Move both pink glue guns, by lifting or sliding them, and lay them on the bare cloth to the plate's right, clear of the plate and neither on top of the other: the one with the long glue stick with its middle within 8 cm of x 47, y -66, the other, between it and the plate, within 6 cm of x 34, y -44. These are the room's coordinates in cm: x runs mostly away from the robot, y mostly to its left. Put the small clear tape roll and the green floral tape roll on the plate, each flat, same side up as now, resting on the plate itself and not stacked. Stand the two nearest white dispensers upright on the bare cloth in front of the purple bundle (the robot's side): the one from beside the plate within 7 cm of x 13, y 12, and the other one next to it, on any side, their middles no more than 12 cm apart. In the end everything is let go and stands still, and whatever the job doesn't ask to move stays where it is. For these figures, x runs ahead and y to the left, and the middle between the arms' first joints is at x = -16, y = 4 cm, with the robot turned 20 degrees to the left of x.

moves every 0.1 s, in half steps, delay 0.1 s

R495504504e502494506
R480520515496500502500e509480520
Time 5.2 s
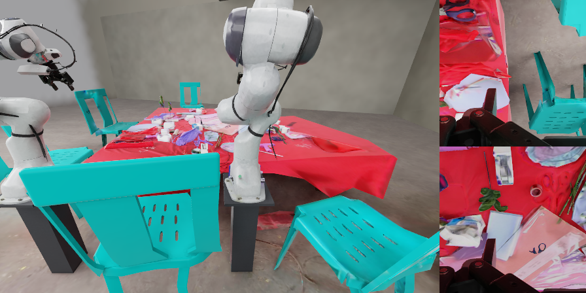C522 R543523520500589546400501499088e530478371 L279523519501588548400500501089e291479369

R457542532490498502500e517456545
R427570552484498503500e527430578
R394598568477498503500e532404615
R365628576472498506500e531388652
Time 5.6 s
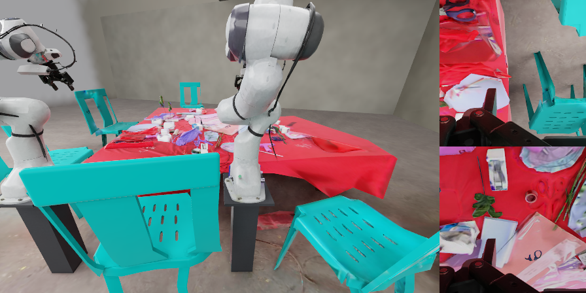C522 R536531523499591542400500497088e532473378 L279523519501588548400500501089e291479369

R343654570467498505500e521384683
R325674554465496504500e505392707
R316690532464496503500e485408720
R313694505463496501500e465428725
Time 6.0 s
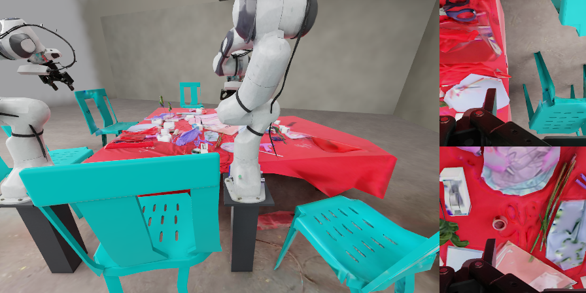C522 R513555529498596527400499494088e535459400 L279523519501588548400500501089e291479369

R317694481464496498500e447450719
R331684462466498497500e434472705
R349670448469498498500e427490682
R373646444473500499500e427504654
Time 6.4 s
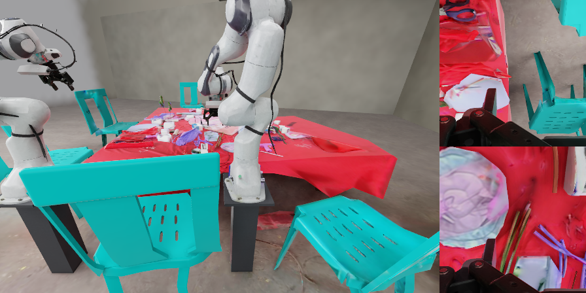C522 R491581524499599512400500491088e530453425 L279523519501588548400500501089e291479369

R401616449480500498500e436512619
R431576467487502499500e453512582
R457538486492504501500e472508545
R474512500497504503500
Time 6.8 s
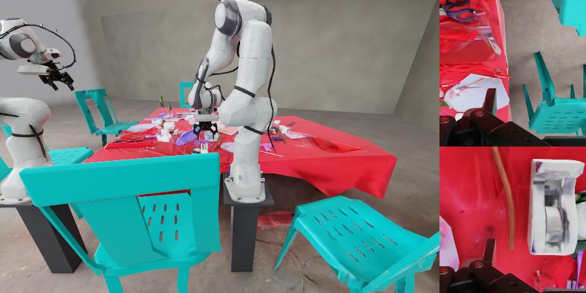C522 R478599515502600501401502489088e522453442 L279523519501588548400500501089e291479369

R481498506500504504500
R485494506
R486494504
R486494504
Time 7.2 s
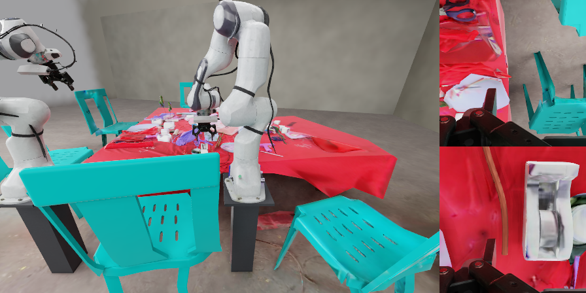C522 R476600515501600500401501490088e520454444 L279523519501588548400500501089e291479369

R488496503
R493496503
hold
hold
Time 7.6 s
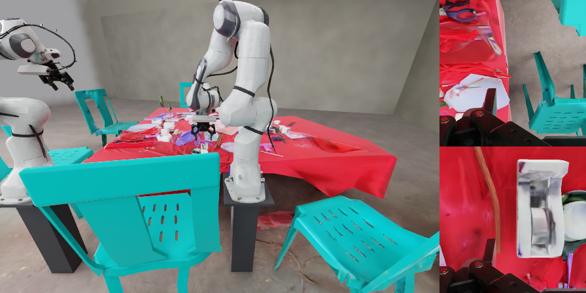C522 R474600515500600500400500491088e520454444 L279523519501588548400500501089e291479369

hold
hold
hold
hold
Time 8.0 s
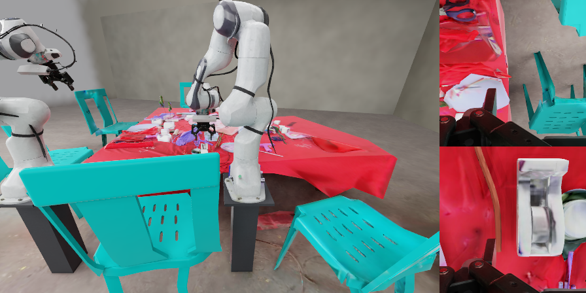C522 R475600515500600500400500491088e520454444 L279523519501588548400500501089e291479369

hold
R499520498500498500480
R499540498500496500480
R498556496500496500481
R502570495
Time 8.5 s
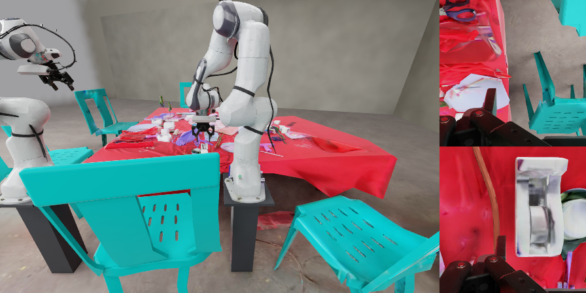C522 R474602516499600501400499491069e519455447 L279523519501588548400500501089e291479369

R509560490
R512544488
R513526490501496497460
R512510493501496497460
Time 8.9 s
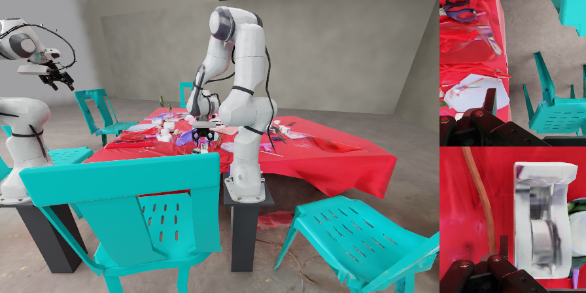C522 R474609515499600499400499491067e516456453 L279523519501588548400500501089e291479369

R511504495501496497460
R511502495501496497460
R511502495501496497460
R511502495501496497460
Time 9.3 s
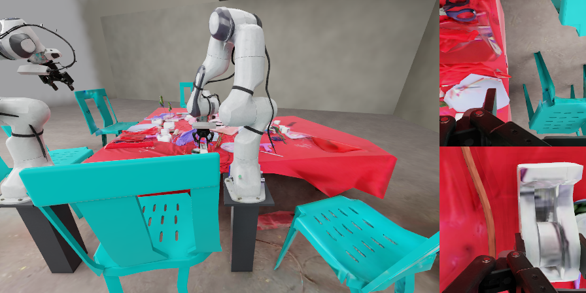C522 R474610515499600499400499491045e516457453 L279523519501588548400500501089e291479369

R511502495501496497460
R511502495
R509502496
R509502496
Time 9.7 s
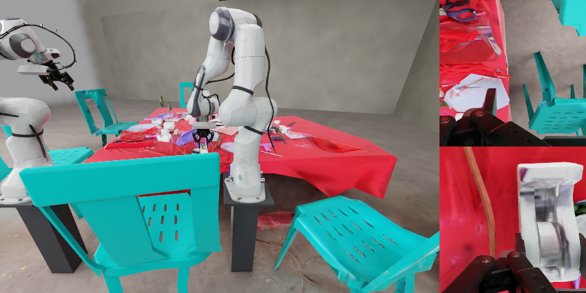C522 R474610515499600500401499489045e516456453 L279523519501588548400500501089e291479369

R508502494
R513486490
R515470485
R513438484
R505404487
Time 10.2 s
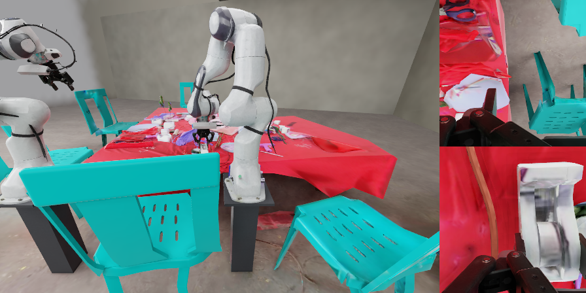C522 R475609513500600499401500489045e517456451 L279523519501588548400500501089e291479369

R469400494
R435410496503498501490
R410430493
R389458491499500503490
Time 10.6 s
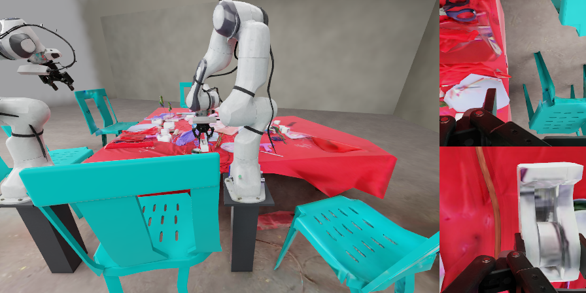C522 R472599513501600501401501487045e519454444 L279523519501588548400500501089e291479369

R381476493
R378488496496502502490
R400496500
R399502503496502500490
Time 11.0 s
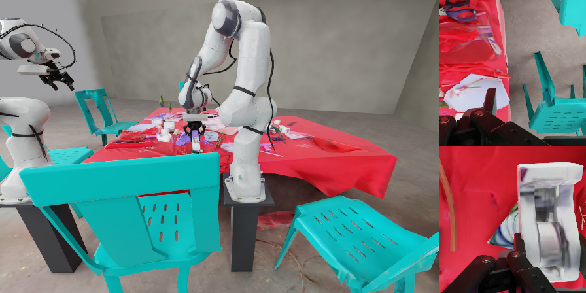C522 R459597511500600502401500485045e517454444 L279523519501588548400500501089e291479369

R394504502
R384504500496500500490
R402500501
R400500500
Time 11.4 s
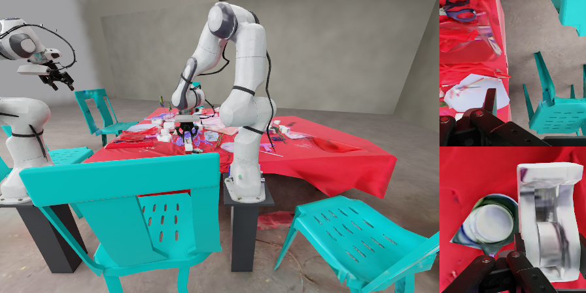C522 R449598510500600502401500483045e513456448 L279523519501588548400500501089e291479369

R396500502497502499490
R384500500
R403498498
R401506497497502499490
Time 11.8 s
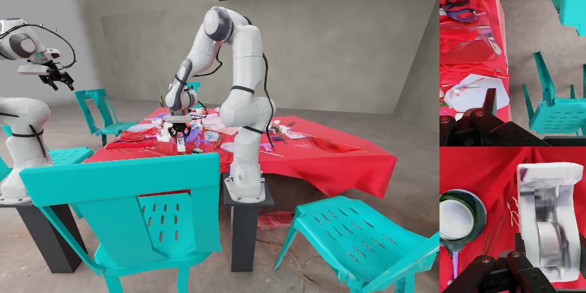C522 R438599509499600502402500482045e508458453 L279523519501588548400500501089e291479369

R402512499
R402514499497502497490
R413512501
R431520502
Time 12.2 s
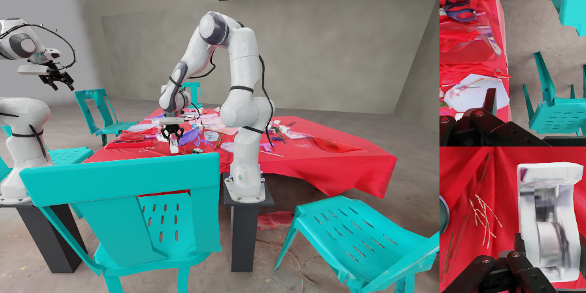C522 R426602508499600501402500481045e503461458 L279523519501588548400500501089e291479369

R448524505
R459526507
R464524507
R464518507
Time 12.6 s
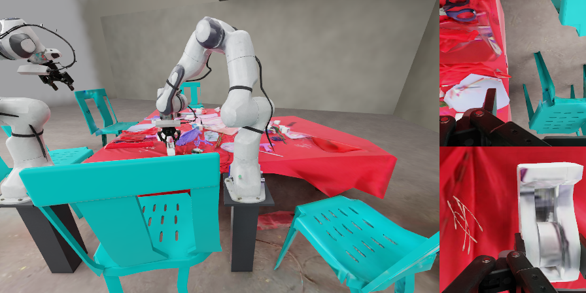C522 R423606508501600500402501480045e499464461 L279523519501588548400500501089e291479369

R467514505
R472510506
R476510504
R477510503
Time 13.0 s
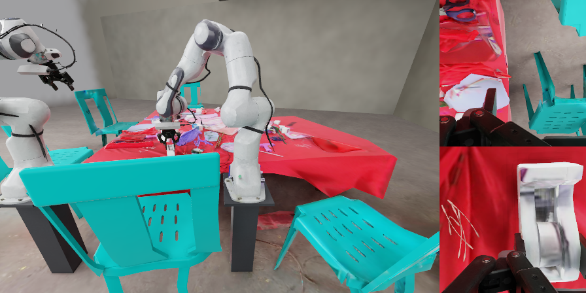C522 R423609508501600499402501480045e498466463 L279523519501588548400500501089e291479369

R479508502
R477504503
R479504502
R479504502
R479504502
R479504502503504501521
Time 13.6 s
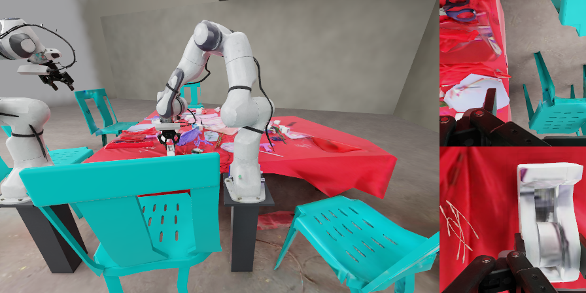C522 R423609508501600500402501481045e497466463 L279523519501588548400500501089e291479369

R479504502501502502521
R482504504501502502521
R486504504500500500513
R495502504
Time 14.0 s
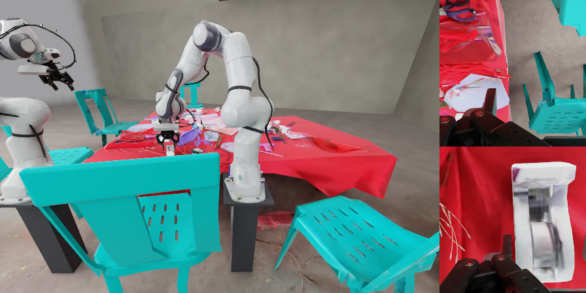C522 R421610508500600501402500482065e496467463 L279523519501588548400500501089e291479369

hold
R503496501
R504496500
R506496498
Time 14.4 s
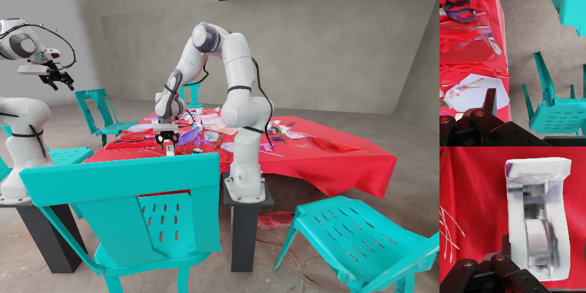C522 R420610508500600501402500482065e496467464 L279523519501588548400500501089e291479369

R506496498
R506496498
R506496498
R506496498
R504496498
R502494499
R502494499
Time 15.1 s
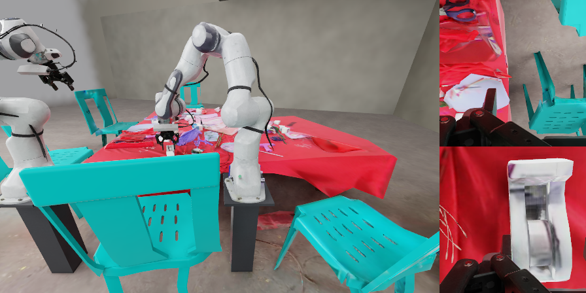C522 R420610508501600500402501482065e496467464 L279523519501588548400500501089e291479369

R502494499
R502494499
R502496499
R502496499
R502496499
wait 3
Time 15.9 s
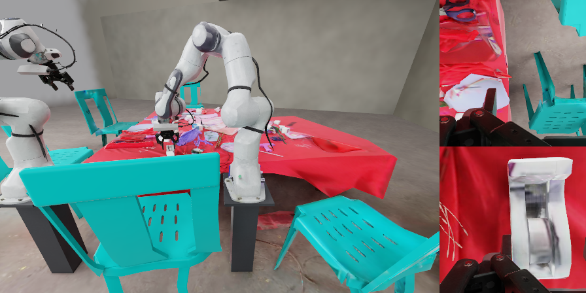C522 R420610508501600501402501482065e496467464 L279523519501588548400500501089e291479369

hold
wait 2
R508484494498500501510
R516468491498500501510
R525436493498498501518
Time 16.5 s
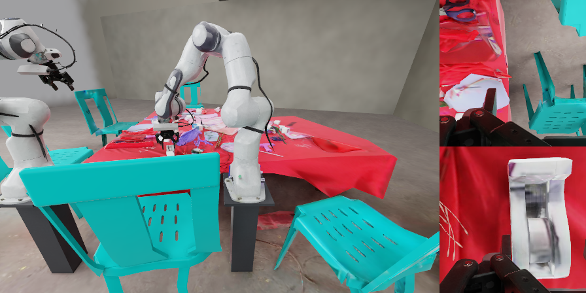C522 R420609508501600501402501481070e497466463 L279523519501588548400500501089e291479369

R535408496499496503509
R555418502499480503509
R574440505497466503500
R582472503497456503500
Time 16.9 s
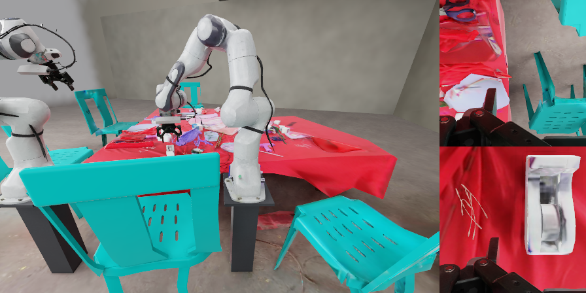C522 R426597510502600502404502472084e503461458 L279523519501588548400500501089e291479369

R581496502495452504500
R572508499495450504500
R561510500496450506500
R553512501497450508500
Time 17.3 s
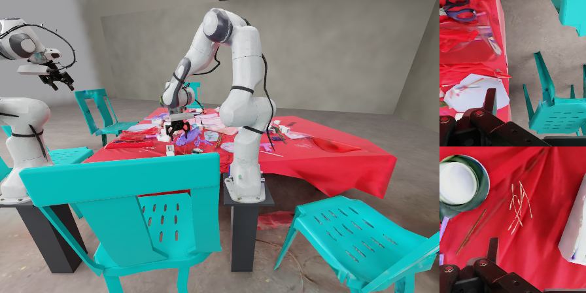C522 R440597512504600501415503447084e509458454 L279523519501588548400500501089e291479369

R551512502499450507500
R552512504500450509500
R553514505500450509500
R553516505500452509500
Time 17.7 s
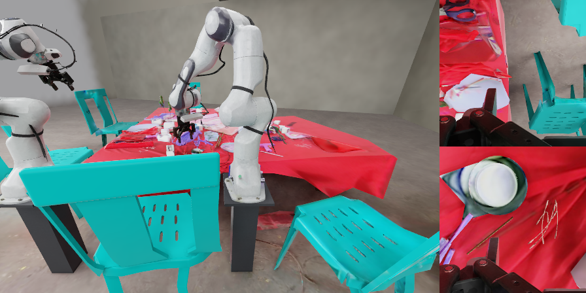C522 R449600513503600500433502425084e511457453 L279523519501588548400500501089e291479369

R548518505500458509500
R540516507500466509500
R524510505501478508500
R517508504501486508500
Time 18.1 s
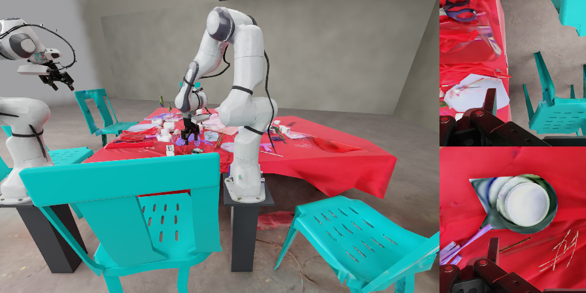C522 R456603514503600499449501414084e513457453 L279523519501588548400500501089e291479369

R512508503501490508500
R512508503501492506500
R513508505501494506500
R513508505503496507500
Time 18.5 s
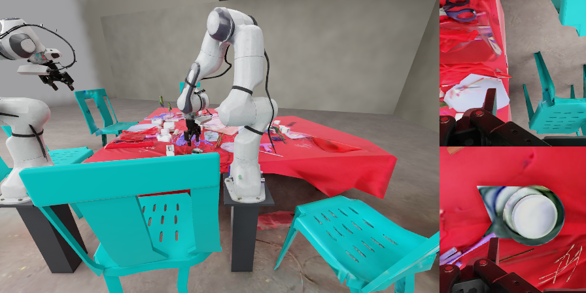C522 R459605513503600499455500410084e513457454 L279523519501588548400500501089e291479369

R511508506503496507500
R513510505503496507500
R509506507502496506500
R503504507502498506500
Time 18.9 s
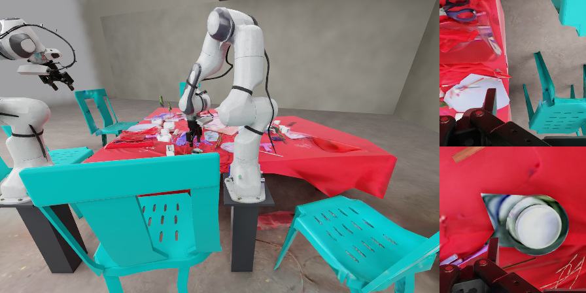C522 R462606513503600499459500409084e514457454 L279523519501588548400500501089e291479369

R500500509502500506500
R497500508502500506500
R497500508502502506500
R497500508502502506500
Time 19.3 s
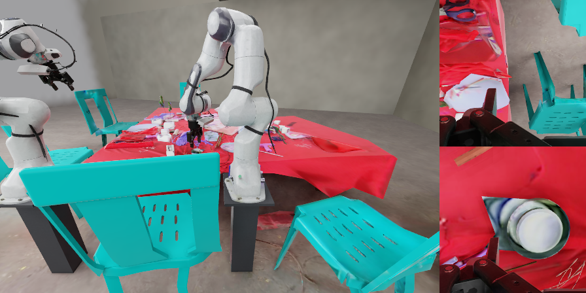C522 R462607513502600499459500409084e514457454 L279523519501588548400500501089e291479369

R497500508502502506500
hold
hold
R497500497
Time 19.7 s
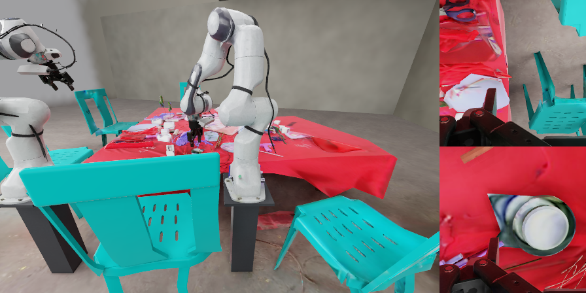C522 R462607515500600501459501409084e514457454 L279523519501588548400500501089e291479369

R497500497
R497500497
R497500497
hold
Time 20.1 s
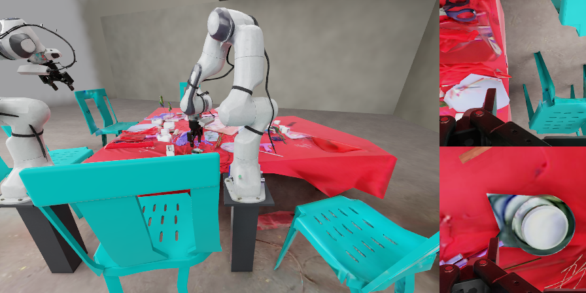C522 R462607514500600500458500409084e514457454 L279523519501588548400500501089e291479369

hold
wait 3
R497514503
R494528507500504500500
R493540505
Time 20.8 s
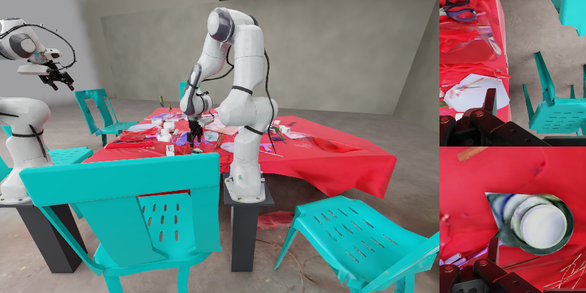C522 R462607514500600501458500409084e514457454 L279523519501588548400500501089e291479369

R494550502
R494552502
R494550502
R495540504
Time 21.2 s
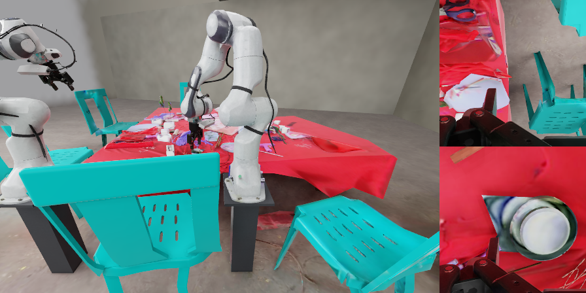C522 R462611514499600500457500410084e512459457 L279523519501588548400500501089e291479369

R497536503
R497532503
R499532503
R499534503
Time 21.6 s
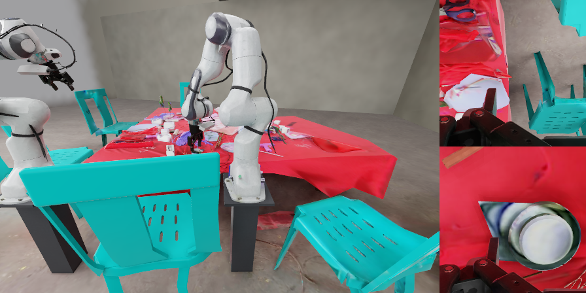C522 R462614514499600500457500410084e511460460 L279523519501588548400500501089e291479369

R498530501
R498526501
R496522502
R497518503
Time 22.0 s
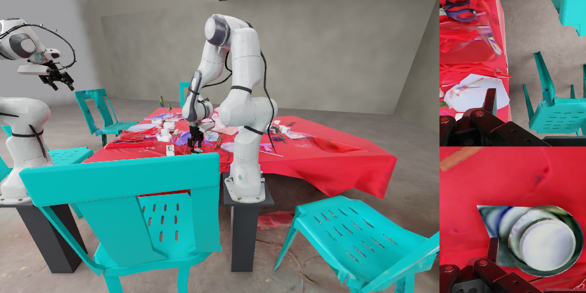C522 R462615513499600500457500410084e511460461 L279523519501588548400500501089e291479369

R497516503
R497516503
R495512504
R496508506
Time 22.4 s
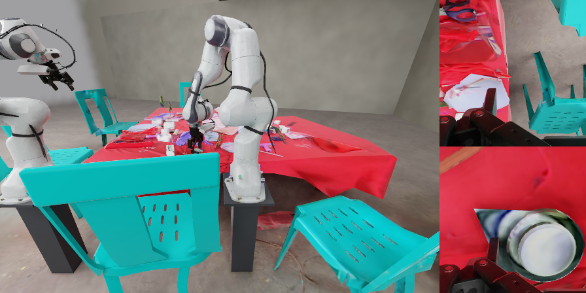C522 R463617513500600500457500410084e510461462 L279523519501588548400500501089e291479369

R495502509
R497498508
R498496505
hold
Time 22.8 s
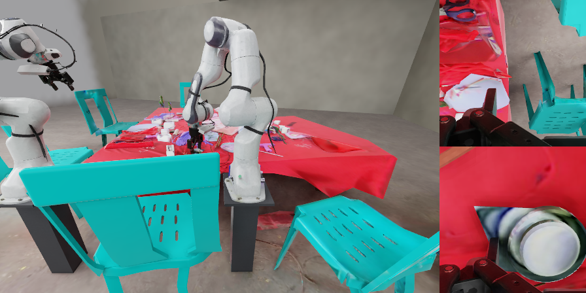C522 R462618514500600501457500410084e510462464 L279523519501588548400500501089e291479369

hold
R504498498
R504498498
R504498498
R504498498
R504498498
R504498498
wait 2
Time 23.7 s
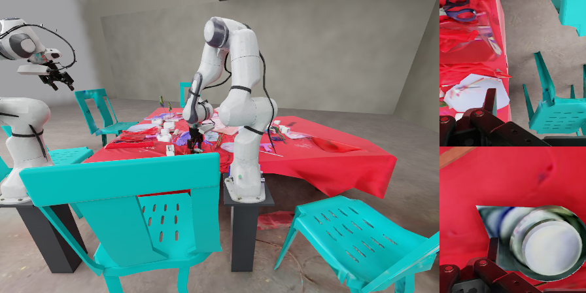C522 R462618514500600500457500410084e510462464 L279523519501588548400500501089e291479369

hold
hold
R499498498500500500460
R499498498500500500460
R499498498500500500460
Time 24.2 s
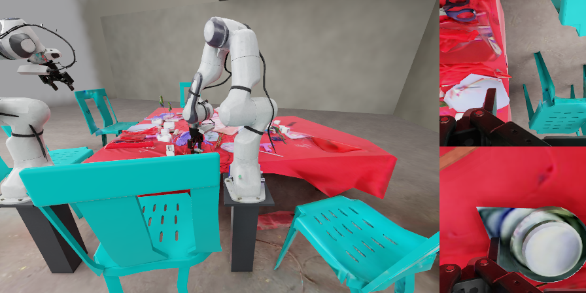C522 R462618514500600500457500410075e510462464 L279523519501588548400500501089e291479369

R499498498500500500460
R499498498500500500460
R499498498500500500460
R500498500500500500460
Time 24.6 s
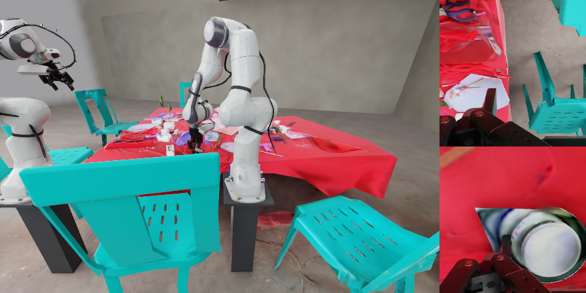C522 R462618514500600500457500410064e510462464 L279523519501588548400500501089e291479369

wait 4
R507492495
R513488490
R520486485
R526486480
R528474475
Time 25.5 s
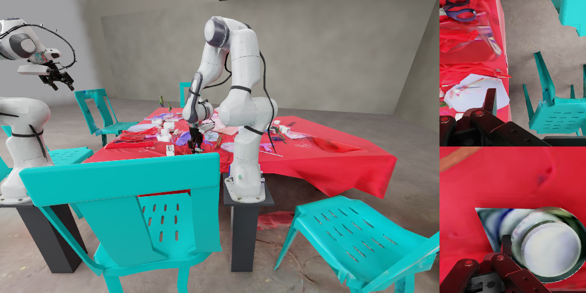C522 R463617514500600500456500410064e511461463 L279523519501588548400500501089e291479369

R526460474
R525428478
R523402483
R545408502
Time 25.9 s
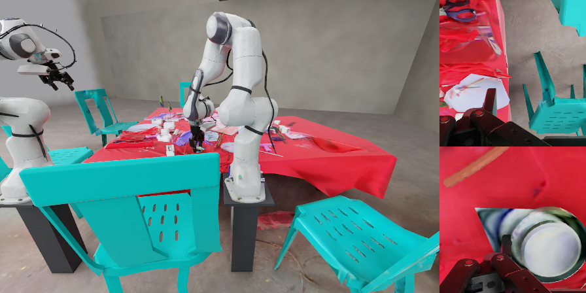C522 R466611512501600499456500410064e514458456 L279523519501588548400500501089e291479369

R564426518
R575452522
R582480528
R583498531
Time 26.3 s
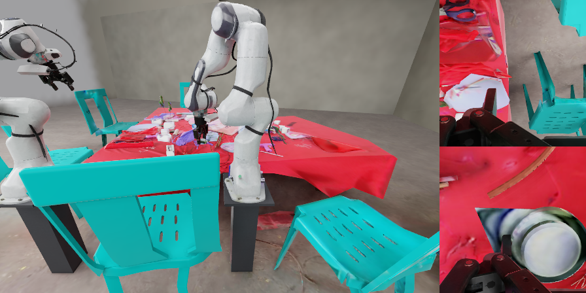C522 R473601516502600501457502410064e518455447 L279523519501588548400500501089e291479369

R581506535498500505490
R580510537498500505490
R578512540498500505490
R574514540
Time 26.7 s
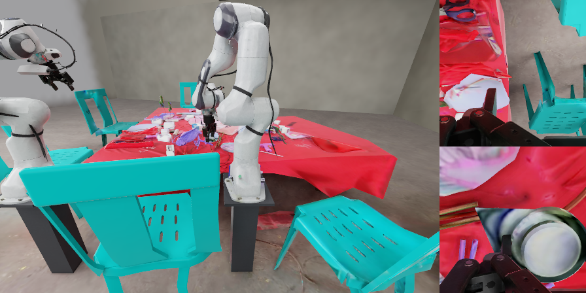C522 R488600523502600501456501410064e521454447 L279523519501588548400500501089e291479369

R575518542
R575520546
R572522549
R572524556
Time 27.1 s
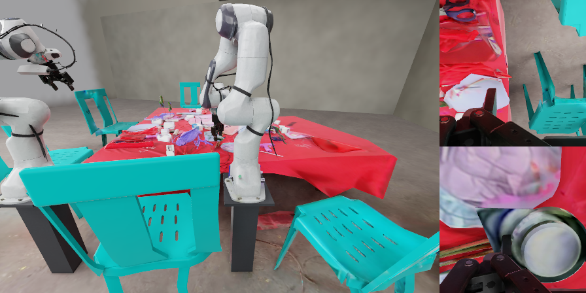C522 R499601528502600500456501410064e524454448 L279523519501588548400500501089e291479369

R572526560
R571526563
R567542563
R558554558
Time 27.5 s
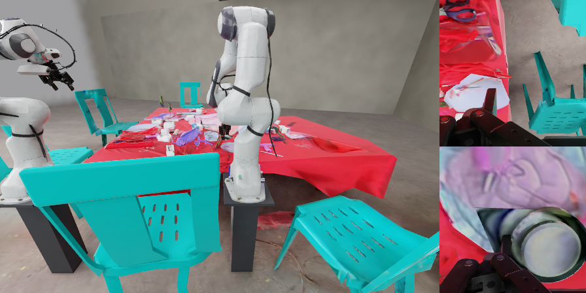C522 R512601535501600500456501410064e526455453 L279523519501588548400500501089e291479369

R547560552
R529554542
R516556532
R507556525
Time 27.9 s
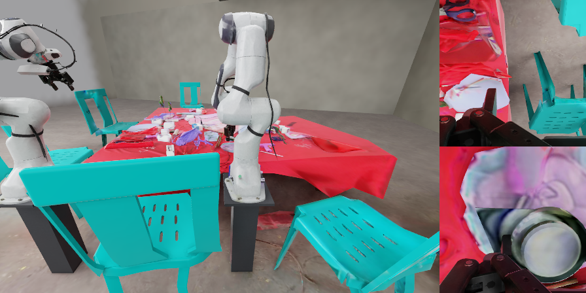C522 R518606539501600499456499410064e527457459 L279523519501588548400500501089e291479369

R502554521
R504550518
R504544518
R505540515
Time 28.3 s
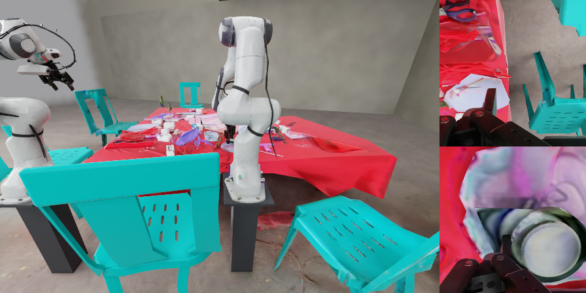C522 R518611540501600498456499410064e527460465 L279523519501588548400500501089e291479369

R505538511
R506538508
R507538506
R507534506
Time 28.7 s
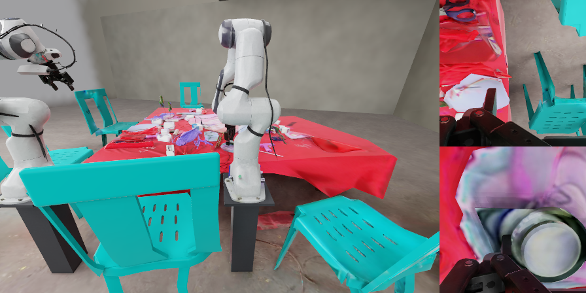C522 R518614540500600498456499410064e526461467 L279523519501588548400500501089e291479369

R508530508
R508524508
R507520510
R507520510
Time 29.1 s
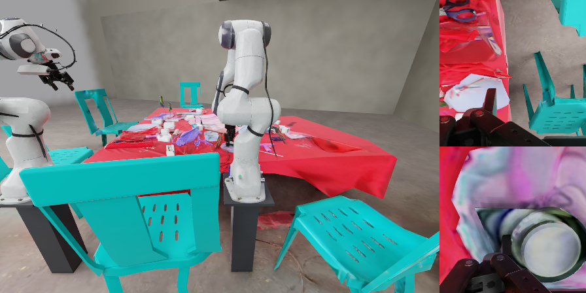C522 R518615539500600498456499410064e526461468 L279523519501588548400500501089e291479369

R507520510505496502520
R505518507503498501520
R503516503501498502520
R498508501501500502514
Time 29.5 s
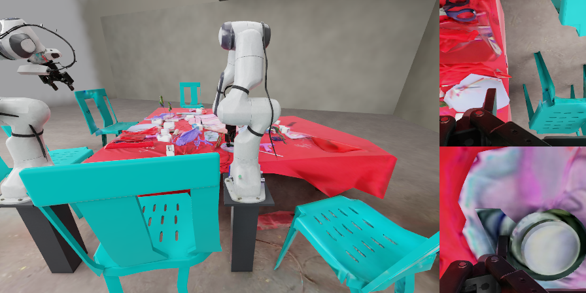C522 R520617540500600500457500410083e527462470 L279523519501588548400500501089e291479369

R494502502
R494496502
R494494501
R496494500
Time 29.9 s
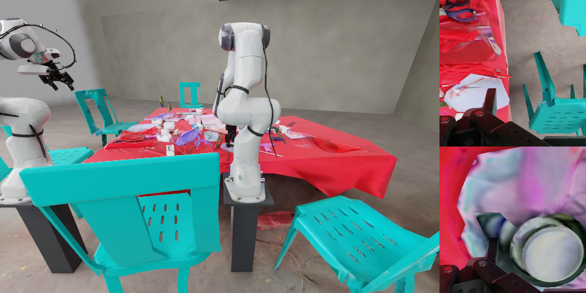C522 R519618541500600500457500410084e526463471 L279523519501588548400500501089e291479369

R497494499
R500496500
R500496500
R502496499
R501496497
R501496497
R501496497
R501496497
R501496497
R501496497
R501496497
R501496497
R501496497
R501498497
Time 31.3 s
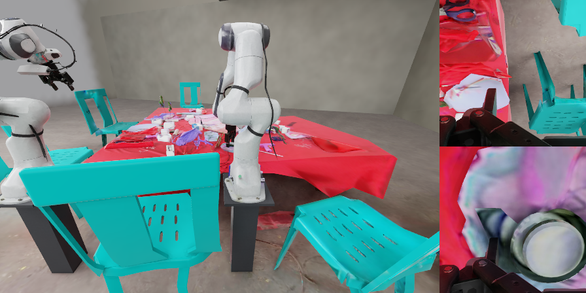C522 R519618541499600501457500410084e526463471 L279523519501588548400500501089e291479369

R500500496
R500500496
R500500496
R500500496
hold
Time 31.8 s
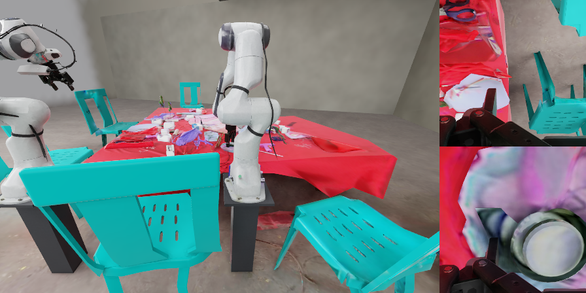C522 R519618541499600500457500410084e526462470 L279523519501588548400500501089e291479369

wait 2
R501486493
R501472487
R503444492500502500500
R504420500500506500500
R511422530500516500488
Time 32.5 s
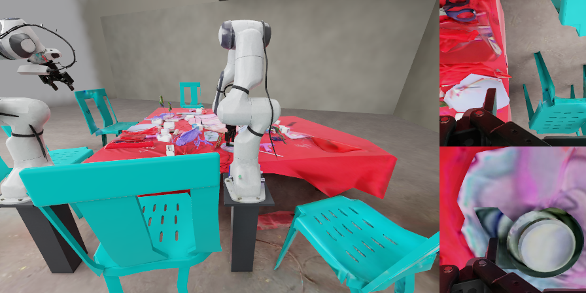C522 R519614540500600499457499410084e527461467 L279523519501588548400500501089e291479369

R518434557502526499488
R522456571502530499489
R524484590500538500490
R526504600500542500490
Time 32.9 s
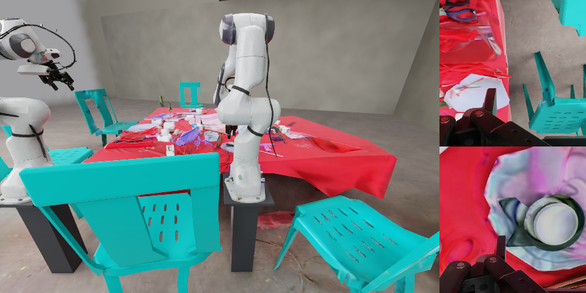C522 R521602545499600501449500414073e527458461 L279523519501588548400500501089e291479369

R523518593497538499490
R524532601497540499500
R526540604496542500500
R522540595497538499500
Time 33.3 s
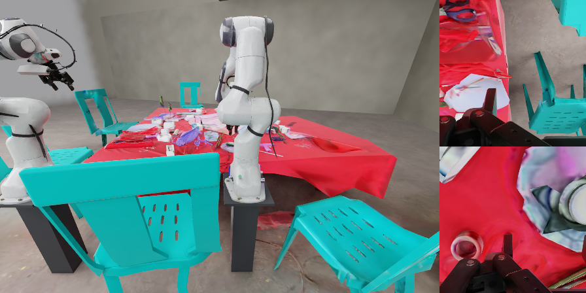C522 R525600557499600502432501426063e528460466 L279523519501588548400500501089e291479369

R522542591497534499500
R519544583497530499500
R518542575497526499500
R516540567497522499500
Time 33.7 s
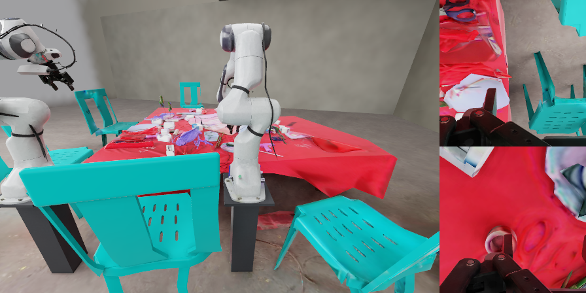C522 R528602565499600502424500435063e528464472 L279523519501588548400500501089e291479369

R515538559497520499500
R512534547497516499500
R511532541497514499500
R510530539497514499500
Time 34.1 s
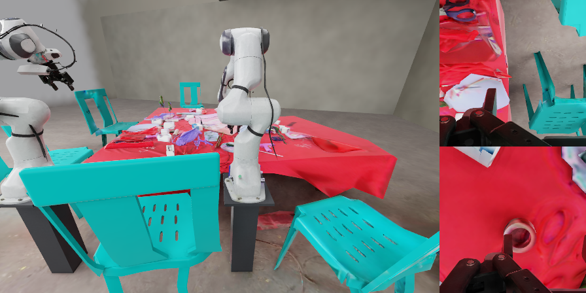C522 R529603571499600501420500440063e528466477 L279523519501588548400500501089e291479369

R511530541497514499500
R512530543497512499500
R512532543497512499500
R512532536497512499500
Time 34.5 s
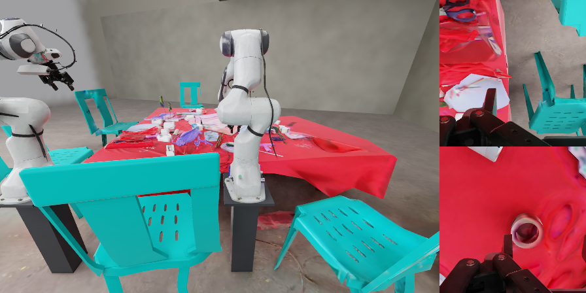C522 R530603573499600501418500442063e528467478 L279523519501588548400500501089e291479369

R509532531497510499500
R509532526499508498500
R508530523499508498500
R508530523499508498500
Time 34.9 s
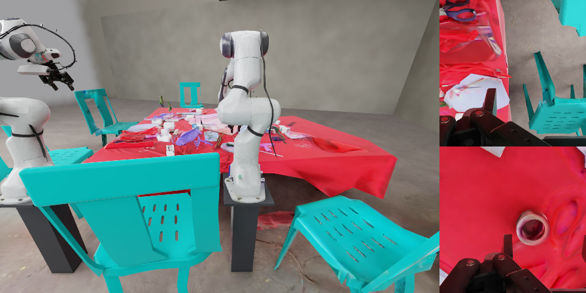C522 R530603575499600501418500443063e528468480 L279523519501588548400500501089e291479369

R508530523499508498500
R507528521499506498500
R505524515
R502516510
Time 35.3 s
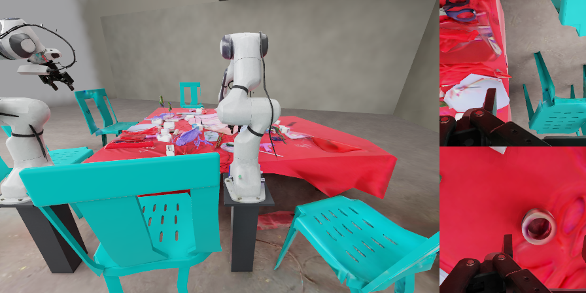C522 R531606577499600500416500446063e528470482 L279523519501588548400500501089e291479369

R500506504
hold
R499494498
R500492496
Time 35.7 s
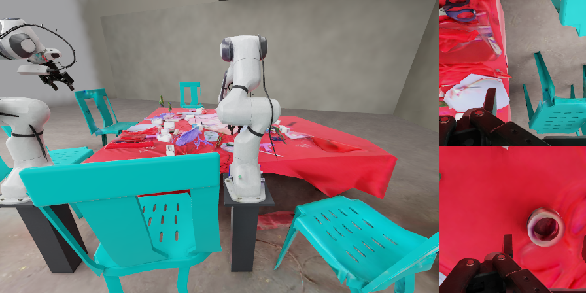C522 R531608578499600500415499447063e528472484 L279523519501588548400500501089e291479369

R500494496
R499494494
R499494494
R499494494
R501494493
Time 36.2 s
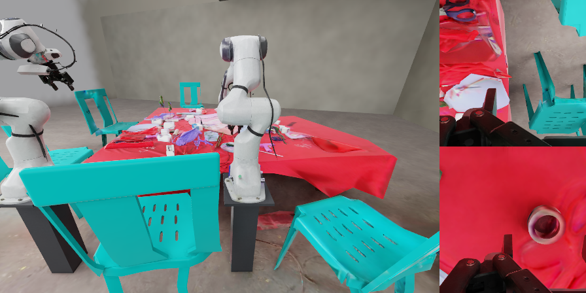C522 R531608578499600500415500447063e528472484 L279523519501588548400500501089e291479369

R503494492
R503496492
R502498490
R501498493
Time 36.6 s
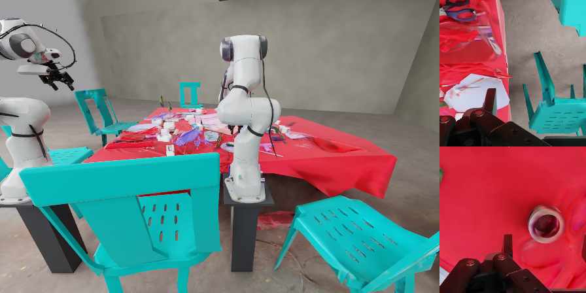C522 R531607578500600501416500446063e528472484 L279523519501588548400500501089e291479369

R500500496
hold
hold
hold
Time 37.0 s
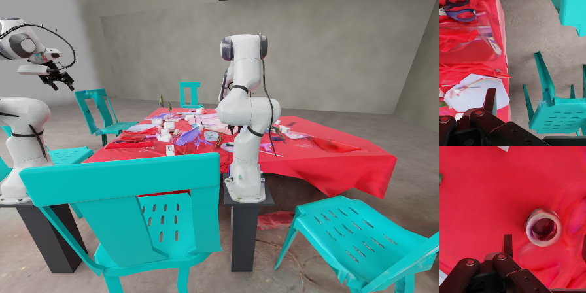C522 R531607577500600500416500446063e528471483 L279523519501588548400500501089e291479369

hold
R499516503
R498528505
R498536505
R499538507
R500540509
R501540508
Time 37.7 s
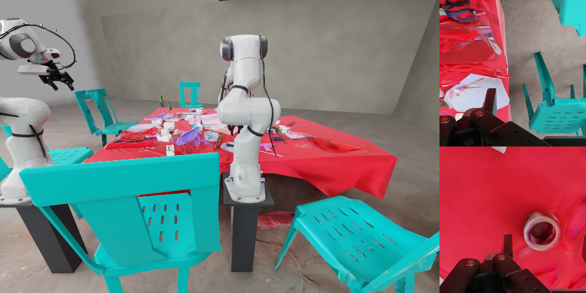C522 R531609577500600501416500446063e528472484 L279523519501588548400500501089e291479369

R501538506
R500538504
R500536504
R500534504
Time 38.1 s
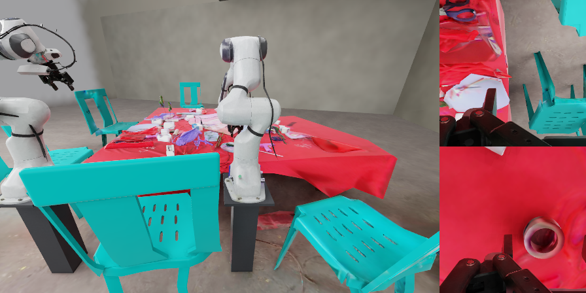C522 R531612576500600501416500446063e528473485 L279523519501588548400500501089e291479369

R501528506
R501524508
R501520508
R500518509
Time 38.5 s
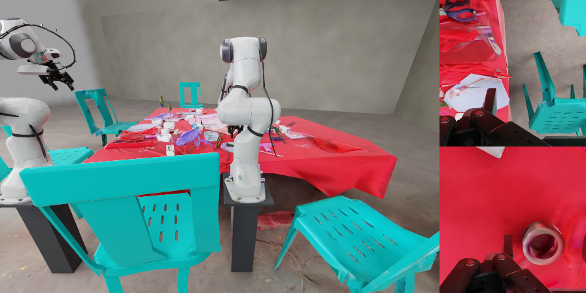C522 R531614576500600501416500446063e528474486 L279523519501588548400500501089e291479369

R500518509
R500518509
R500518509
R500514511
R500508511
R500500511
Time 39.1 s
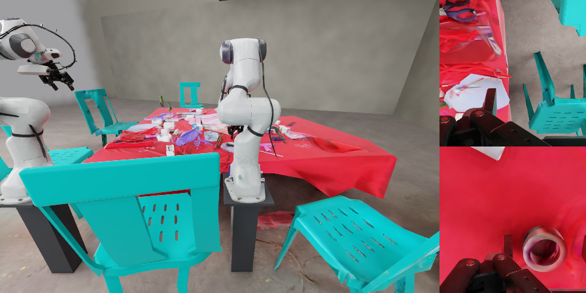C522 R531617576500600500416500446063e528475487 L279523519501588548400500501089e291479369

R500496509
R500496504
hold
hold
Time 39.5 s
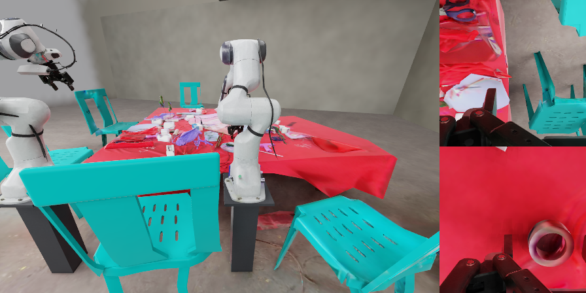C522 R531616577500600501416501446063e528475488 L279523519501588548400500501089e291479369

R498500494
R498500494
R498500494
R498500496
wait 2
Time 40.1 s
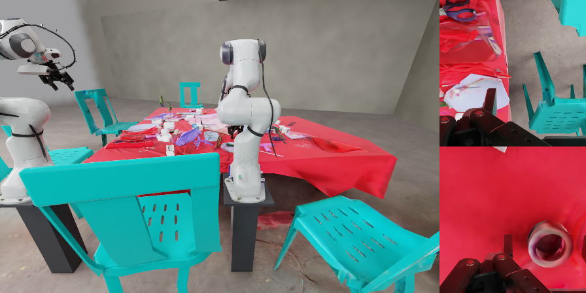C522 R531616577500600500416500446063e528475488 L279523519501588548400500501089e291479369

hold
hold
R498498501500500500460
R498498501500500500460
R498498501500500500460
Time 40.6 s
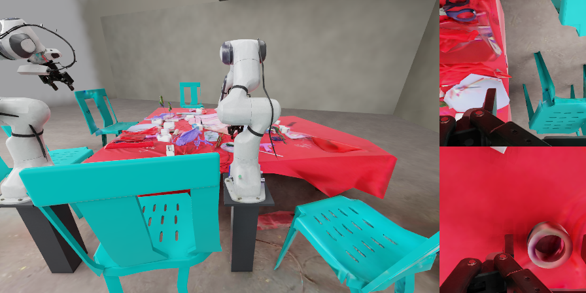C522 R531616577500600500416500446053e528475488 L279523519501588548400500501089e291479369

R498498501500500500460
R499500498500500500464
R499500498500500500464
R499500498500500500464
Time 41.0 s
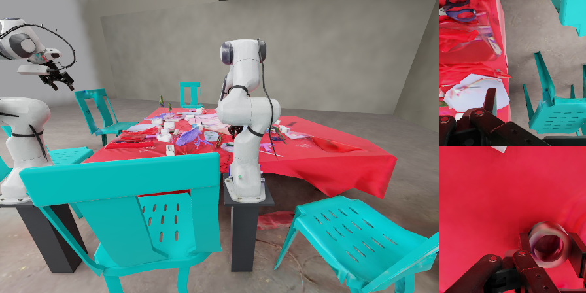C522 R531616577500600500415500447037e528475487 L279523519501588548400500501089e291479369

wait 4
R499482494
R499466487
R499430477500506500490
R498396466500512500490
R495398439500522500490
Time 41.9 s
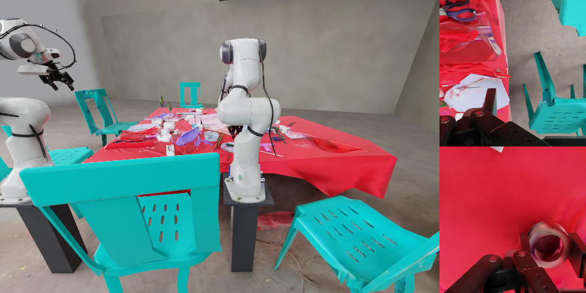C522 R530612577500600500415499448037e528472484 L279523519501588548400500501089e291479369

R491414410502530499490
R490442393501532497490
R489468380501536497490
R491482380501538497490
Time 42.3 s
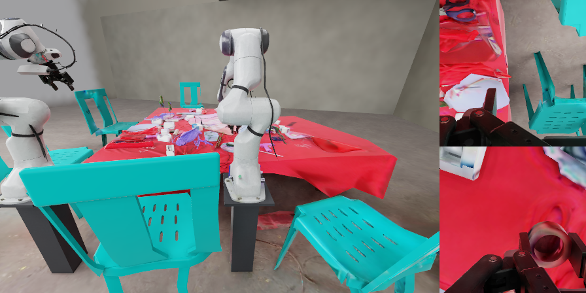C522 R528602568499600499408499460037e527466476 L279523519501588548400500501089e291479369

R496488395504534498490
R497488397506536498490
R497486397506538498490
R496484406507536497490
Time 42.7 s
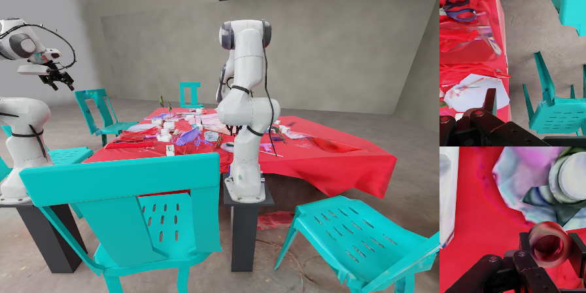C522 R526602552499600497402499480037e527460466 L279523519501588548400500501089e291479369

R494484402507536497490
R493484398507536497490
R494484402507534497490
R494496402507532497490
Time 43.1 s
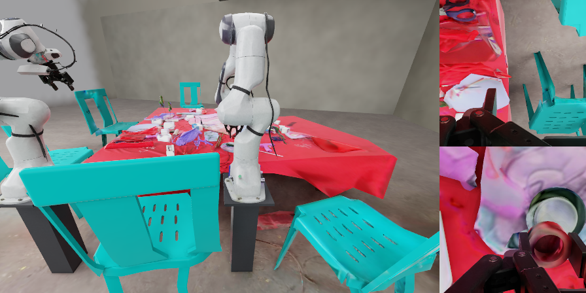C522 R523603540498600496400498500037e527457458 L279523519501588548400500501089e291479369

R496508406509530496490
R497516414508526494490
R501528436507520495490
R500534461507512497490
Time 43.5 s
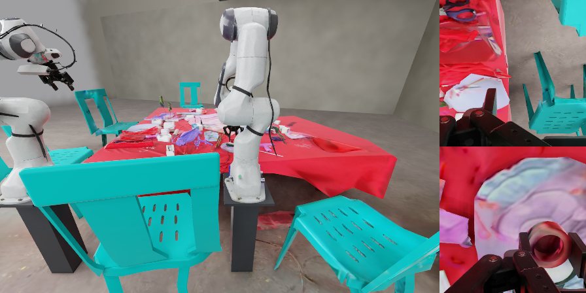C522 R522606528499600497401499516037e528455453 L279523519501588548400500501089e291479369

R503534481507506497490
R500534491507504497490
R500536496506504498490
R499528498
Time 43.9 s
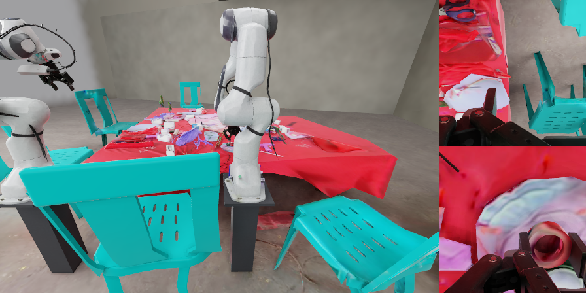C522 R523610525499600499402500519037e527456454 L279523519501588548400500501089e291479369

R498526496
R496522495
R496522495
R495524493
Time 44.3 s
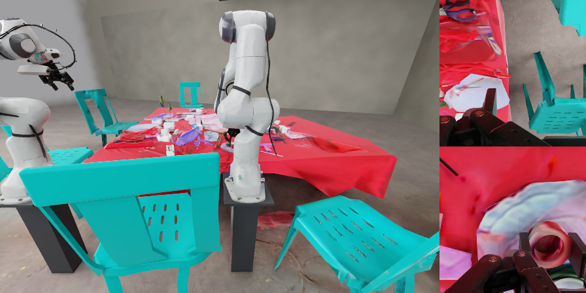C522 R523613525500600498402500519037e527456457 L279523519501588548400500501089e291479369

R494524492
R494520492
R495514493
R496508495
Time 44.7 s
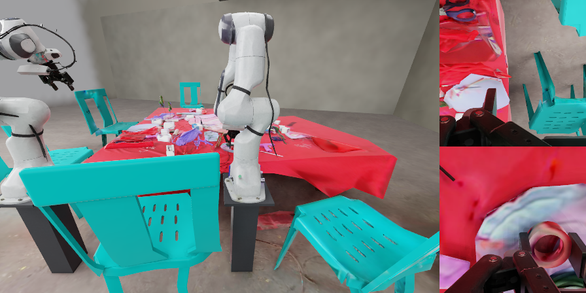C522 R523615524500600498402500520037e526457459 L279523519501588548400500501089e291479369

R494506496
R495504498504500500521
R496504495504500498520
R498504494502500499520
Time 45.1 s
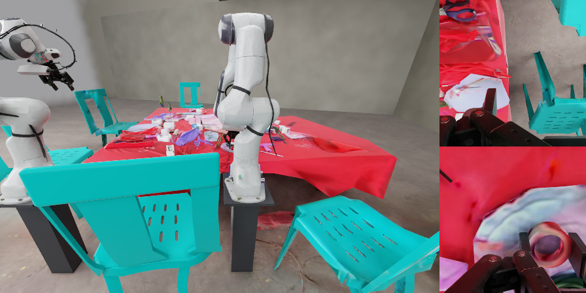C522 R523616524500600500402500520040e526457459 L279523519501588548400500501089e291479369

R498502496500500500513
hold
hold
hold
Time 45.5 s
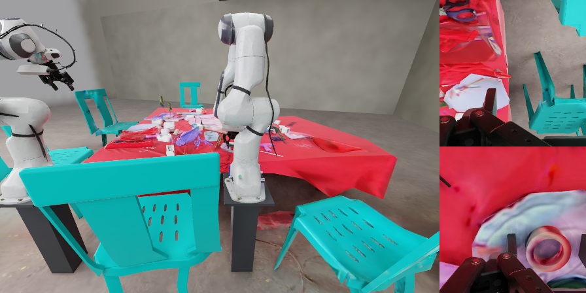C522 R522616523500600500402500520057e526457459 L279523519501588548400500501089e291479369

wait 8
R501486497
R500472491
R507442491500504500500
R512412493500506500500
R539402498502518499489
R565404504504530498489
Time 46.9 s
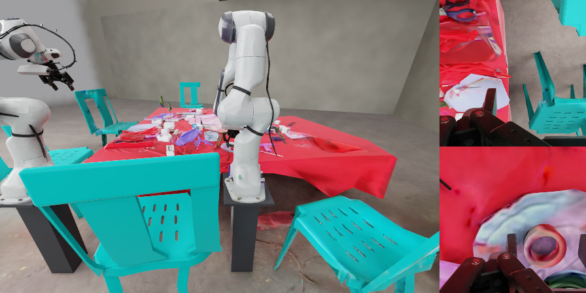C522 R522612523499600499403500524056e527456455 L279523519501588548400500501089e291479369

R587430504503540497480
R594458501501544497490
R589480498499546498481
R582490499498546496490
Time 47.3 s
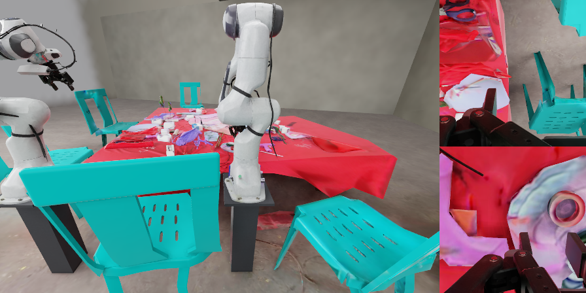C522 R532603525499600501410499544036e531454446 L279523519501588548400500501089e291479369

R577494501498546496485
R577494506498546496494
R580498509498546496495
R583500510497546497500
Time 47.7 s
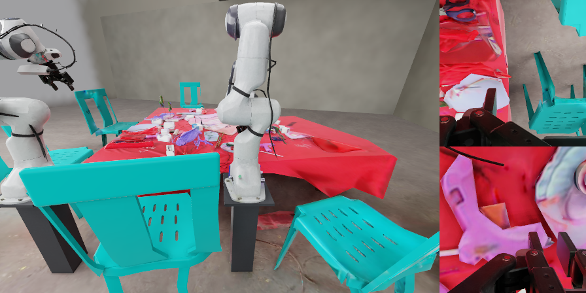C522 R544603526499600502427498568020e533454446 L279523519501588548400500501089e291479369

R585506511497546497500
R586510513495546498500
R565510509495532498500
R559512509495526498500
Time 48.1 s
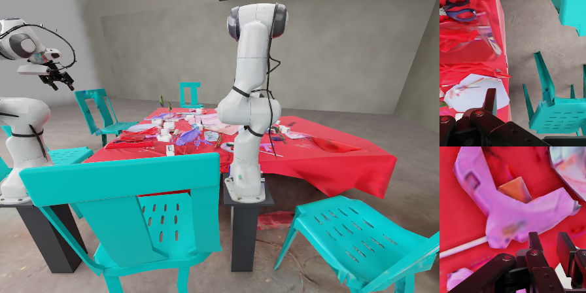C522 R555603527499600502444498583020e535454448 L279523519501588548400500501089e291479369

R552512508495524498500
R549510507497524499500
R547510508497520499500
R537508506497514499500
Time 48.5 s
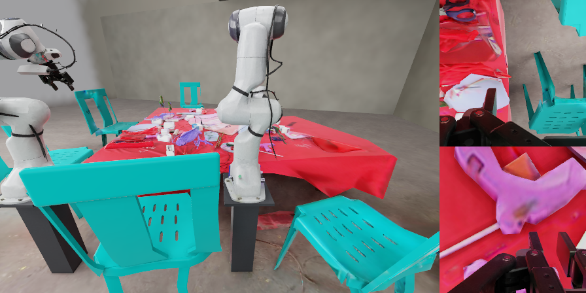C522 R560604528500600501453499588020e536455451 L279523519501588548400500501089e291479369

R533506505497512499500
R530504504498510501500
R530502504498510501500
R532502503498508501500
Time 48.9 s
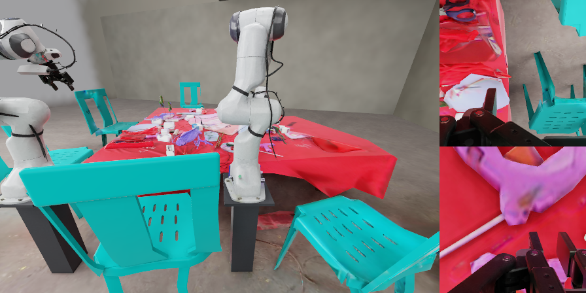C522 R563605528500600501459499591020e536456453 L279523519501588548400500501089e291479369

R533502501497508499500
R529502501497508499500
R522502501
R516500502
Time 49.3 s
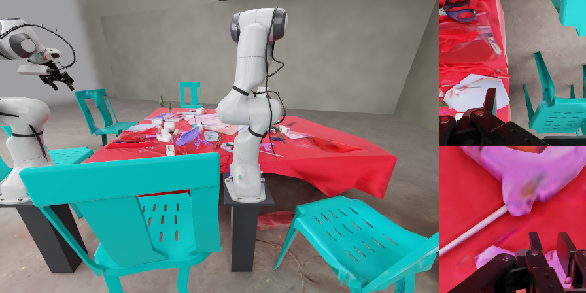C522 R566605528500600501462499593020e537456454 L279523519501588548400500501089e291479369

R513500501
R513500501
R513500499
R511500500
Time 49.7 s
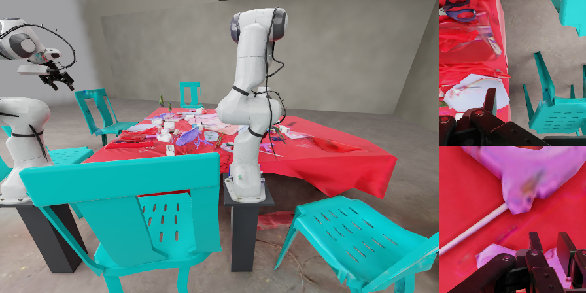C522 R567605528500600501464500593020e537456454 L279523519501588548400500501089e291479369

R506500499
hold
hold
hold
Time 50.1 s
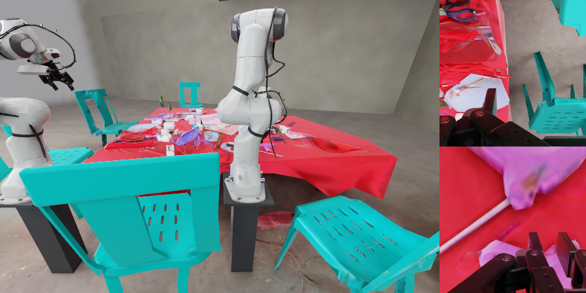C522 R568605528500600500464500593020e537456455 L279523519501588548400500501089e291479369

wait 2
R503514501
R505526502
R505544502
R505556507
R502556504
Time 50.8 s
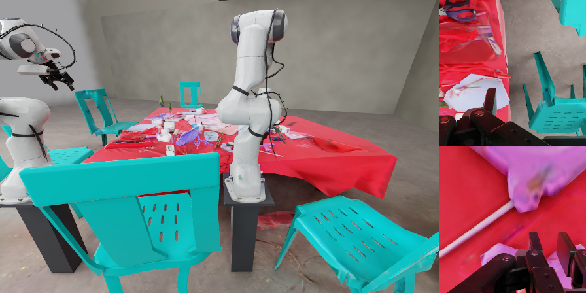C522 R569609527500600498464502593020e537457458 L279523519501588548400500501089e291479369

R498550501
R494534502
R496518506505498502500
R507508510507494501508
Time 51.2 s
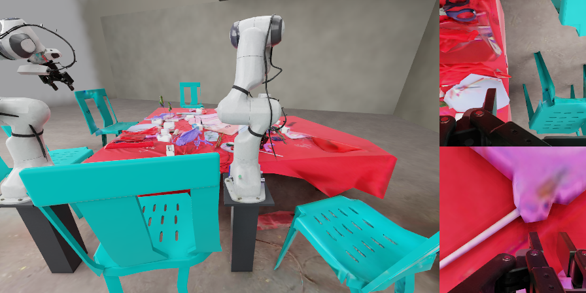C522 R568616526501600497464503593020e538460464 L279523519501588548400500501089e291479369

R517502514507492501508
R527502508507484501521
R534504503505476502513
R536508497505468502525
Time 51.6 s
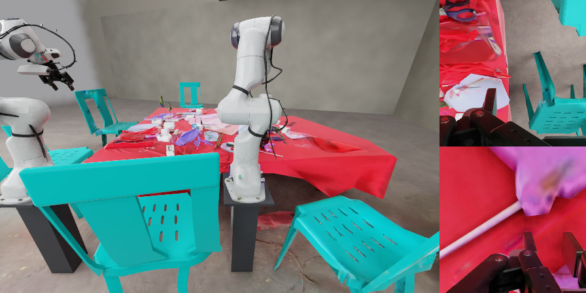C522 R571616527501600498456502590041e539460465 L279523519501588548400500501089e291479369

R539510494504464500513
R537510495504460500514
R534510498504458500500
R534508503504456500500
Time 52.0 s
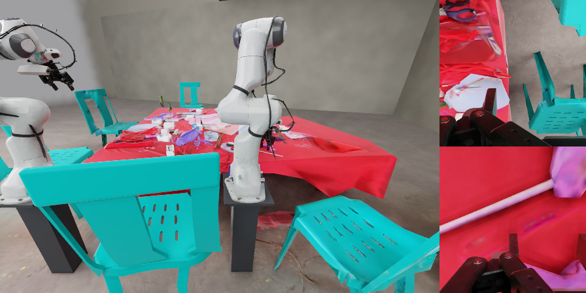C522 R576616525500600498442502581055e541461465 L279523519501588548400500501089e291479369

R533508505504454500500
R532506508504454500500
R533506510504454500500
R531504511504456500500
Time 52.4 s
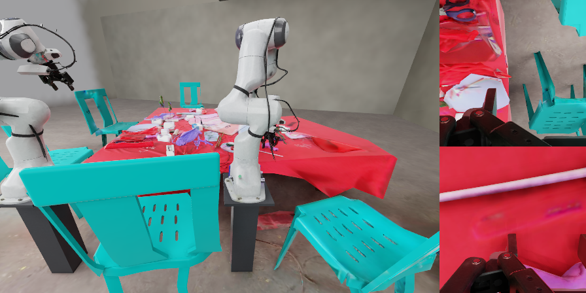C522 R581617525500600498425501566056e543462466 L279523519501588548400500501089e291479369

R529504511504460500500
R524502511504466500500
R520500511503470501500
R518496512502472499500
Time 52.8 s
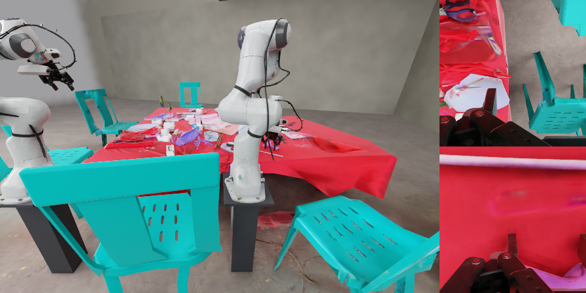C522 R585617525500600499414500550056e546462467 L279523519501588548400500501089e291479369

R517494510502472499500
R515494509502476499500
R511496506500482500500
R508498503500488500500
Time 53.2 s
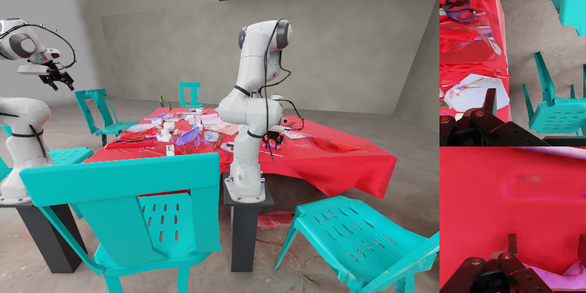C522 R587617527500600500408500540056e546463467 L279523519501588548400500501089e291479369

R505498502500492500500
hold
hold
hold
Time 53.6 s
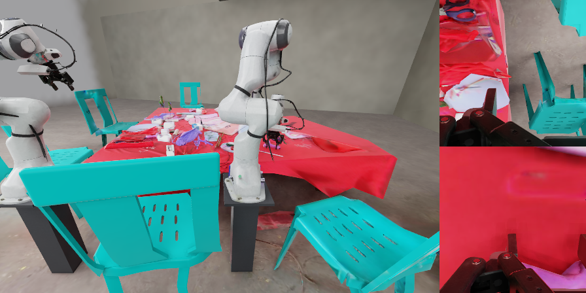C522 R588617527500600500407501537056e547463467 L279523519501588548400500501089e291479369

hold
hold
hold
hold
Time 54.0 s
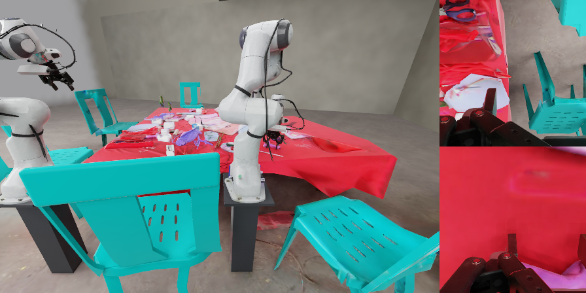C522 R588617527500600500407500536056e547463467 L279523519501588548400500501089e291479369

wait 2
R493484490
R489466481
R480432469500510500500
R473400457503520501500
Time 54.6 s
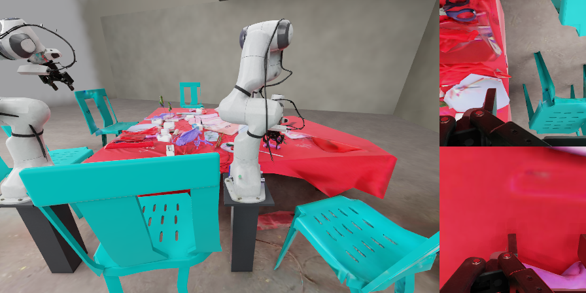C522 R588616527500600499406501535056e547462465 L279523519501588548400500501089e291479369

R447394453503534501500
R420402452504544500500
R416428458504538500500
R405456463503542501507
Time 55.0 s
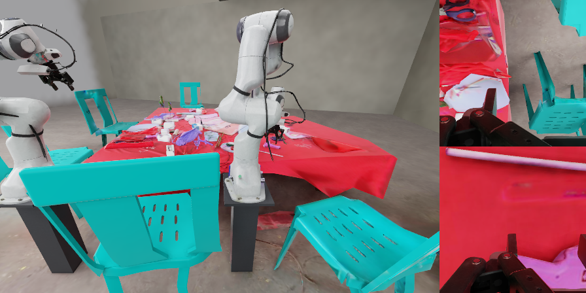C522 R584605524500600499412501548056e542457455 L279523519501588548400500501089e291479369

R401476467503546501507
R395488469502552499509
R391490471502556499500
R391488471504558498500
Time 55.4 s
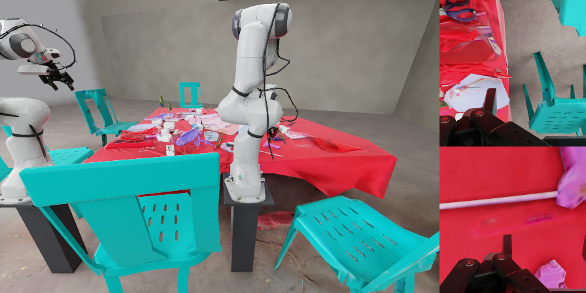C522 R570602521500600498427501568066e537454447 L279523519501588548400500501089e291479369

R396486471506558498500
R398484470506558498500
R398484470507558497500
R396486471508556499500
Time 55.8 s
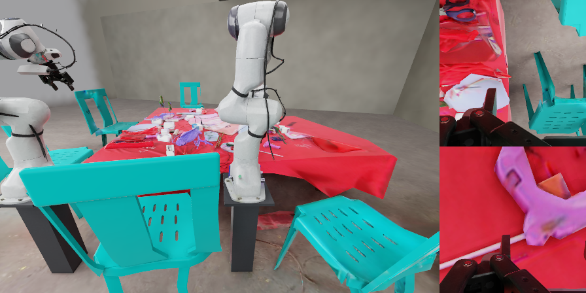C522 R557602519500600496446503584066e534453444 L279523519501588548400500501089e291479369

R394488472508556499500
R415488476508544499500
R427510482509540500500
R440528487510538502500
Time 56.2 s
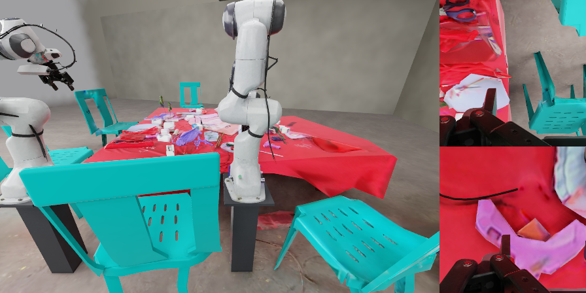C522 R544602517501600496466504594066e530453440 L279523519501588548400500501089e291479369

R448538490508536503500
R463548490506528504500
R475552493504520505500
R485550496502514504500
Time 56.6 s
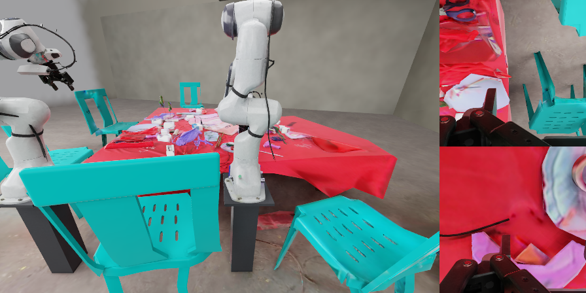C522 R539606516502600499478501597066e529453443 L279523519501588548400500501089e291479369

R491546495502512504500
R494536496503510501500
R497528497503510501500
R498524496503508501500
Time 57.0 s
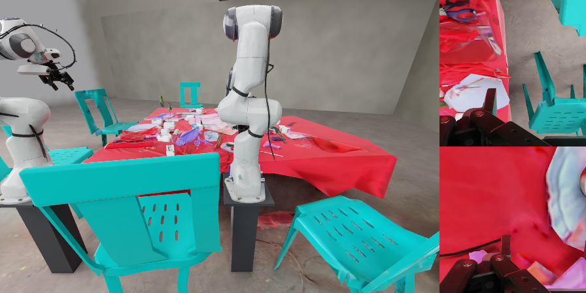C522 R537612515500600498480502598066e531454450 L279523519501588548400500501089e291479369

R502522495503508501500
R502522495504508500500
R502518495504508500500
R502514495504506498500
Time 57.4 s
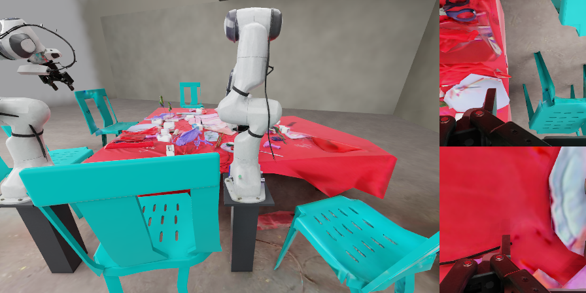C522 R537615515500600499481501598066e532455453 L279523519501588548400500501089e291479369

R504510494502506499500
R504506494502508499500
R503504497504508498500
R503502497504508498500
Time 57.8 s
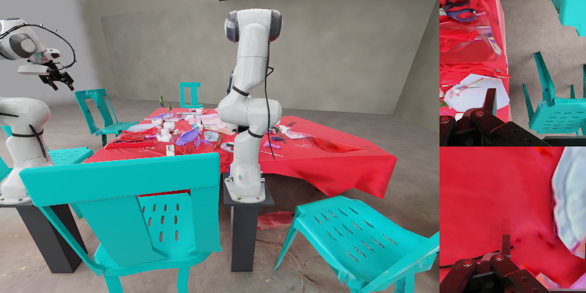C522 R537616515500600499481501598066e532456455 L279523519501588548400500501089e291479369

R502502495
R499504492
R497502493
R496500495
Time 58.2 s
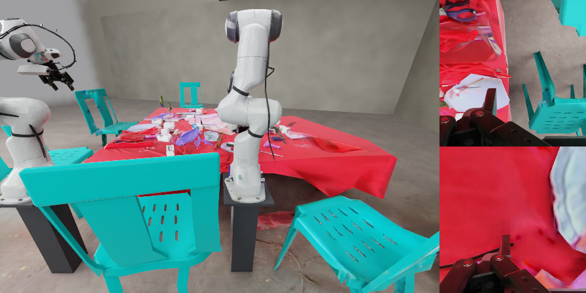C522 R538616515500600500484500599066e533456455 L279523519501588548400500501089e291479369

R495498498
hold
hold
hold
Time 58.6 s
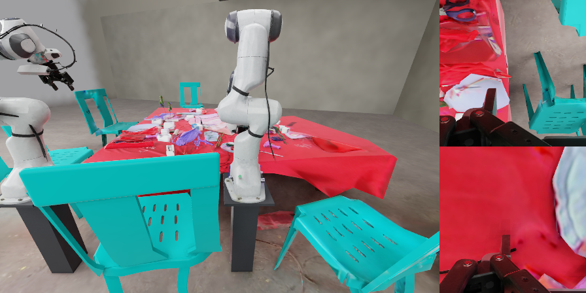C522 R537617514500600500484500599066e533456455 L279523519501588548400500501089e291479369

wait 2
R511502504
R519504505
R530510513500514500510
R537514519500526500510
R542516525498538501515
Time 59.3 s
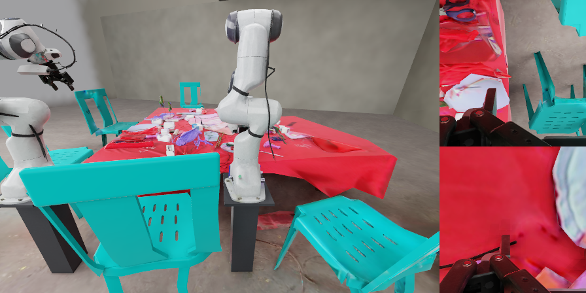C522 R540617514501600500487500599071e533456455 L279523519501588548400500501089e291479369

R543516529498544501505
R546516530498546501505
R547516528498548501500
R549514522496548502500
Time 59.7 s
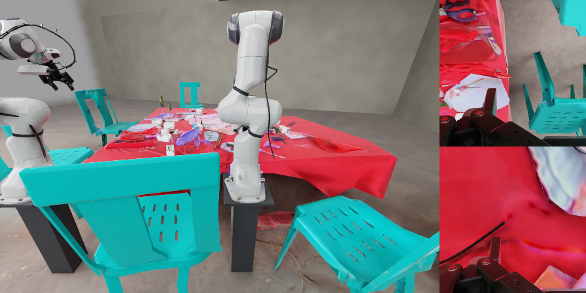C522 R547617517501600501512499599081e535457457 L279523519501588548400500501089e291479369

R552514519496548502500
R558512508497538503500
R566510497497530503500
R575510487497520503500
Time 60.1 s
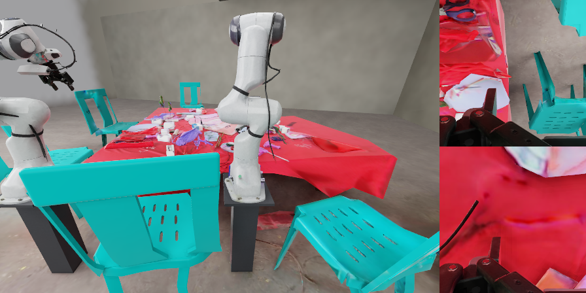C522 R553618518502600501530498595081e537458459 L279523519501588548400500501088e291479369

R581508480497512503500
R584508477497504503500
R585508474
R579508472497486503500
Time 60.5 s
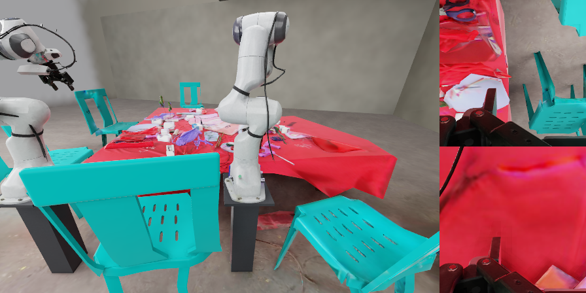C522 R566618513502600501536499593081e541458458 L279523519501588548400500501088e291479369

R575506472497474503500
R567508473497464503500
R561508475497458503500
R558508479497454503500
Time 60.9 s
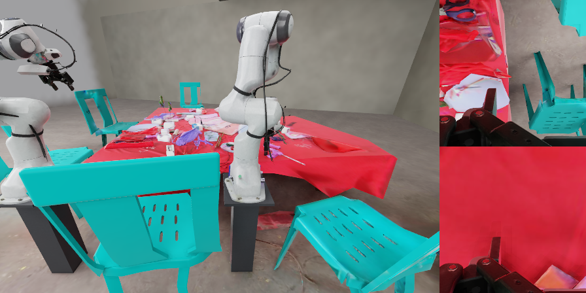C522 R575618509502600501524499597081e543458456 L279523519501588548400500501088e291479369

R557510482497452503500
R557510486497452503500
R559510490498452505500
R559510494498450505500
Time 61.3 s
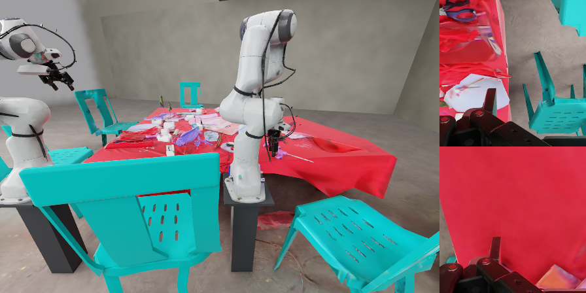C522 R584618504503600501497499600081e547458455 L279523519501588548400500501088e291479369

R558512499498450505500
R558512503496450506500
R558512508496452506500
R559512511496450506500
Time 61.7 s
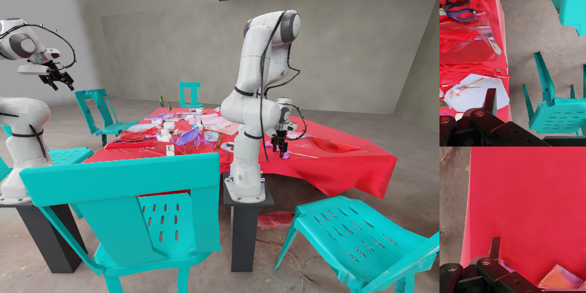C522 R592618502503600501475500597081e550459455 L279523519501588548400500501088e291479369

R559512516498450505500
R543512514498464505500
R539512516498468505500
R535510515496468506500
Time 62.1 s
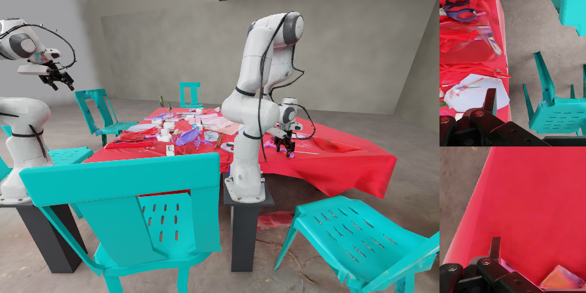C522 R600618503503600501454500589081e554460456 L279523519501588548400500501088e291479369

R533510516496468506500
R528508514496474506500
R526508515498478505500
R523506514498480505500
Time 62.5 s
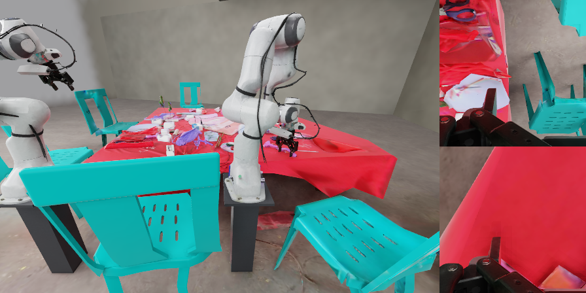C522 R604618504503600501444501583081e556461456 L279523519501588548400500501088e291479369

R523504514498480505500
R523502514498478505500
R525502513498478505500
R523502512498480505500
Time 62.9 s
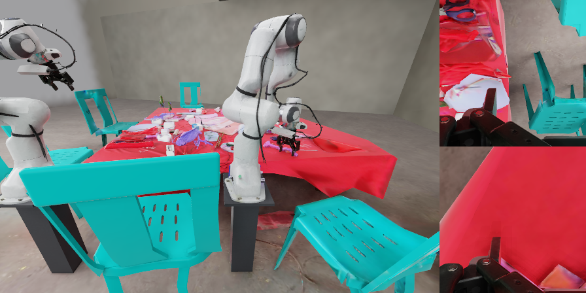C522 R606618505503600501438501578081e557461457 L279523519501588548400500501088e291479369

R517506510498486505500
R510508509498490505500
R508508508496492506500
R505508507496494506500
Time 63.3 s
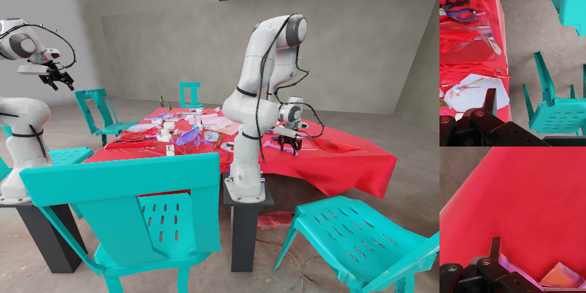C522 R608617506503600501434501575081e557462456 L279523519501588548400500501088e291479369

R506508508498494505500
R506508508498496505500
R504508505
R503506501
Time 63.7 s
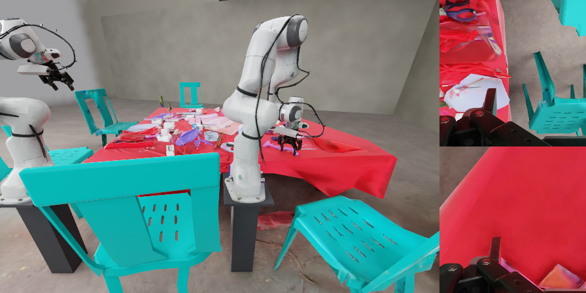C522 R608618506501600500433501574081e558462457 L279523519501588548400500501088e291479369

R501502502
hold
R496496502
R496494500
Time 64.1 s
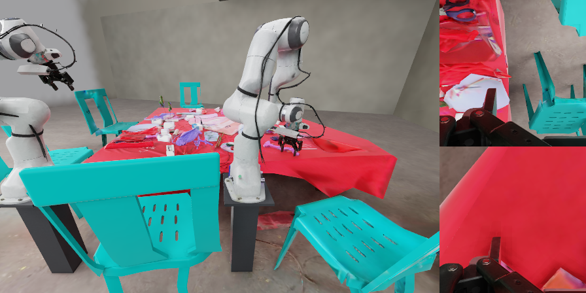C522 R609619507500600499432500574081e559462457 L279523519501588548400500501088e291479369

R497494499
R497494499
R497494499
R497494499
R497494499
R490480491
R482464484
R473438477502502499500
R465414469502504499500
R464420503501508497488
R469436535501512497488
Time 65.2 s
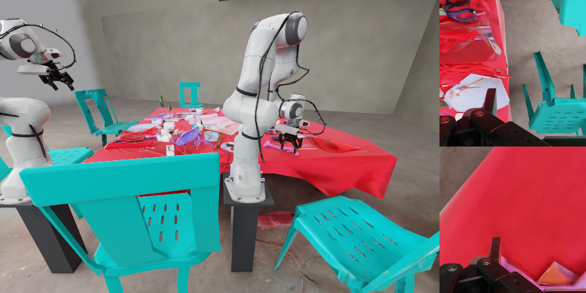C522 R607611506499600499433500575080e554460454 L279523519501588548400500501088e291479369

R475460552501516497489
R481484572500518500489
R491500585500520500489
R500506596500522500490
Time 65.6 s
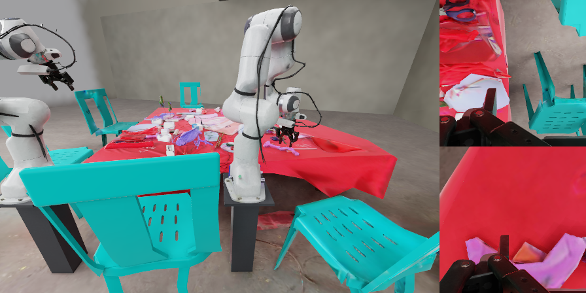C522 R604605513501600500438500578063e549457451 L279523519501588548400500501088e291479369

R503514603498524501500
R505522607498524501500
R509526605496522502500
R511526604496522502500
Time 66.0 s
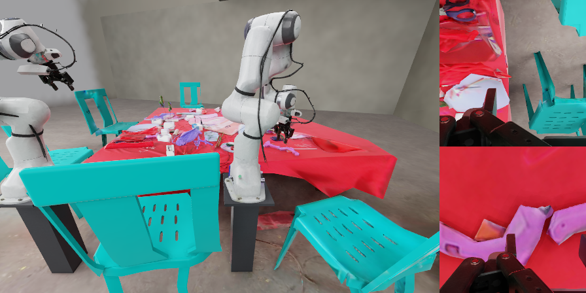C522 R602603527501600502446499584058e551459456 L279523519501588548400500501088e291479369

R512524604496520500500
R514522597497520499500
R516534587497516499500
R518544571495514498500
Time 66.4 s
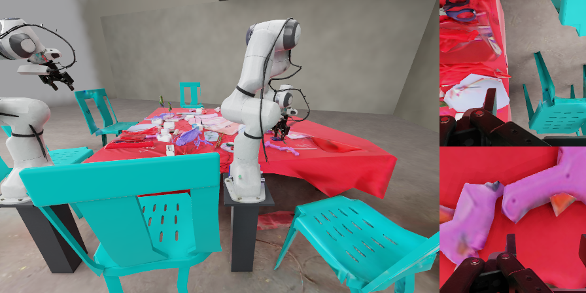C522 R602603543499600502455498589058e554464464 L279523519501588548400500501088e291479369

R518550557495512498500
R519556538495510498500
R520556520496506495500
R518552507496504495500
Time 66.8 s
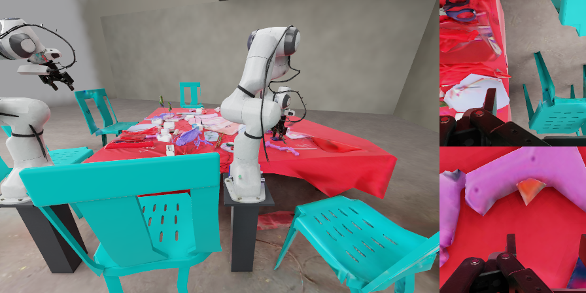C522 R602608549498600501458498591058e557468470 L279523519501588548400500501088e291479369

R519546505498504494500
R519540503498504494500
R516536502499502494500
R513536501499502494500
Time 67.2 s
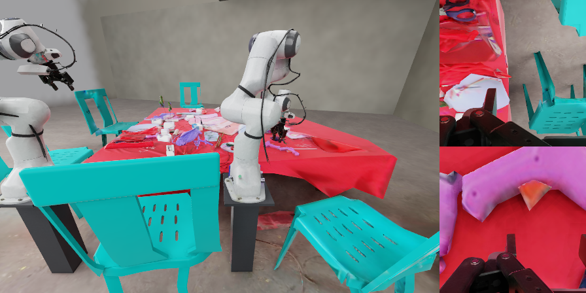C522 R602612548497600500459499591058e559470472 L279523519501588548400500501088e291479369

R513538501499502494500
R513534499499502494500
R513530501499502494500
R513524501499502492500
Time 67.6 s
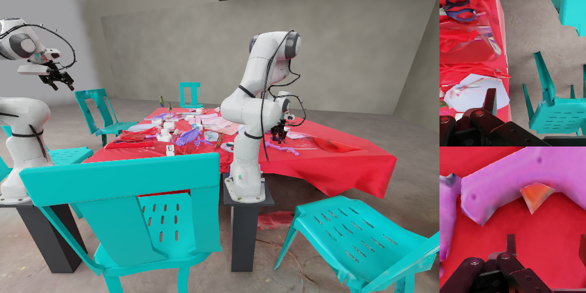C522 R602614548497600500459499591058e559471473 L279523519501588548400500501088e291479369

R514522503499502492500
R514520503500502491500
R514520503501502493500
R511518500499502494500
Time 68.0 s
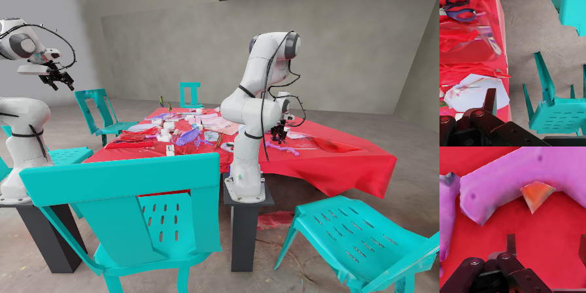C522 R603614549498600500459499591058e559471473 L279523519501588548400500501088e291479369

R507514497
R504508498
hold
R501496502
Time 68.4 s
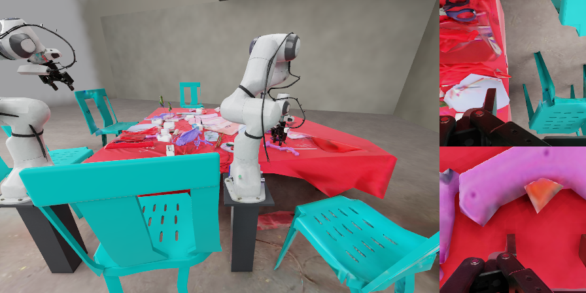C522 R604617548500600500460500592058e560472475 L279523519501588548400500501088e291479369

R503496501
R503496501
R503496501
R500496500
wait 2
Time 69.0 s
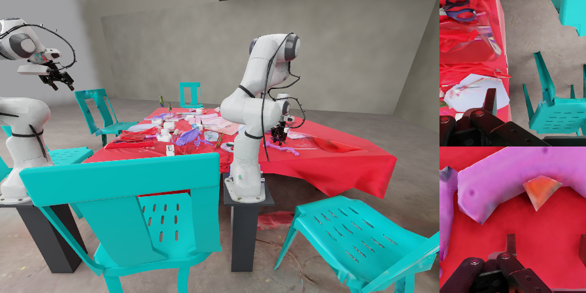C522 R604617549500600500460500592058e560472475 L279523519501588548400500501088e291479369

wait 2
R491494495
R483490492
R473490492500486500500
R462490493500472500500
R453490492500458500500
R449490487501452502500
R450490485501448502500
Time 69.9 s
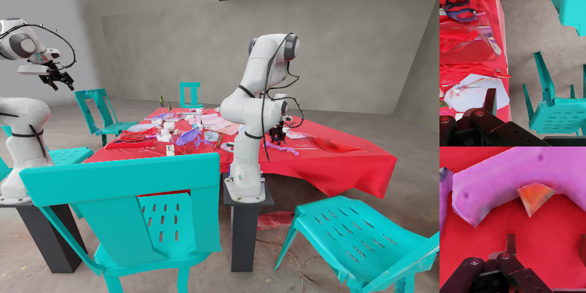C522 R600617550501600499447501585058e559472475 L279523519501588548400500501088e291479369

R451490482501448502500
R454490479501448502500
R455490476501448502500
R454488470503448501500
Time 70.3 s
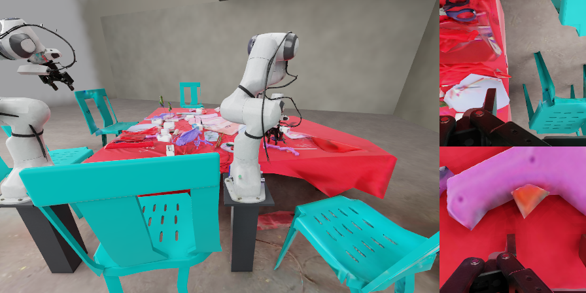C522 R594617550501600499428502569058e558471474 L279523519501588548400500501088e291479369

R454488465503448501500
R453488457503448501500
R452488449503448501500
R453486442503456501500
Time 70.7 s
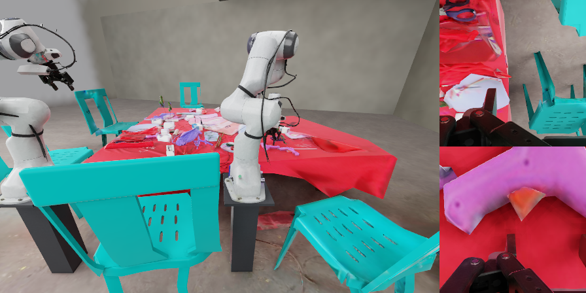C522 R588617547501600499413501549058e557469472 L279523519501588548400500501088e291479369

R456486434503462501500
R462488427501474502500
R466488421501484502500
R469492418501496502500
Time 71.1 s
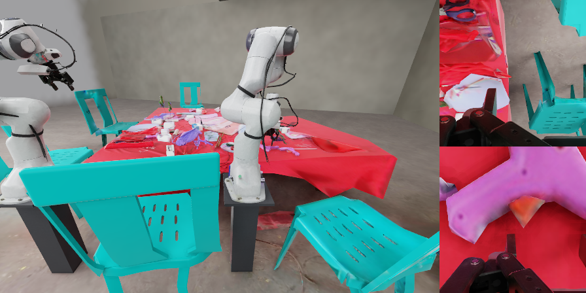C522 R584616542501600500407501538058e555466469 L279523519501588548400500501088e291479369

R471496412501506502500
R471496414501514502500
R470496411501520502500
R473498427499518503500
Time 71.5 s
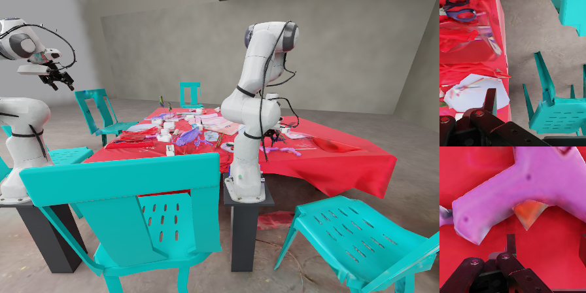C522 R582615534502600500408501539058e552463465 L279523519501588548400500501088e291479369

R471500430500518504500
R473500438500520504500
R474500439502520504500
R477500447502516504500
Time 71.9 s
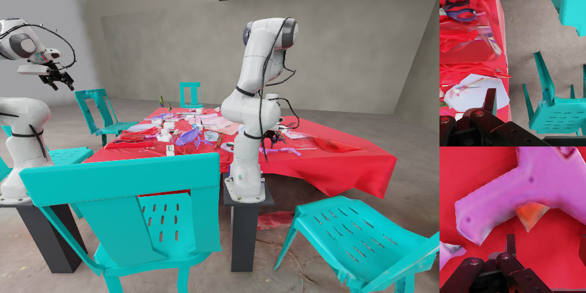C522 R580615528502600500411501546058e550461462 L279523519501588548400500501088e291479369

R478504449499514503500
R478506449499514503500
R477508451499514503500
R476510449500512504500
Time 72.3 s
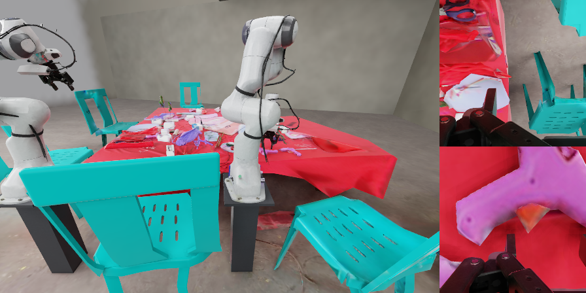C522 R579615525502600501414501551058e549460460 L279523519501588548400500501088e291479369

R473512448498512505500
R473514448498512505500
R475514452498510505500
R476514454497508503500
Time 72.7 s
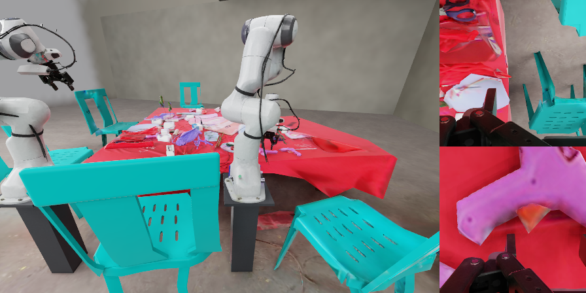C522 R579615523502600502416501554058e548460459 L279523519501588548400500501088e291479369

R476514456495506504500
R477514458495506504500
R475514458495504504500
R475514458495504504500
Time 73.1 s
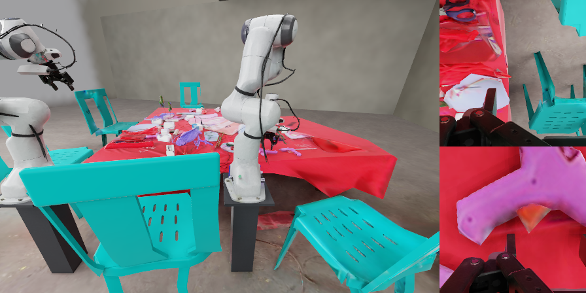C522 R579615523502600502416501555058e548459459 L279523519501588548400500501088e291479369

R476514460496504506500
R478514464496504506500
R479514468496502506500
R480514469495502504500
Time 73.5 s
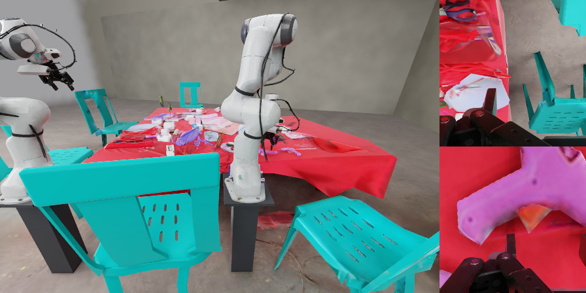C522 R578615522502600502417501556058e548459458 L279523519501588548400500501088e291479369

R481514471495500504500
R482514473495500504500
R483514475495500504500
R483514475495500504500
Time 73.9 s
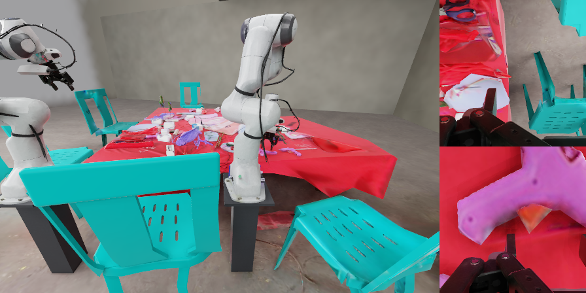C522 R578615521502600502418500557058e547459458 L279523519501588548400500501088e291479369

R483514475495500504500
R483514475495500504500
R483514475495500504500
R483514475495500504500
R483514475495500504500
R483514475495500504500
R483514475495500504500
R483514475495500504500
R488502481495500504500
R492490486495500504500
R492468486495500504500
R490448487495498504500
R492414492
R497384503
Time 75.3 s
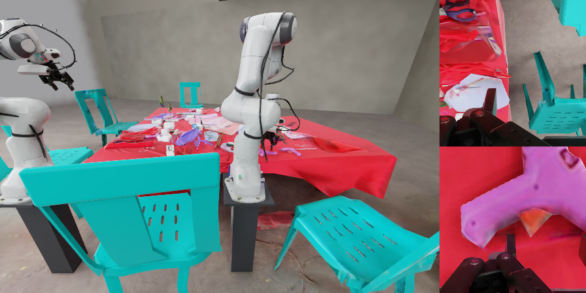C522 R577614518500600499418500558058e545458456 L279523519501588548400500501088e291479369

R500368511504496498500
R501362513506496498500
R504378520506496498500
R505398526506494498500
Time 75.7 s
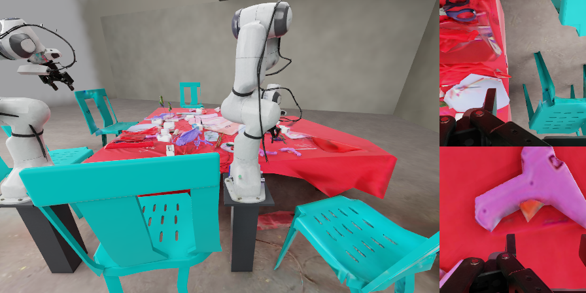C522 R577597518500600497419501558058e536454445 L279523519501588548400500501088e291479369

R505430526506494499500
R504454524507496501500
R504470524505496502500
R503476523505496502500
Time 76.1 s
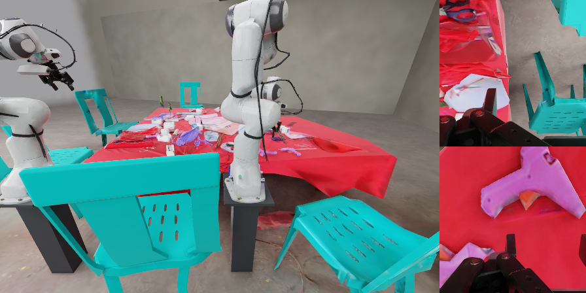C522 R578592518501600498418502558058e531453440 L279523519501588548400500501088e291479369

R503476523503496503500
R503476523505496502500
R504478520
R504482514
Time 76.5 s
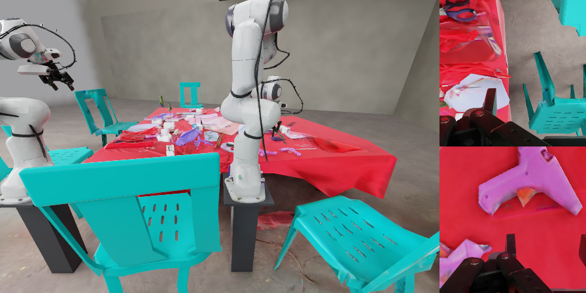C522 R578590520500600500418500557058e531453439 L279523519501588548400500501088e291479369

R501488506
R500494500
hold
hold
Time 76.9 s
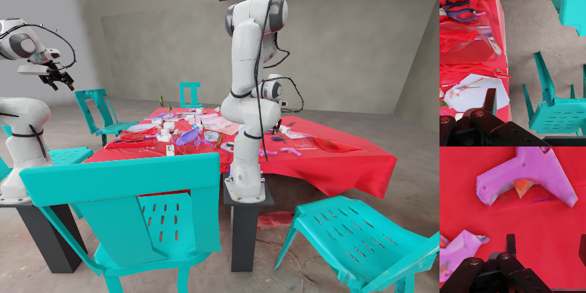C522 R578588521500600501417500556058e531453439 L279523519501588548400500501088e291479369

R498502496
R498502496
R498502496
R498502496
R498502496
R498502496
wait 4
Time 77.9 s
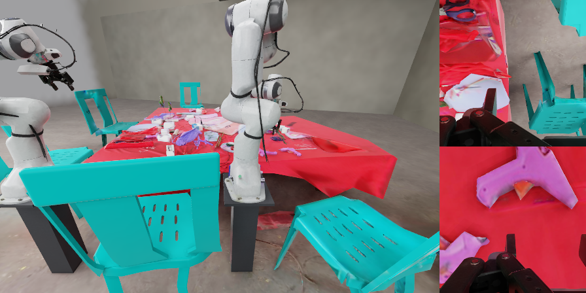C522 R578589521500600500417500556058e531453439 L279523519501588548400500501088e291479369

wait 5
L501500502e499498503
L506498508498496496500e496490511
L512494519497492493500e490476522
L521492532495488489500e482460538
L533490551491484484500e474442561
L547490569488480481500e468422586
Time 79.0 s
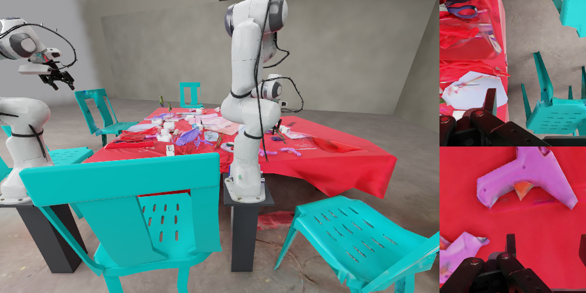C522 R578588521500600500417500556058e531453439 L280523520501588547400502498088e290478370

L559492586483476477500e465408611
L570498600481472476500e469400634
L583504615478468475500e476398655
L594512625476464475500e484402673
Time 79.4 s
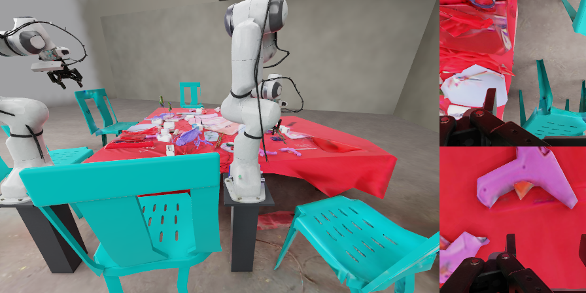C522 R578588521500600501417500556058e531453439 L287521529504590543402512485088e286469381

L608522634474462476500e495410688
L624534640474460476500e508420699
L638548643473458479500e523436708
L651562641474454481500e541452714
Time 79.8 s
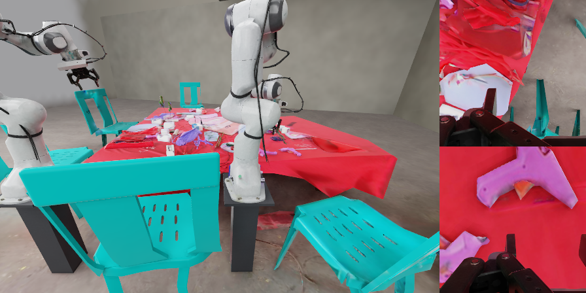C522 R578588521500600501417500556058e531453439 L302524544508594533409520465088e284458404

L664578636473452483500e557470715
L676592628474452485500e572490711
L684608616475452487500e587510704
L690622605476452491500e597528693
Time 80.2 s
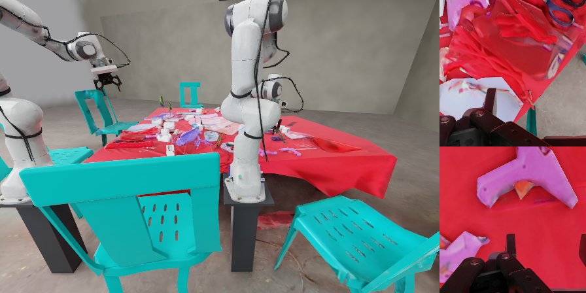C522 R578588521500600501417500556058e531453439 L326535560508597522421520442088e290453431

L693634588477452493500e605546681
L691642572478454494500e611562665
L688648556481456497500e616574646
L677650541483458501500e619584627
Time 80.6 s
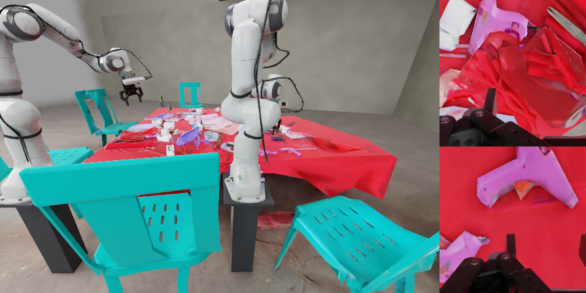C522 R578588521500600501417500556058e531453439 L355554569507599512437513423088e304458455

L665650528486458502500e617590608
L650648518487460501500e609594590
L633640510490464502500e602594573
L615628502493468503500e591590559
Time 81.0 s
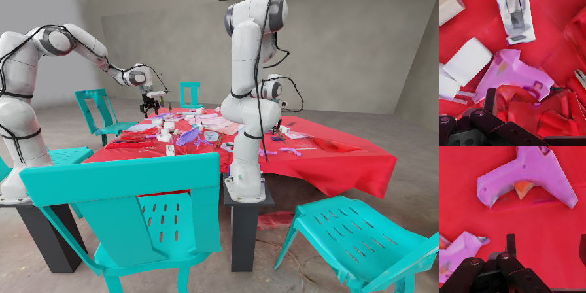C522 R578588521500600501417500556058e531453439 L383579569502600504455504411088e322470471

L598614499493472503500e579582546
L578594499494476502500e565572535
L558574503496480502500e550558524
L535550506498484501500e534542518
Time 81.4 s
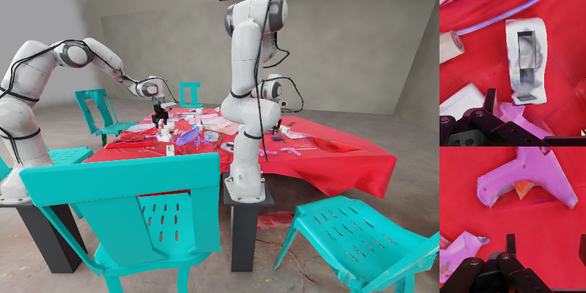C522 R578588521500600501417500556058e531453439 L395594566500600500464500407088e331480476

L518526512499488498500e520526511
L506512513499492498500
L499504513501494497500
L498504512499494498500
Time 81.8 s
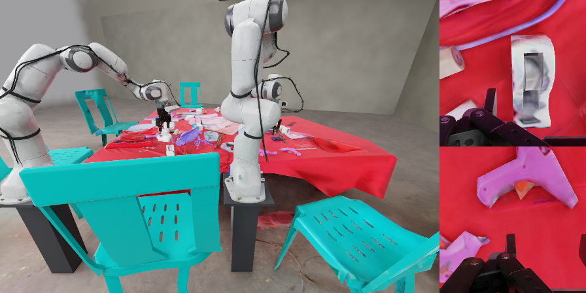C522 R578588521500600501417500556058e531453439 L399598566499600500467500406088e334483478

L498506510
L499506507
L499508507
L500508504
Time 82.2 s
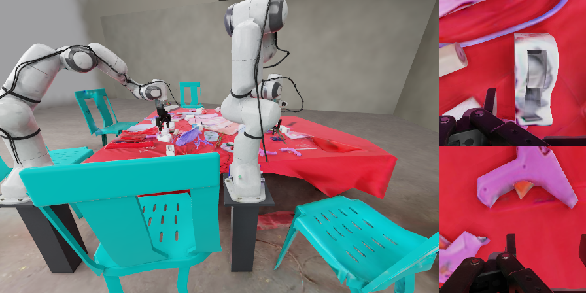C522 R578588521500600501417500556058e531453439 L398598567500600500469500405088e334484478

L501506502
hold
hold
hold
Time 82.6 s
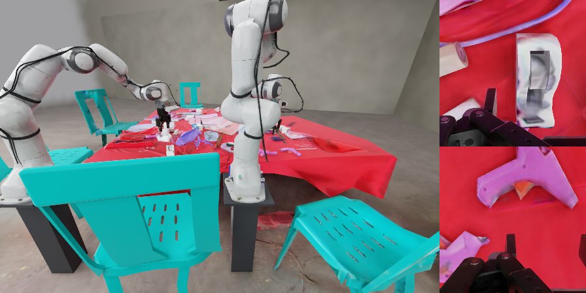C522 R578588521500600501417500556058e531453439 L399599567500600500469500405088e335484478

hold
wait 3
L504514505500502500480
L510530513500502500480
L510550513500502500481
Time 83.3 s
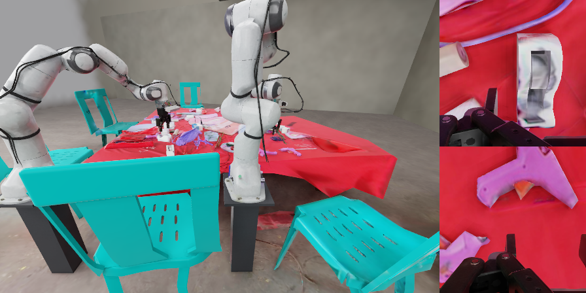C522 R578588521500600501417500556058e531453439 L399599567500600500469500405079e335485479

L509566511
L507566510
L507558510
L505538507
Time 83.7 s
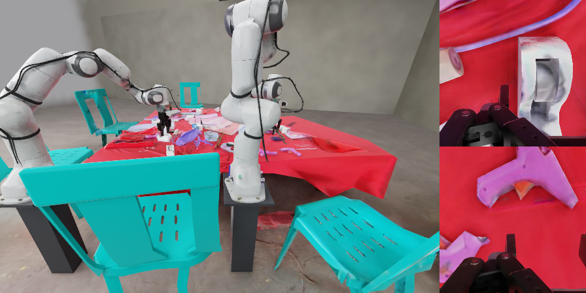C522 R578588521500600501417500556058e531453439 L399608567498600498469498405068e337489481

L503522503
L503508503503502497460
L503502503503502497460
L505502502503502497460
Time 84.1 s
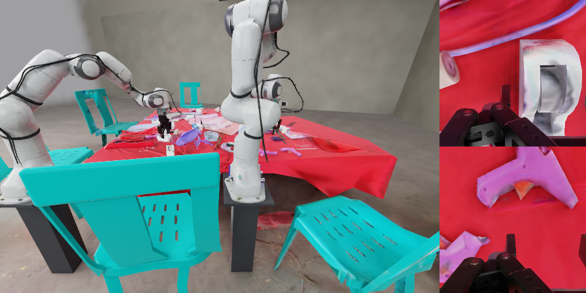C522 R578588521500600501417500556058e531453439 L398611567498600499469498405051e338491482

L503502503503502497460
L503502501503502497460
L503502501503502497460
L501502497501502497460
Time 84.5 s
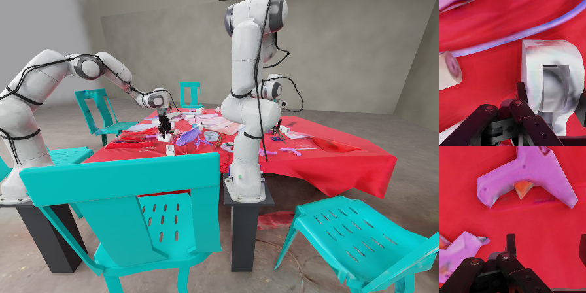C522 R578588521500600501417500556058e531453439 L399611568499600499469499405042e338491482

L500502496
L499502494
L499502494
L498502494
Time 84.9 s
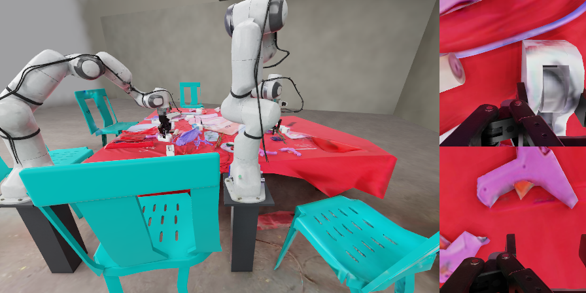C522 R578588521500600501417500556058e531453439 L399611568499600500469500405042e338491482

L495486489
L491470484
L490434478499506498490
L491398475498512501490
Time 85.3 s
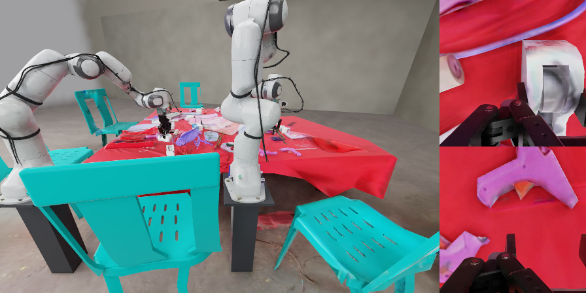C522 R578588521500600501417500556058e531453439 L399610568500600500468500405042e338490481

L495390454500520500490
L496396430499524503490
L492416412498526505490
L488442398499532507490
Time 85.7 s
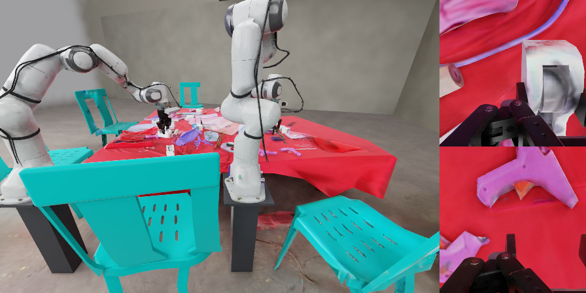C522 R578588521500600501417500556058e531453439 L401600562503600500460501409042e335483477

L486460397501536508490
L484472404503536507490
L484476409505538507490
L484474409507540506490
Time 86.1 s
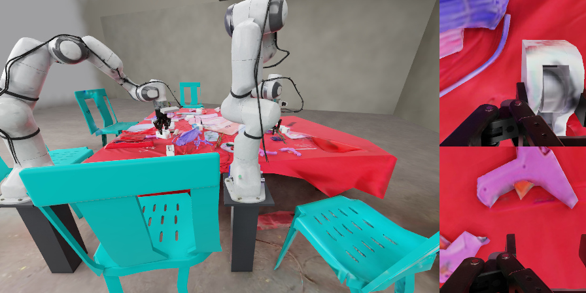C522 R578588521500600501417500556058e531453439 L403597545503600497443499418042e331474469

L485472419507538506490
L485470419507538506490
L486468417507540506490
L486468428507536506490
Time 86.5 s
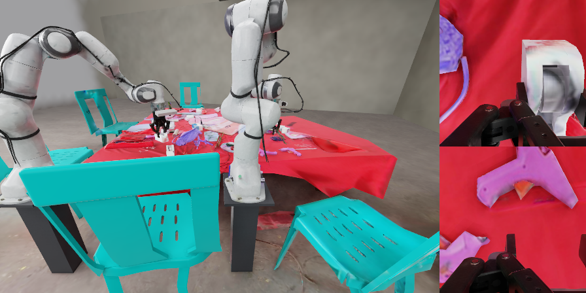C522 R578588521500600501417500556058e531453439 L403598533502600497430499429042e329470464

L489470424509538505490
L490470422509540505490
L490470426508538503490
L492470421508536503490
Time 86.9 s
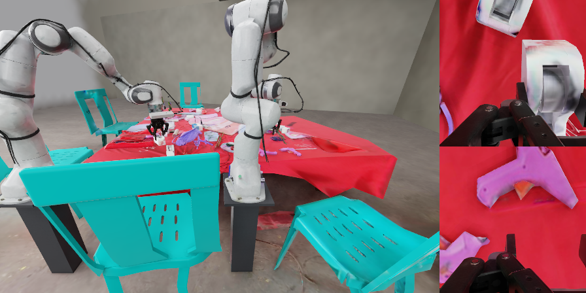C522 R578589521500600501417500556058e531453439 L404598519502600497418500443042e327466459

L492470421508536503490
L494470420508536503490
L496488425508536503490
L500506435508534503490
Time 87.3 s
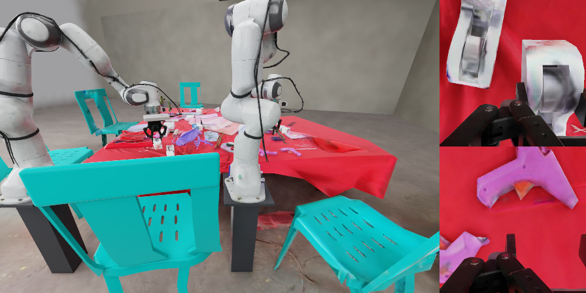C522 R578589521500600501417500556058e531453439 L404598503502600496408500460042e324463454

L499516448508530503490
L500526474508522503490
L499528498508516503490
L502528514508512503490
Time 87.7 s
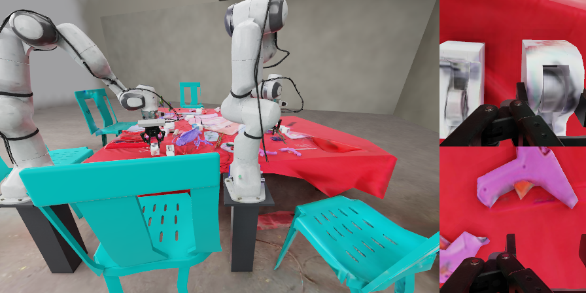C522 R578589521500600501417500556058e531453439 L404602495501600497404500471042e325462452

L505528522506510504490
L508524523506508504490
L510516524506506504490
L509510525506504504490
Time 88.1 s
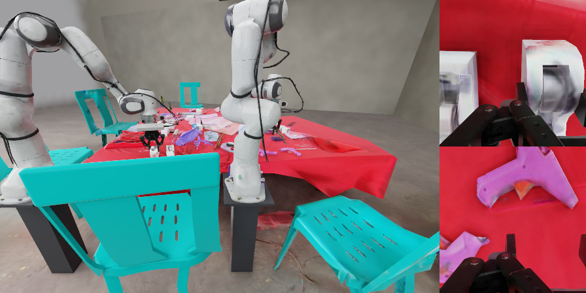C522 R578589521500600501417500556058e531453439 L403608494501600497403500474042e327464453

L506508524505504502490
L506508524507504501490
L503510523507504501490
L501510523506502504490
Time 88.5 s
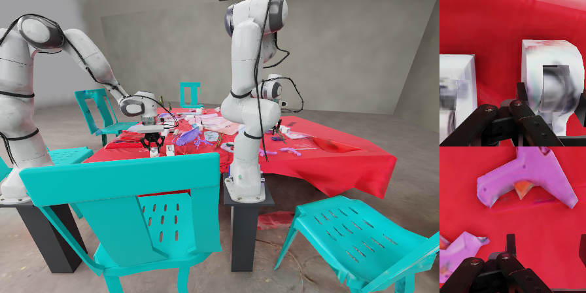C522 R578589521500600501417500556058e531453439 L403610494502600498403501475042e328465454

L501504523506502504490
L501502523506502504490
L501502523506502504490
L501502523506502504490
L501502523506502504521
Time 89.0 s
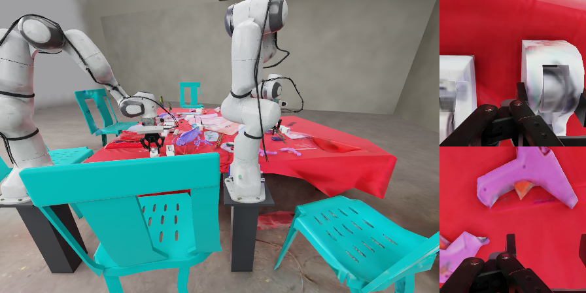C522 R578589521500600501417500556058e531453439 L403610494502600498403501475042e328465454

L502502521504500505521
L506500515503498503521
L509500507501498502514
L509500500
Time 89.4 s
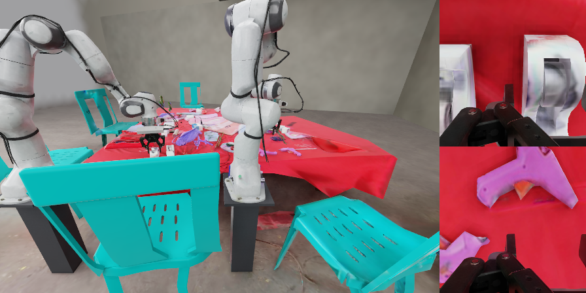C522 R578589521500600501417500556058e531453439 L403611497501600500403501476063e328465455

L506500498
L500500496
hold
L497498497
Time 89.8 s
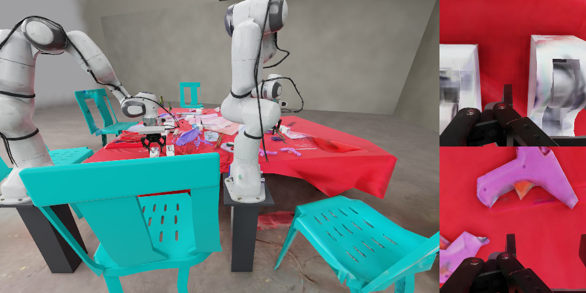C522 R578589521500600501417500556058e531453439 L404611497500600500403500476063e329466455

hold
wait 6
L494484496
L488472492
L483442492
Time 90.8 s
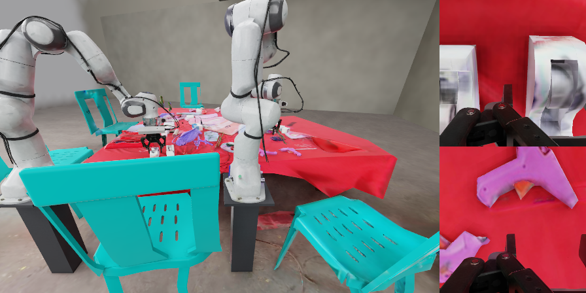C522 R578588521500600501417500556058e531453439 L403611497499600500403499476063e328465455

L481414491
L472384486
L461366480
L439384465
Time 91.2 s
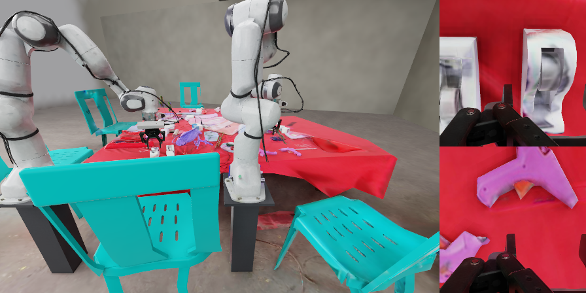C522 R578589521500600501417500556058e531453439 L402601497498600501403498475063e324462451

L421412454
L419446450498502494500
L419472450496502495500
L429486457496502495500
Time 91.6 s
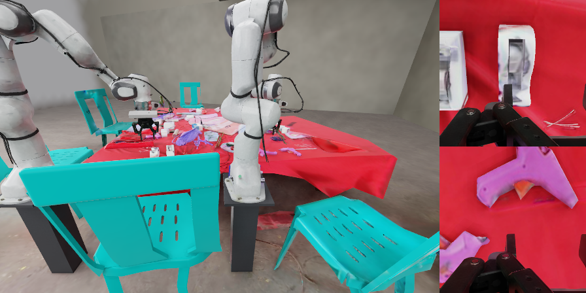C522 R578589521500600501417500556058e531453439 L395588494498600502403498475063e313456443

L438492464496502495500
L449492472498502494500
L460492478498502494500
L466492482497502493500
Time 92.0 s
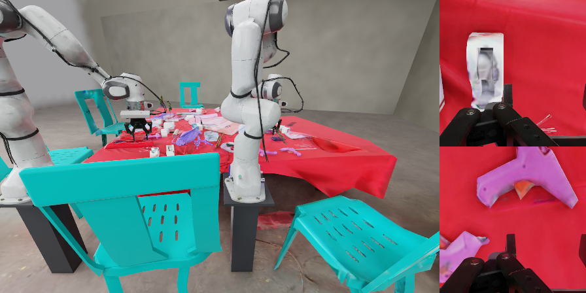C522 R578589521500600501417500556058e531453439 L387588489497600501403497475063e307454438

L471494484497502493500
L472496486497502493500
L470498487499502492500
L470498487499502492500
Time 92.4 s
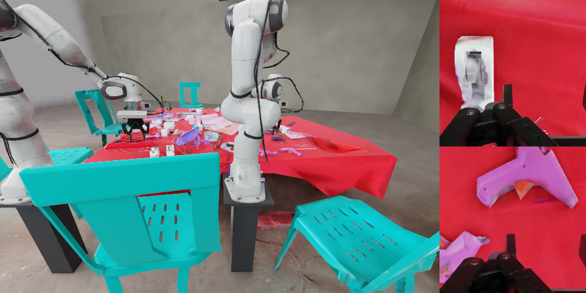C522 R578589521500600501417500556058e531453439 L384588488496600501403497475063e305454437

L476498489499502492500
L481496491499502492500
L486494493499502492500
L489494496499500492500
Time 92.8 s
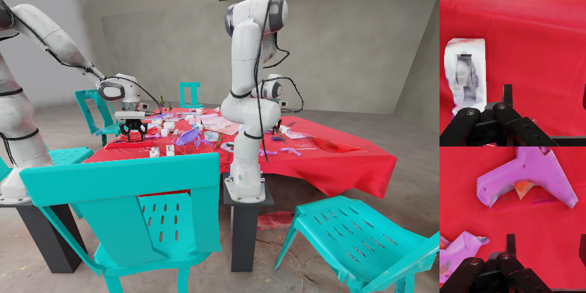C522 R578589521500600501417500556058e531453439 L382588487496600501403496475063e303453436

L489494496499500492500
L490494498499502492500
L492494497
L496496495
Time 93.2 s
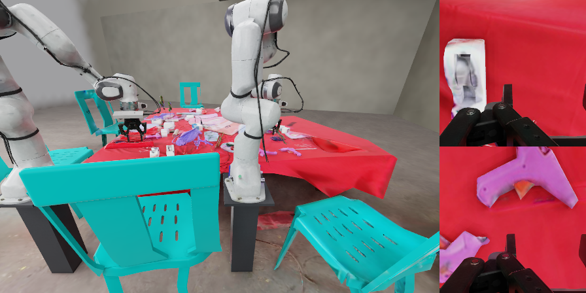C522 R578589521500600501417500556058e531453439 L381588487499600500403499476063e302453435

L500498496
L503500497
L506502499
L505502502
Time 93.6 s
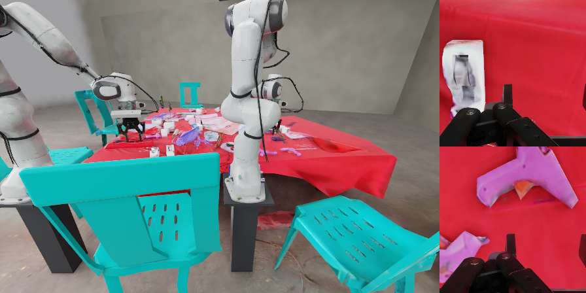C522 R578589521500600501417500556058e531453439 L380587486500600500403500476063e300453433

L503502503
L503502503
L503502503
L505502502
L505502502
L505502502
L505502502
L505502502
L503504501
L503504501
L503504501
L503504501
L502504499
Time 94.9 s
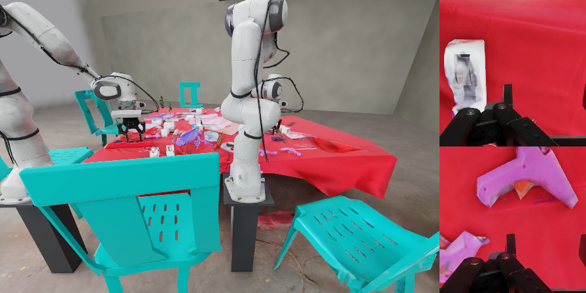C522 R578589521500600501417500556058e531453439 L381587486500600500403500476063e300453434

hold
hold
hold
hold
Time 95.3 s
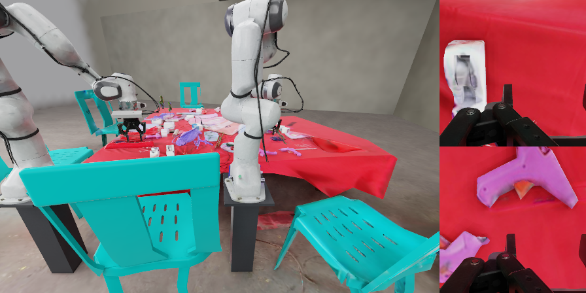C522 R578589521500600501417500556058e531453439 L381588486500600500403500476063e301453434

done
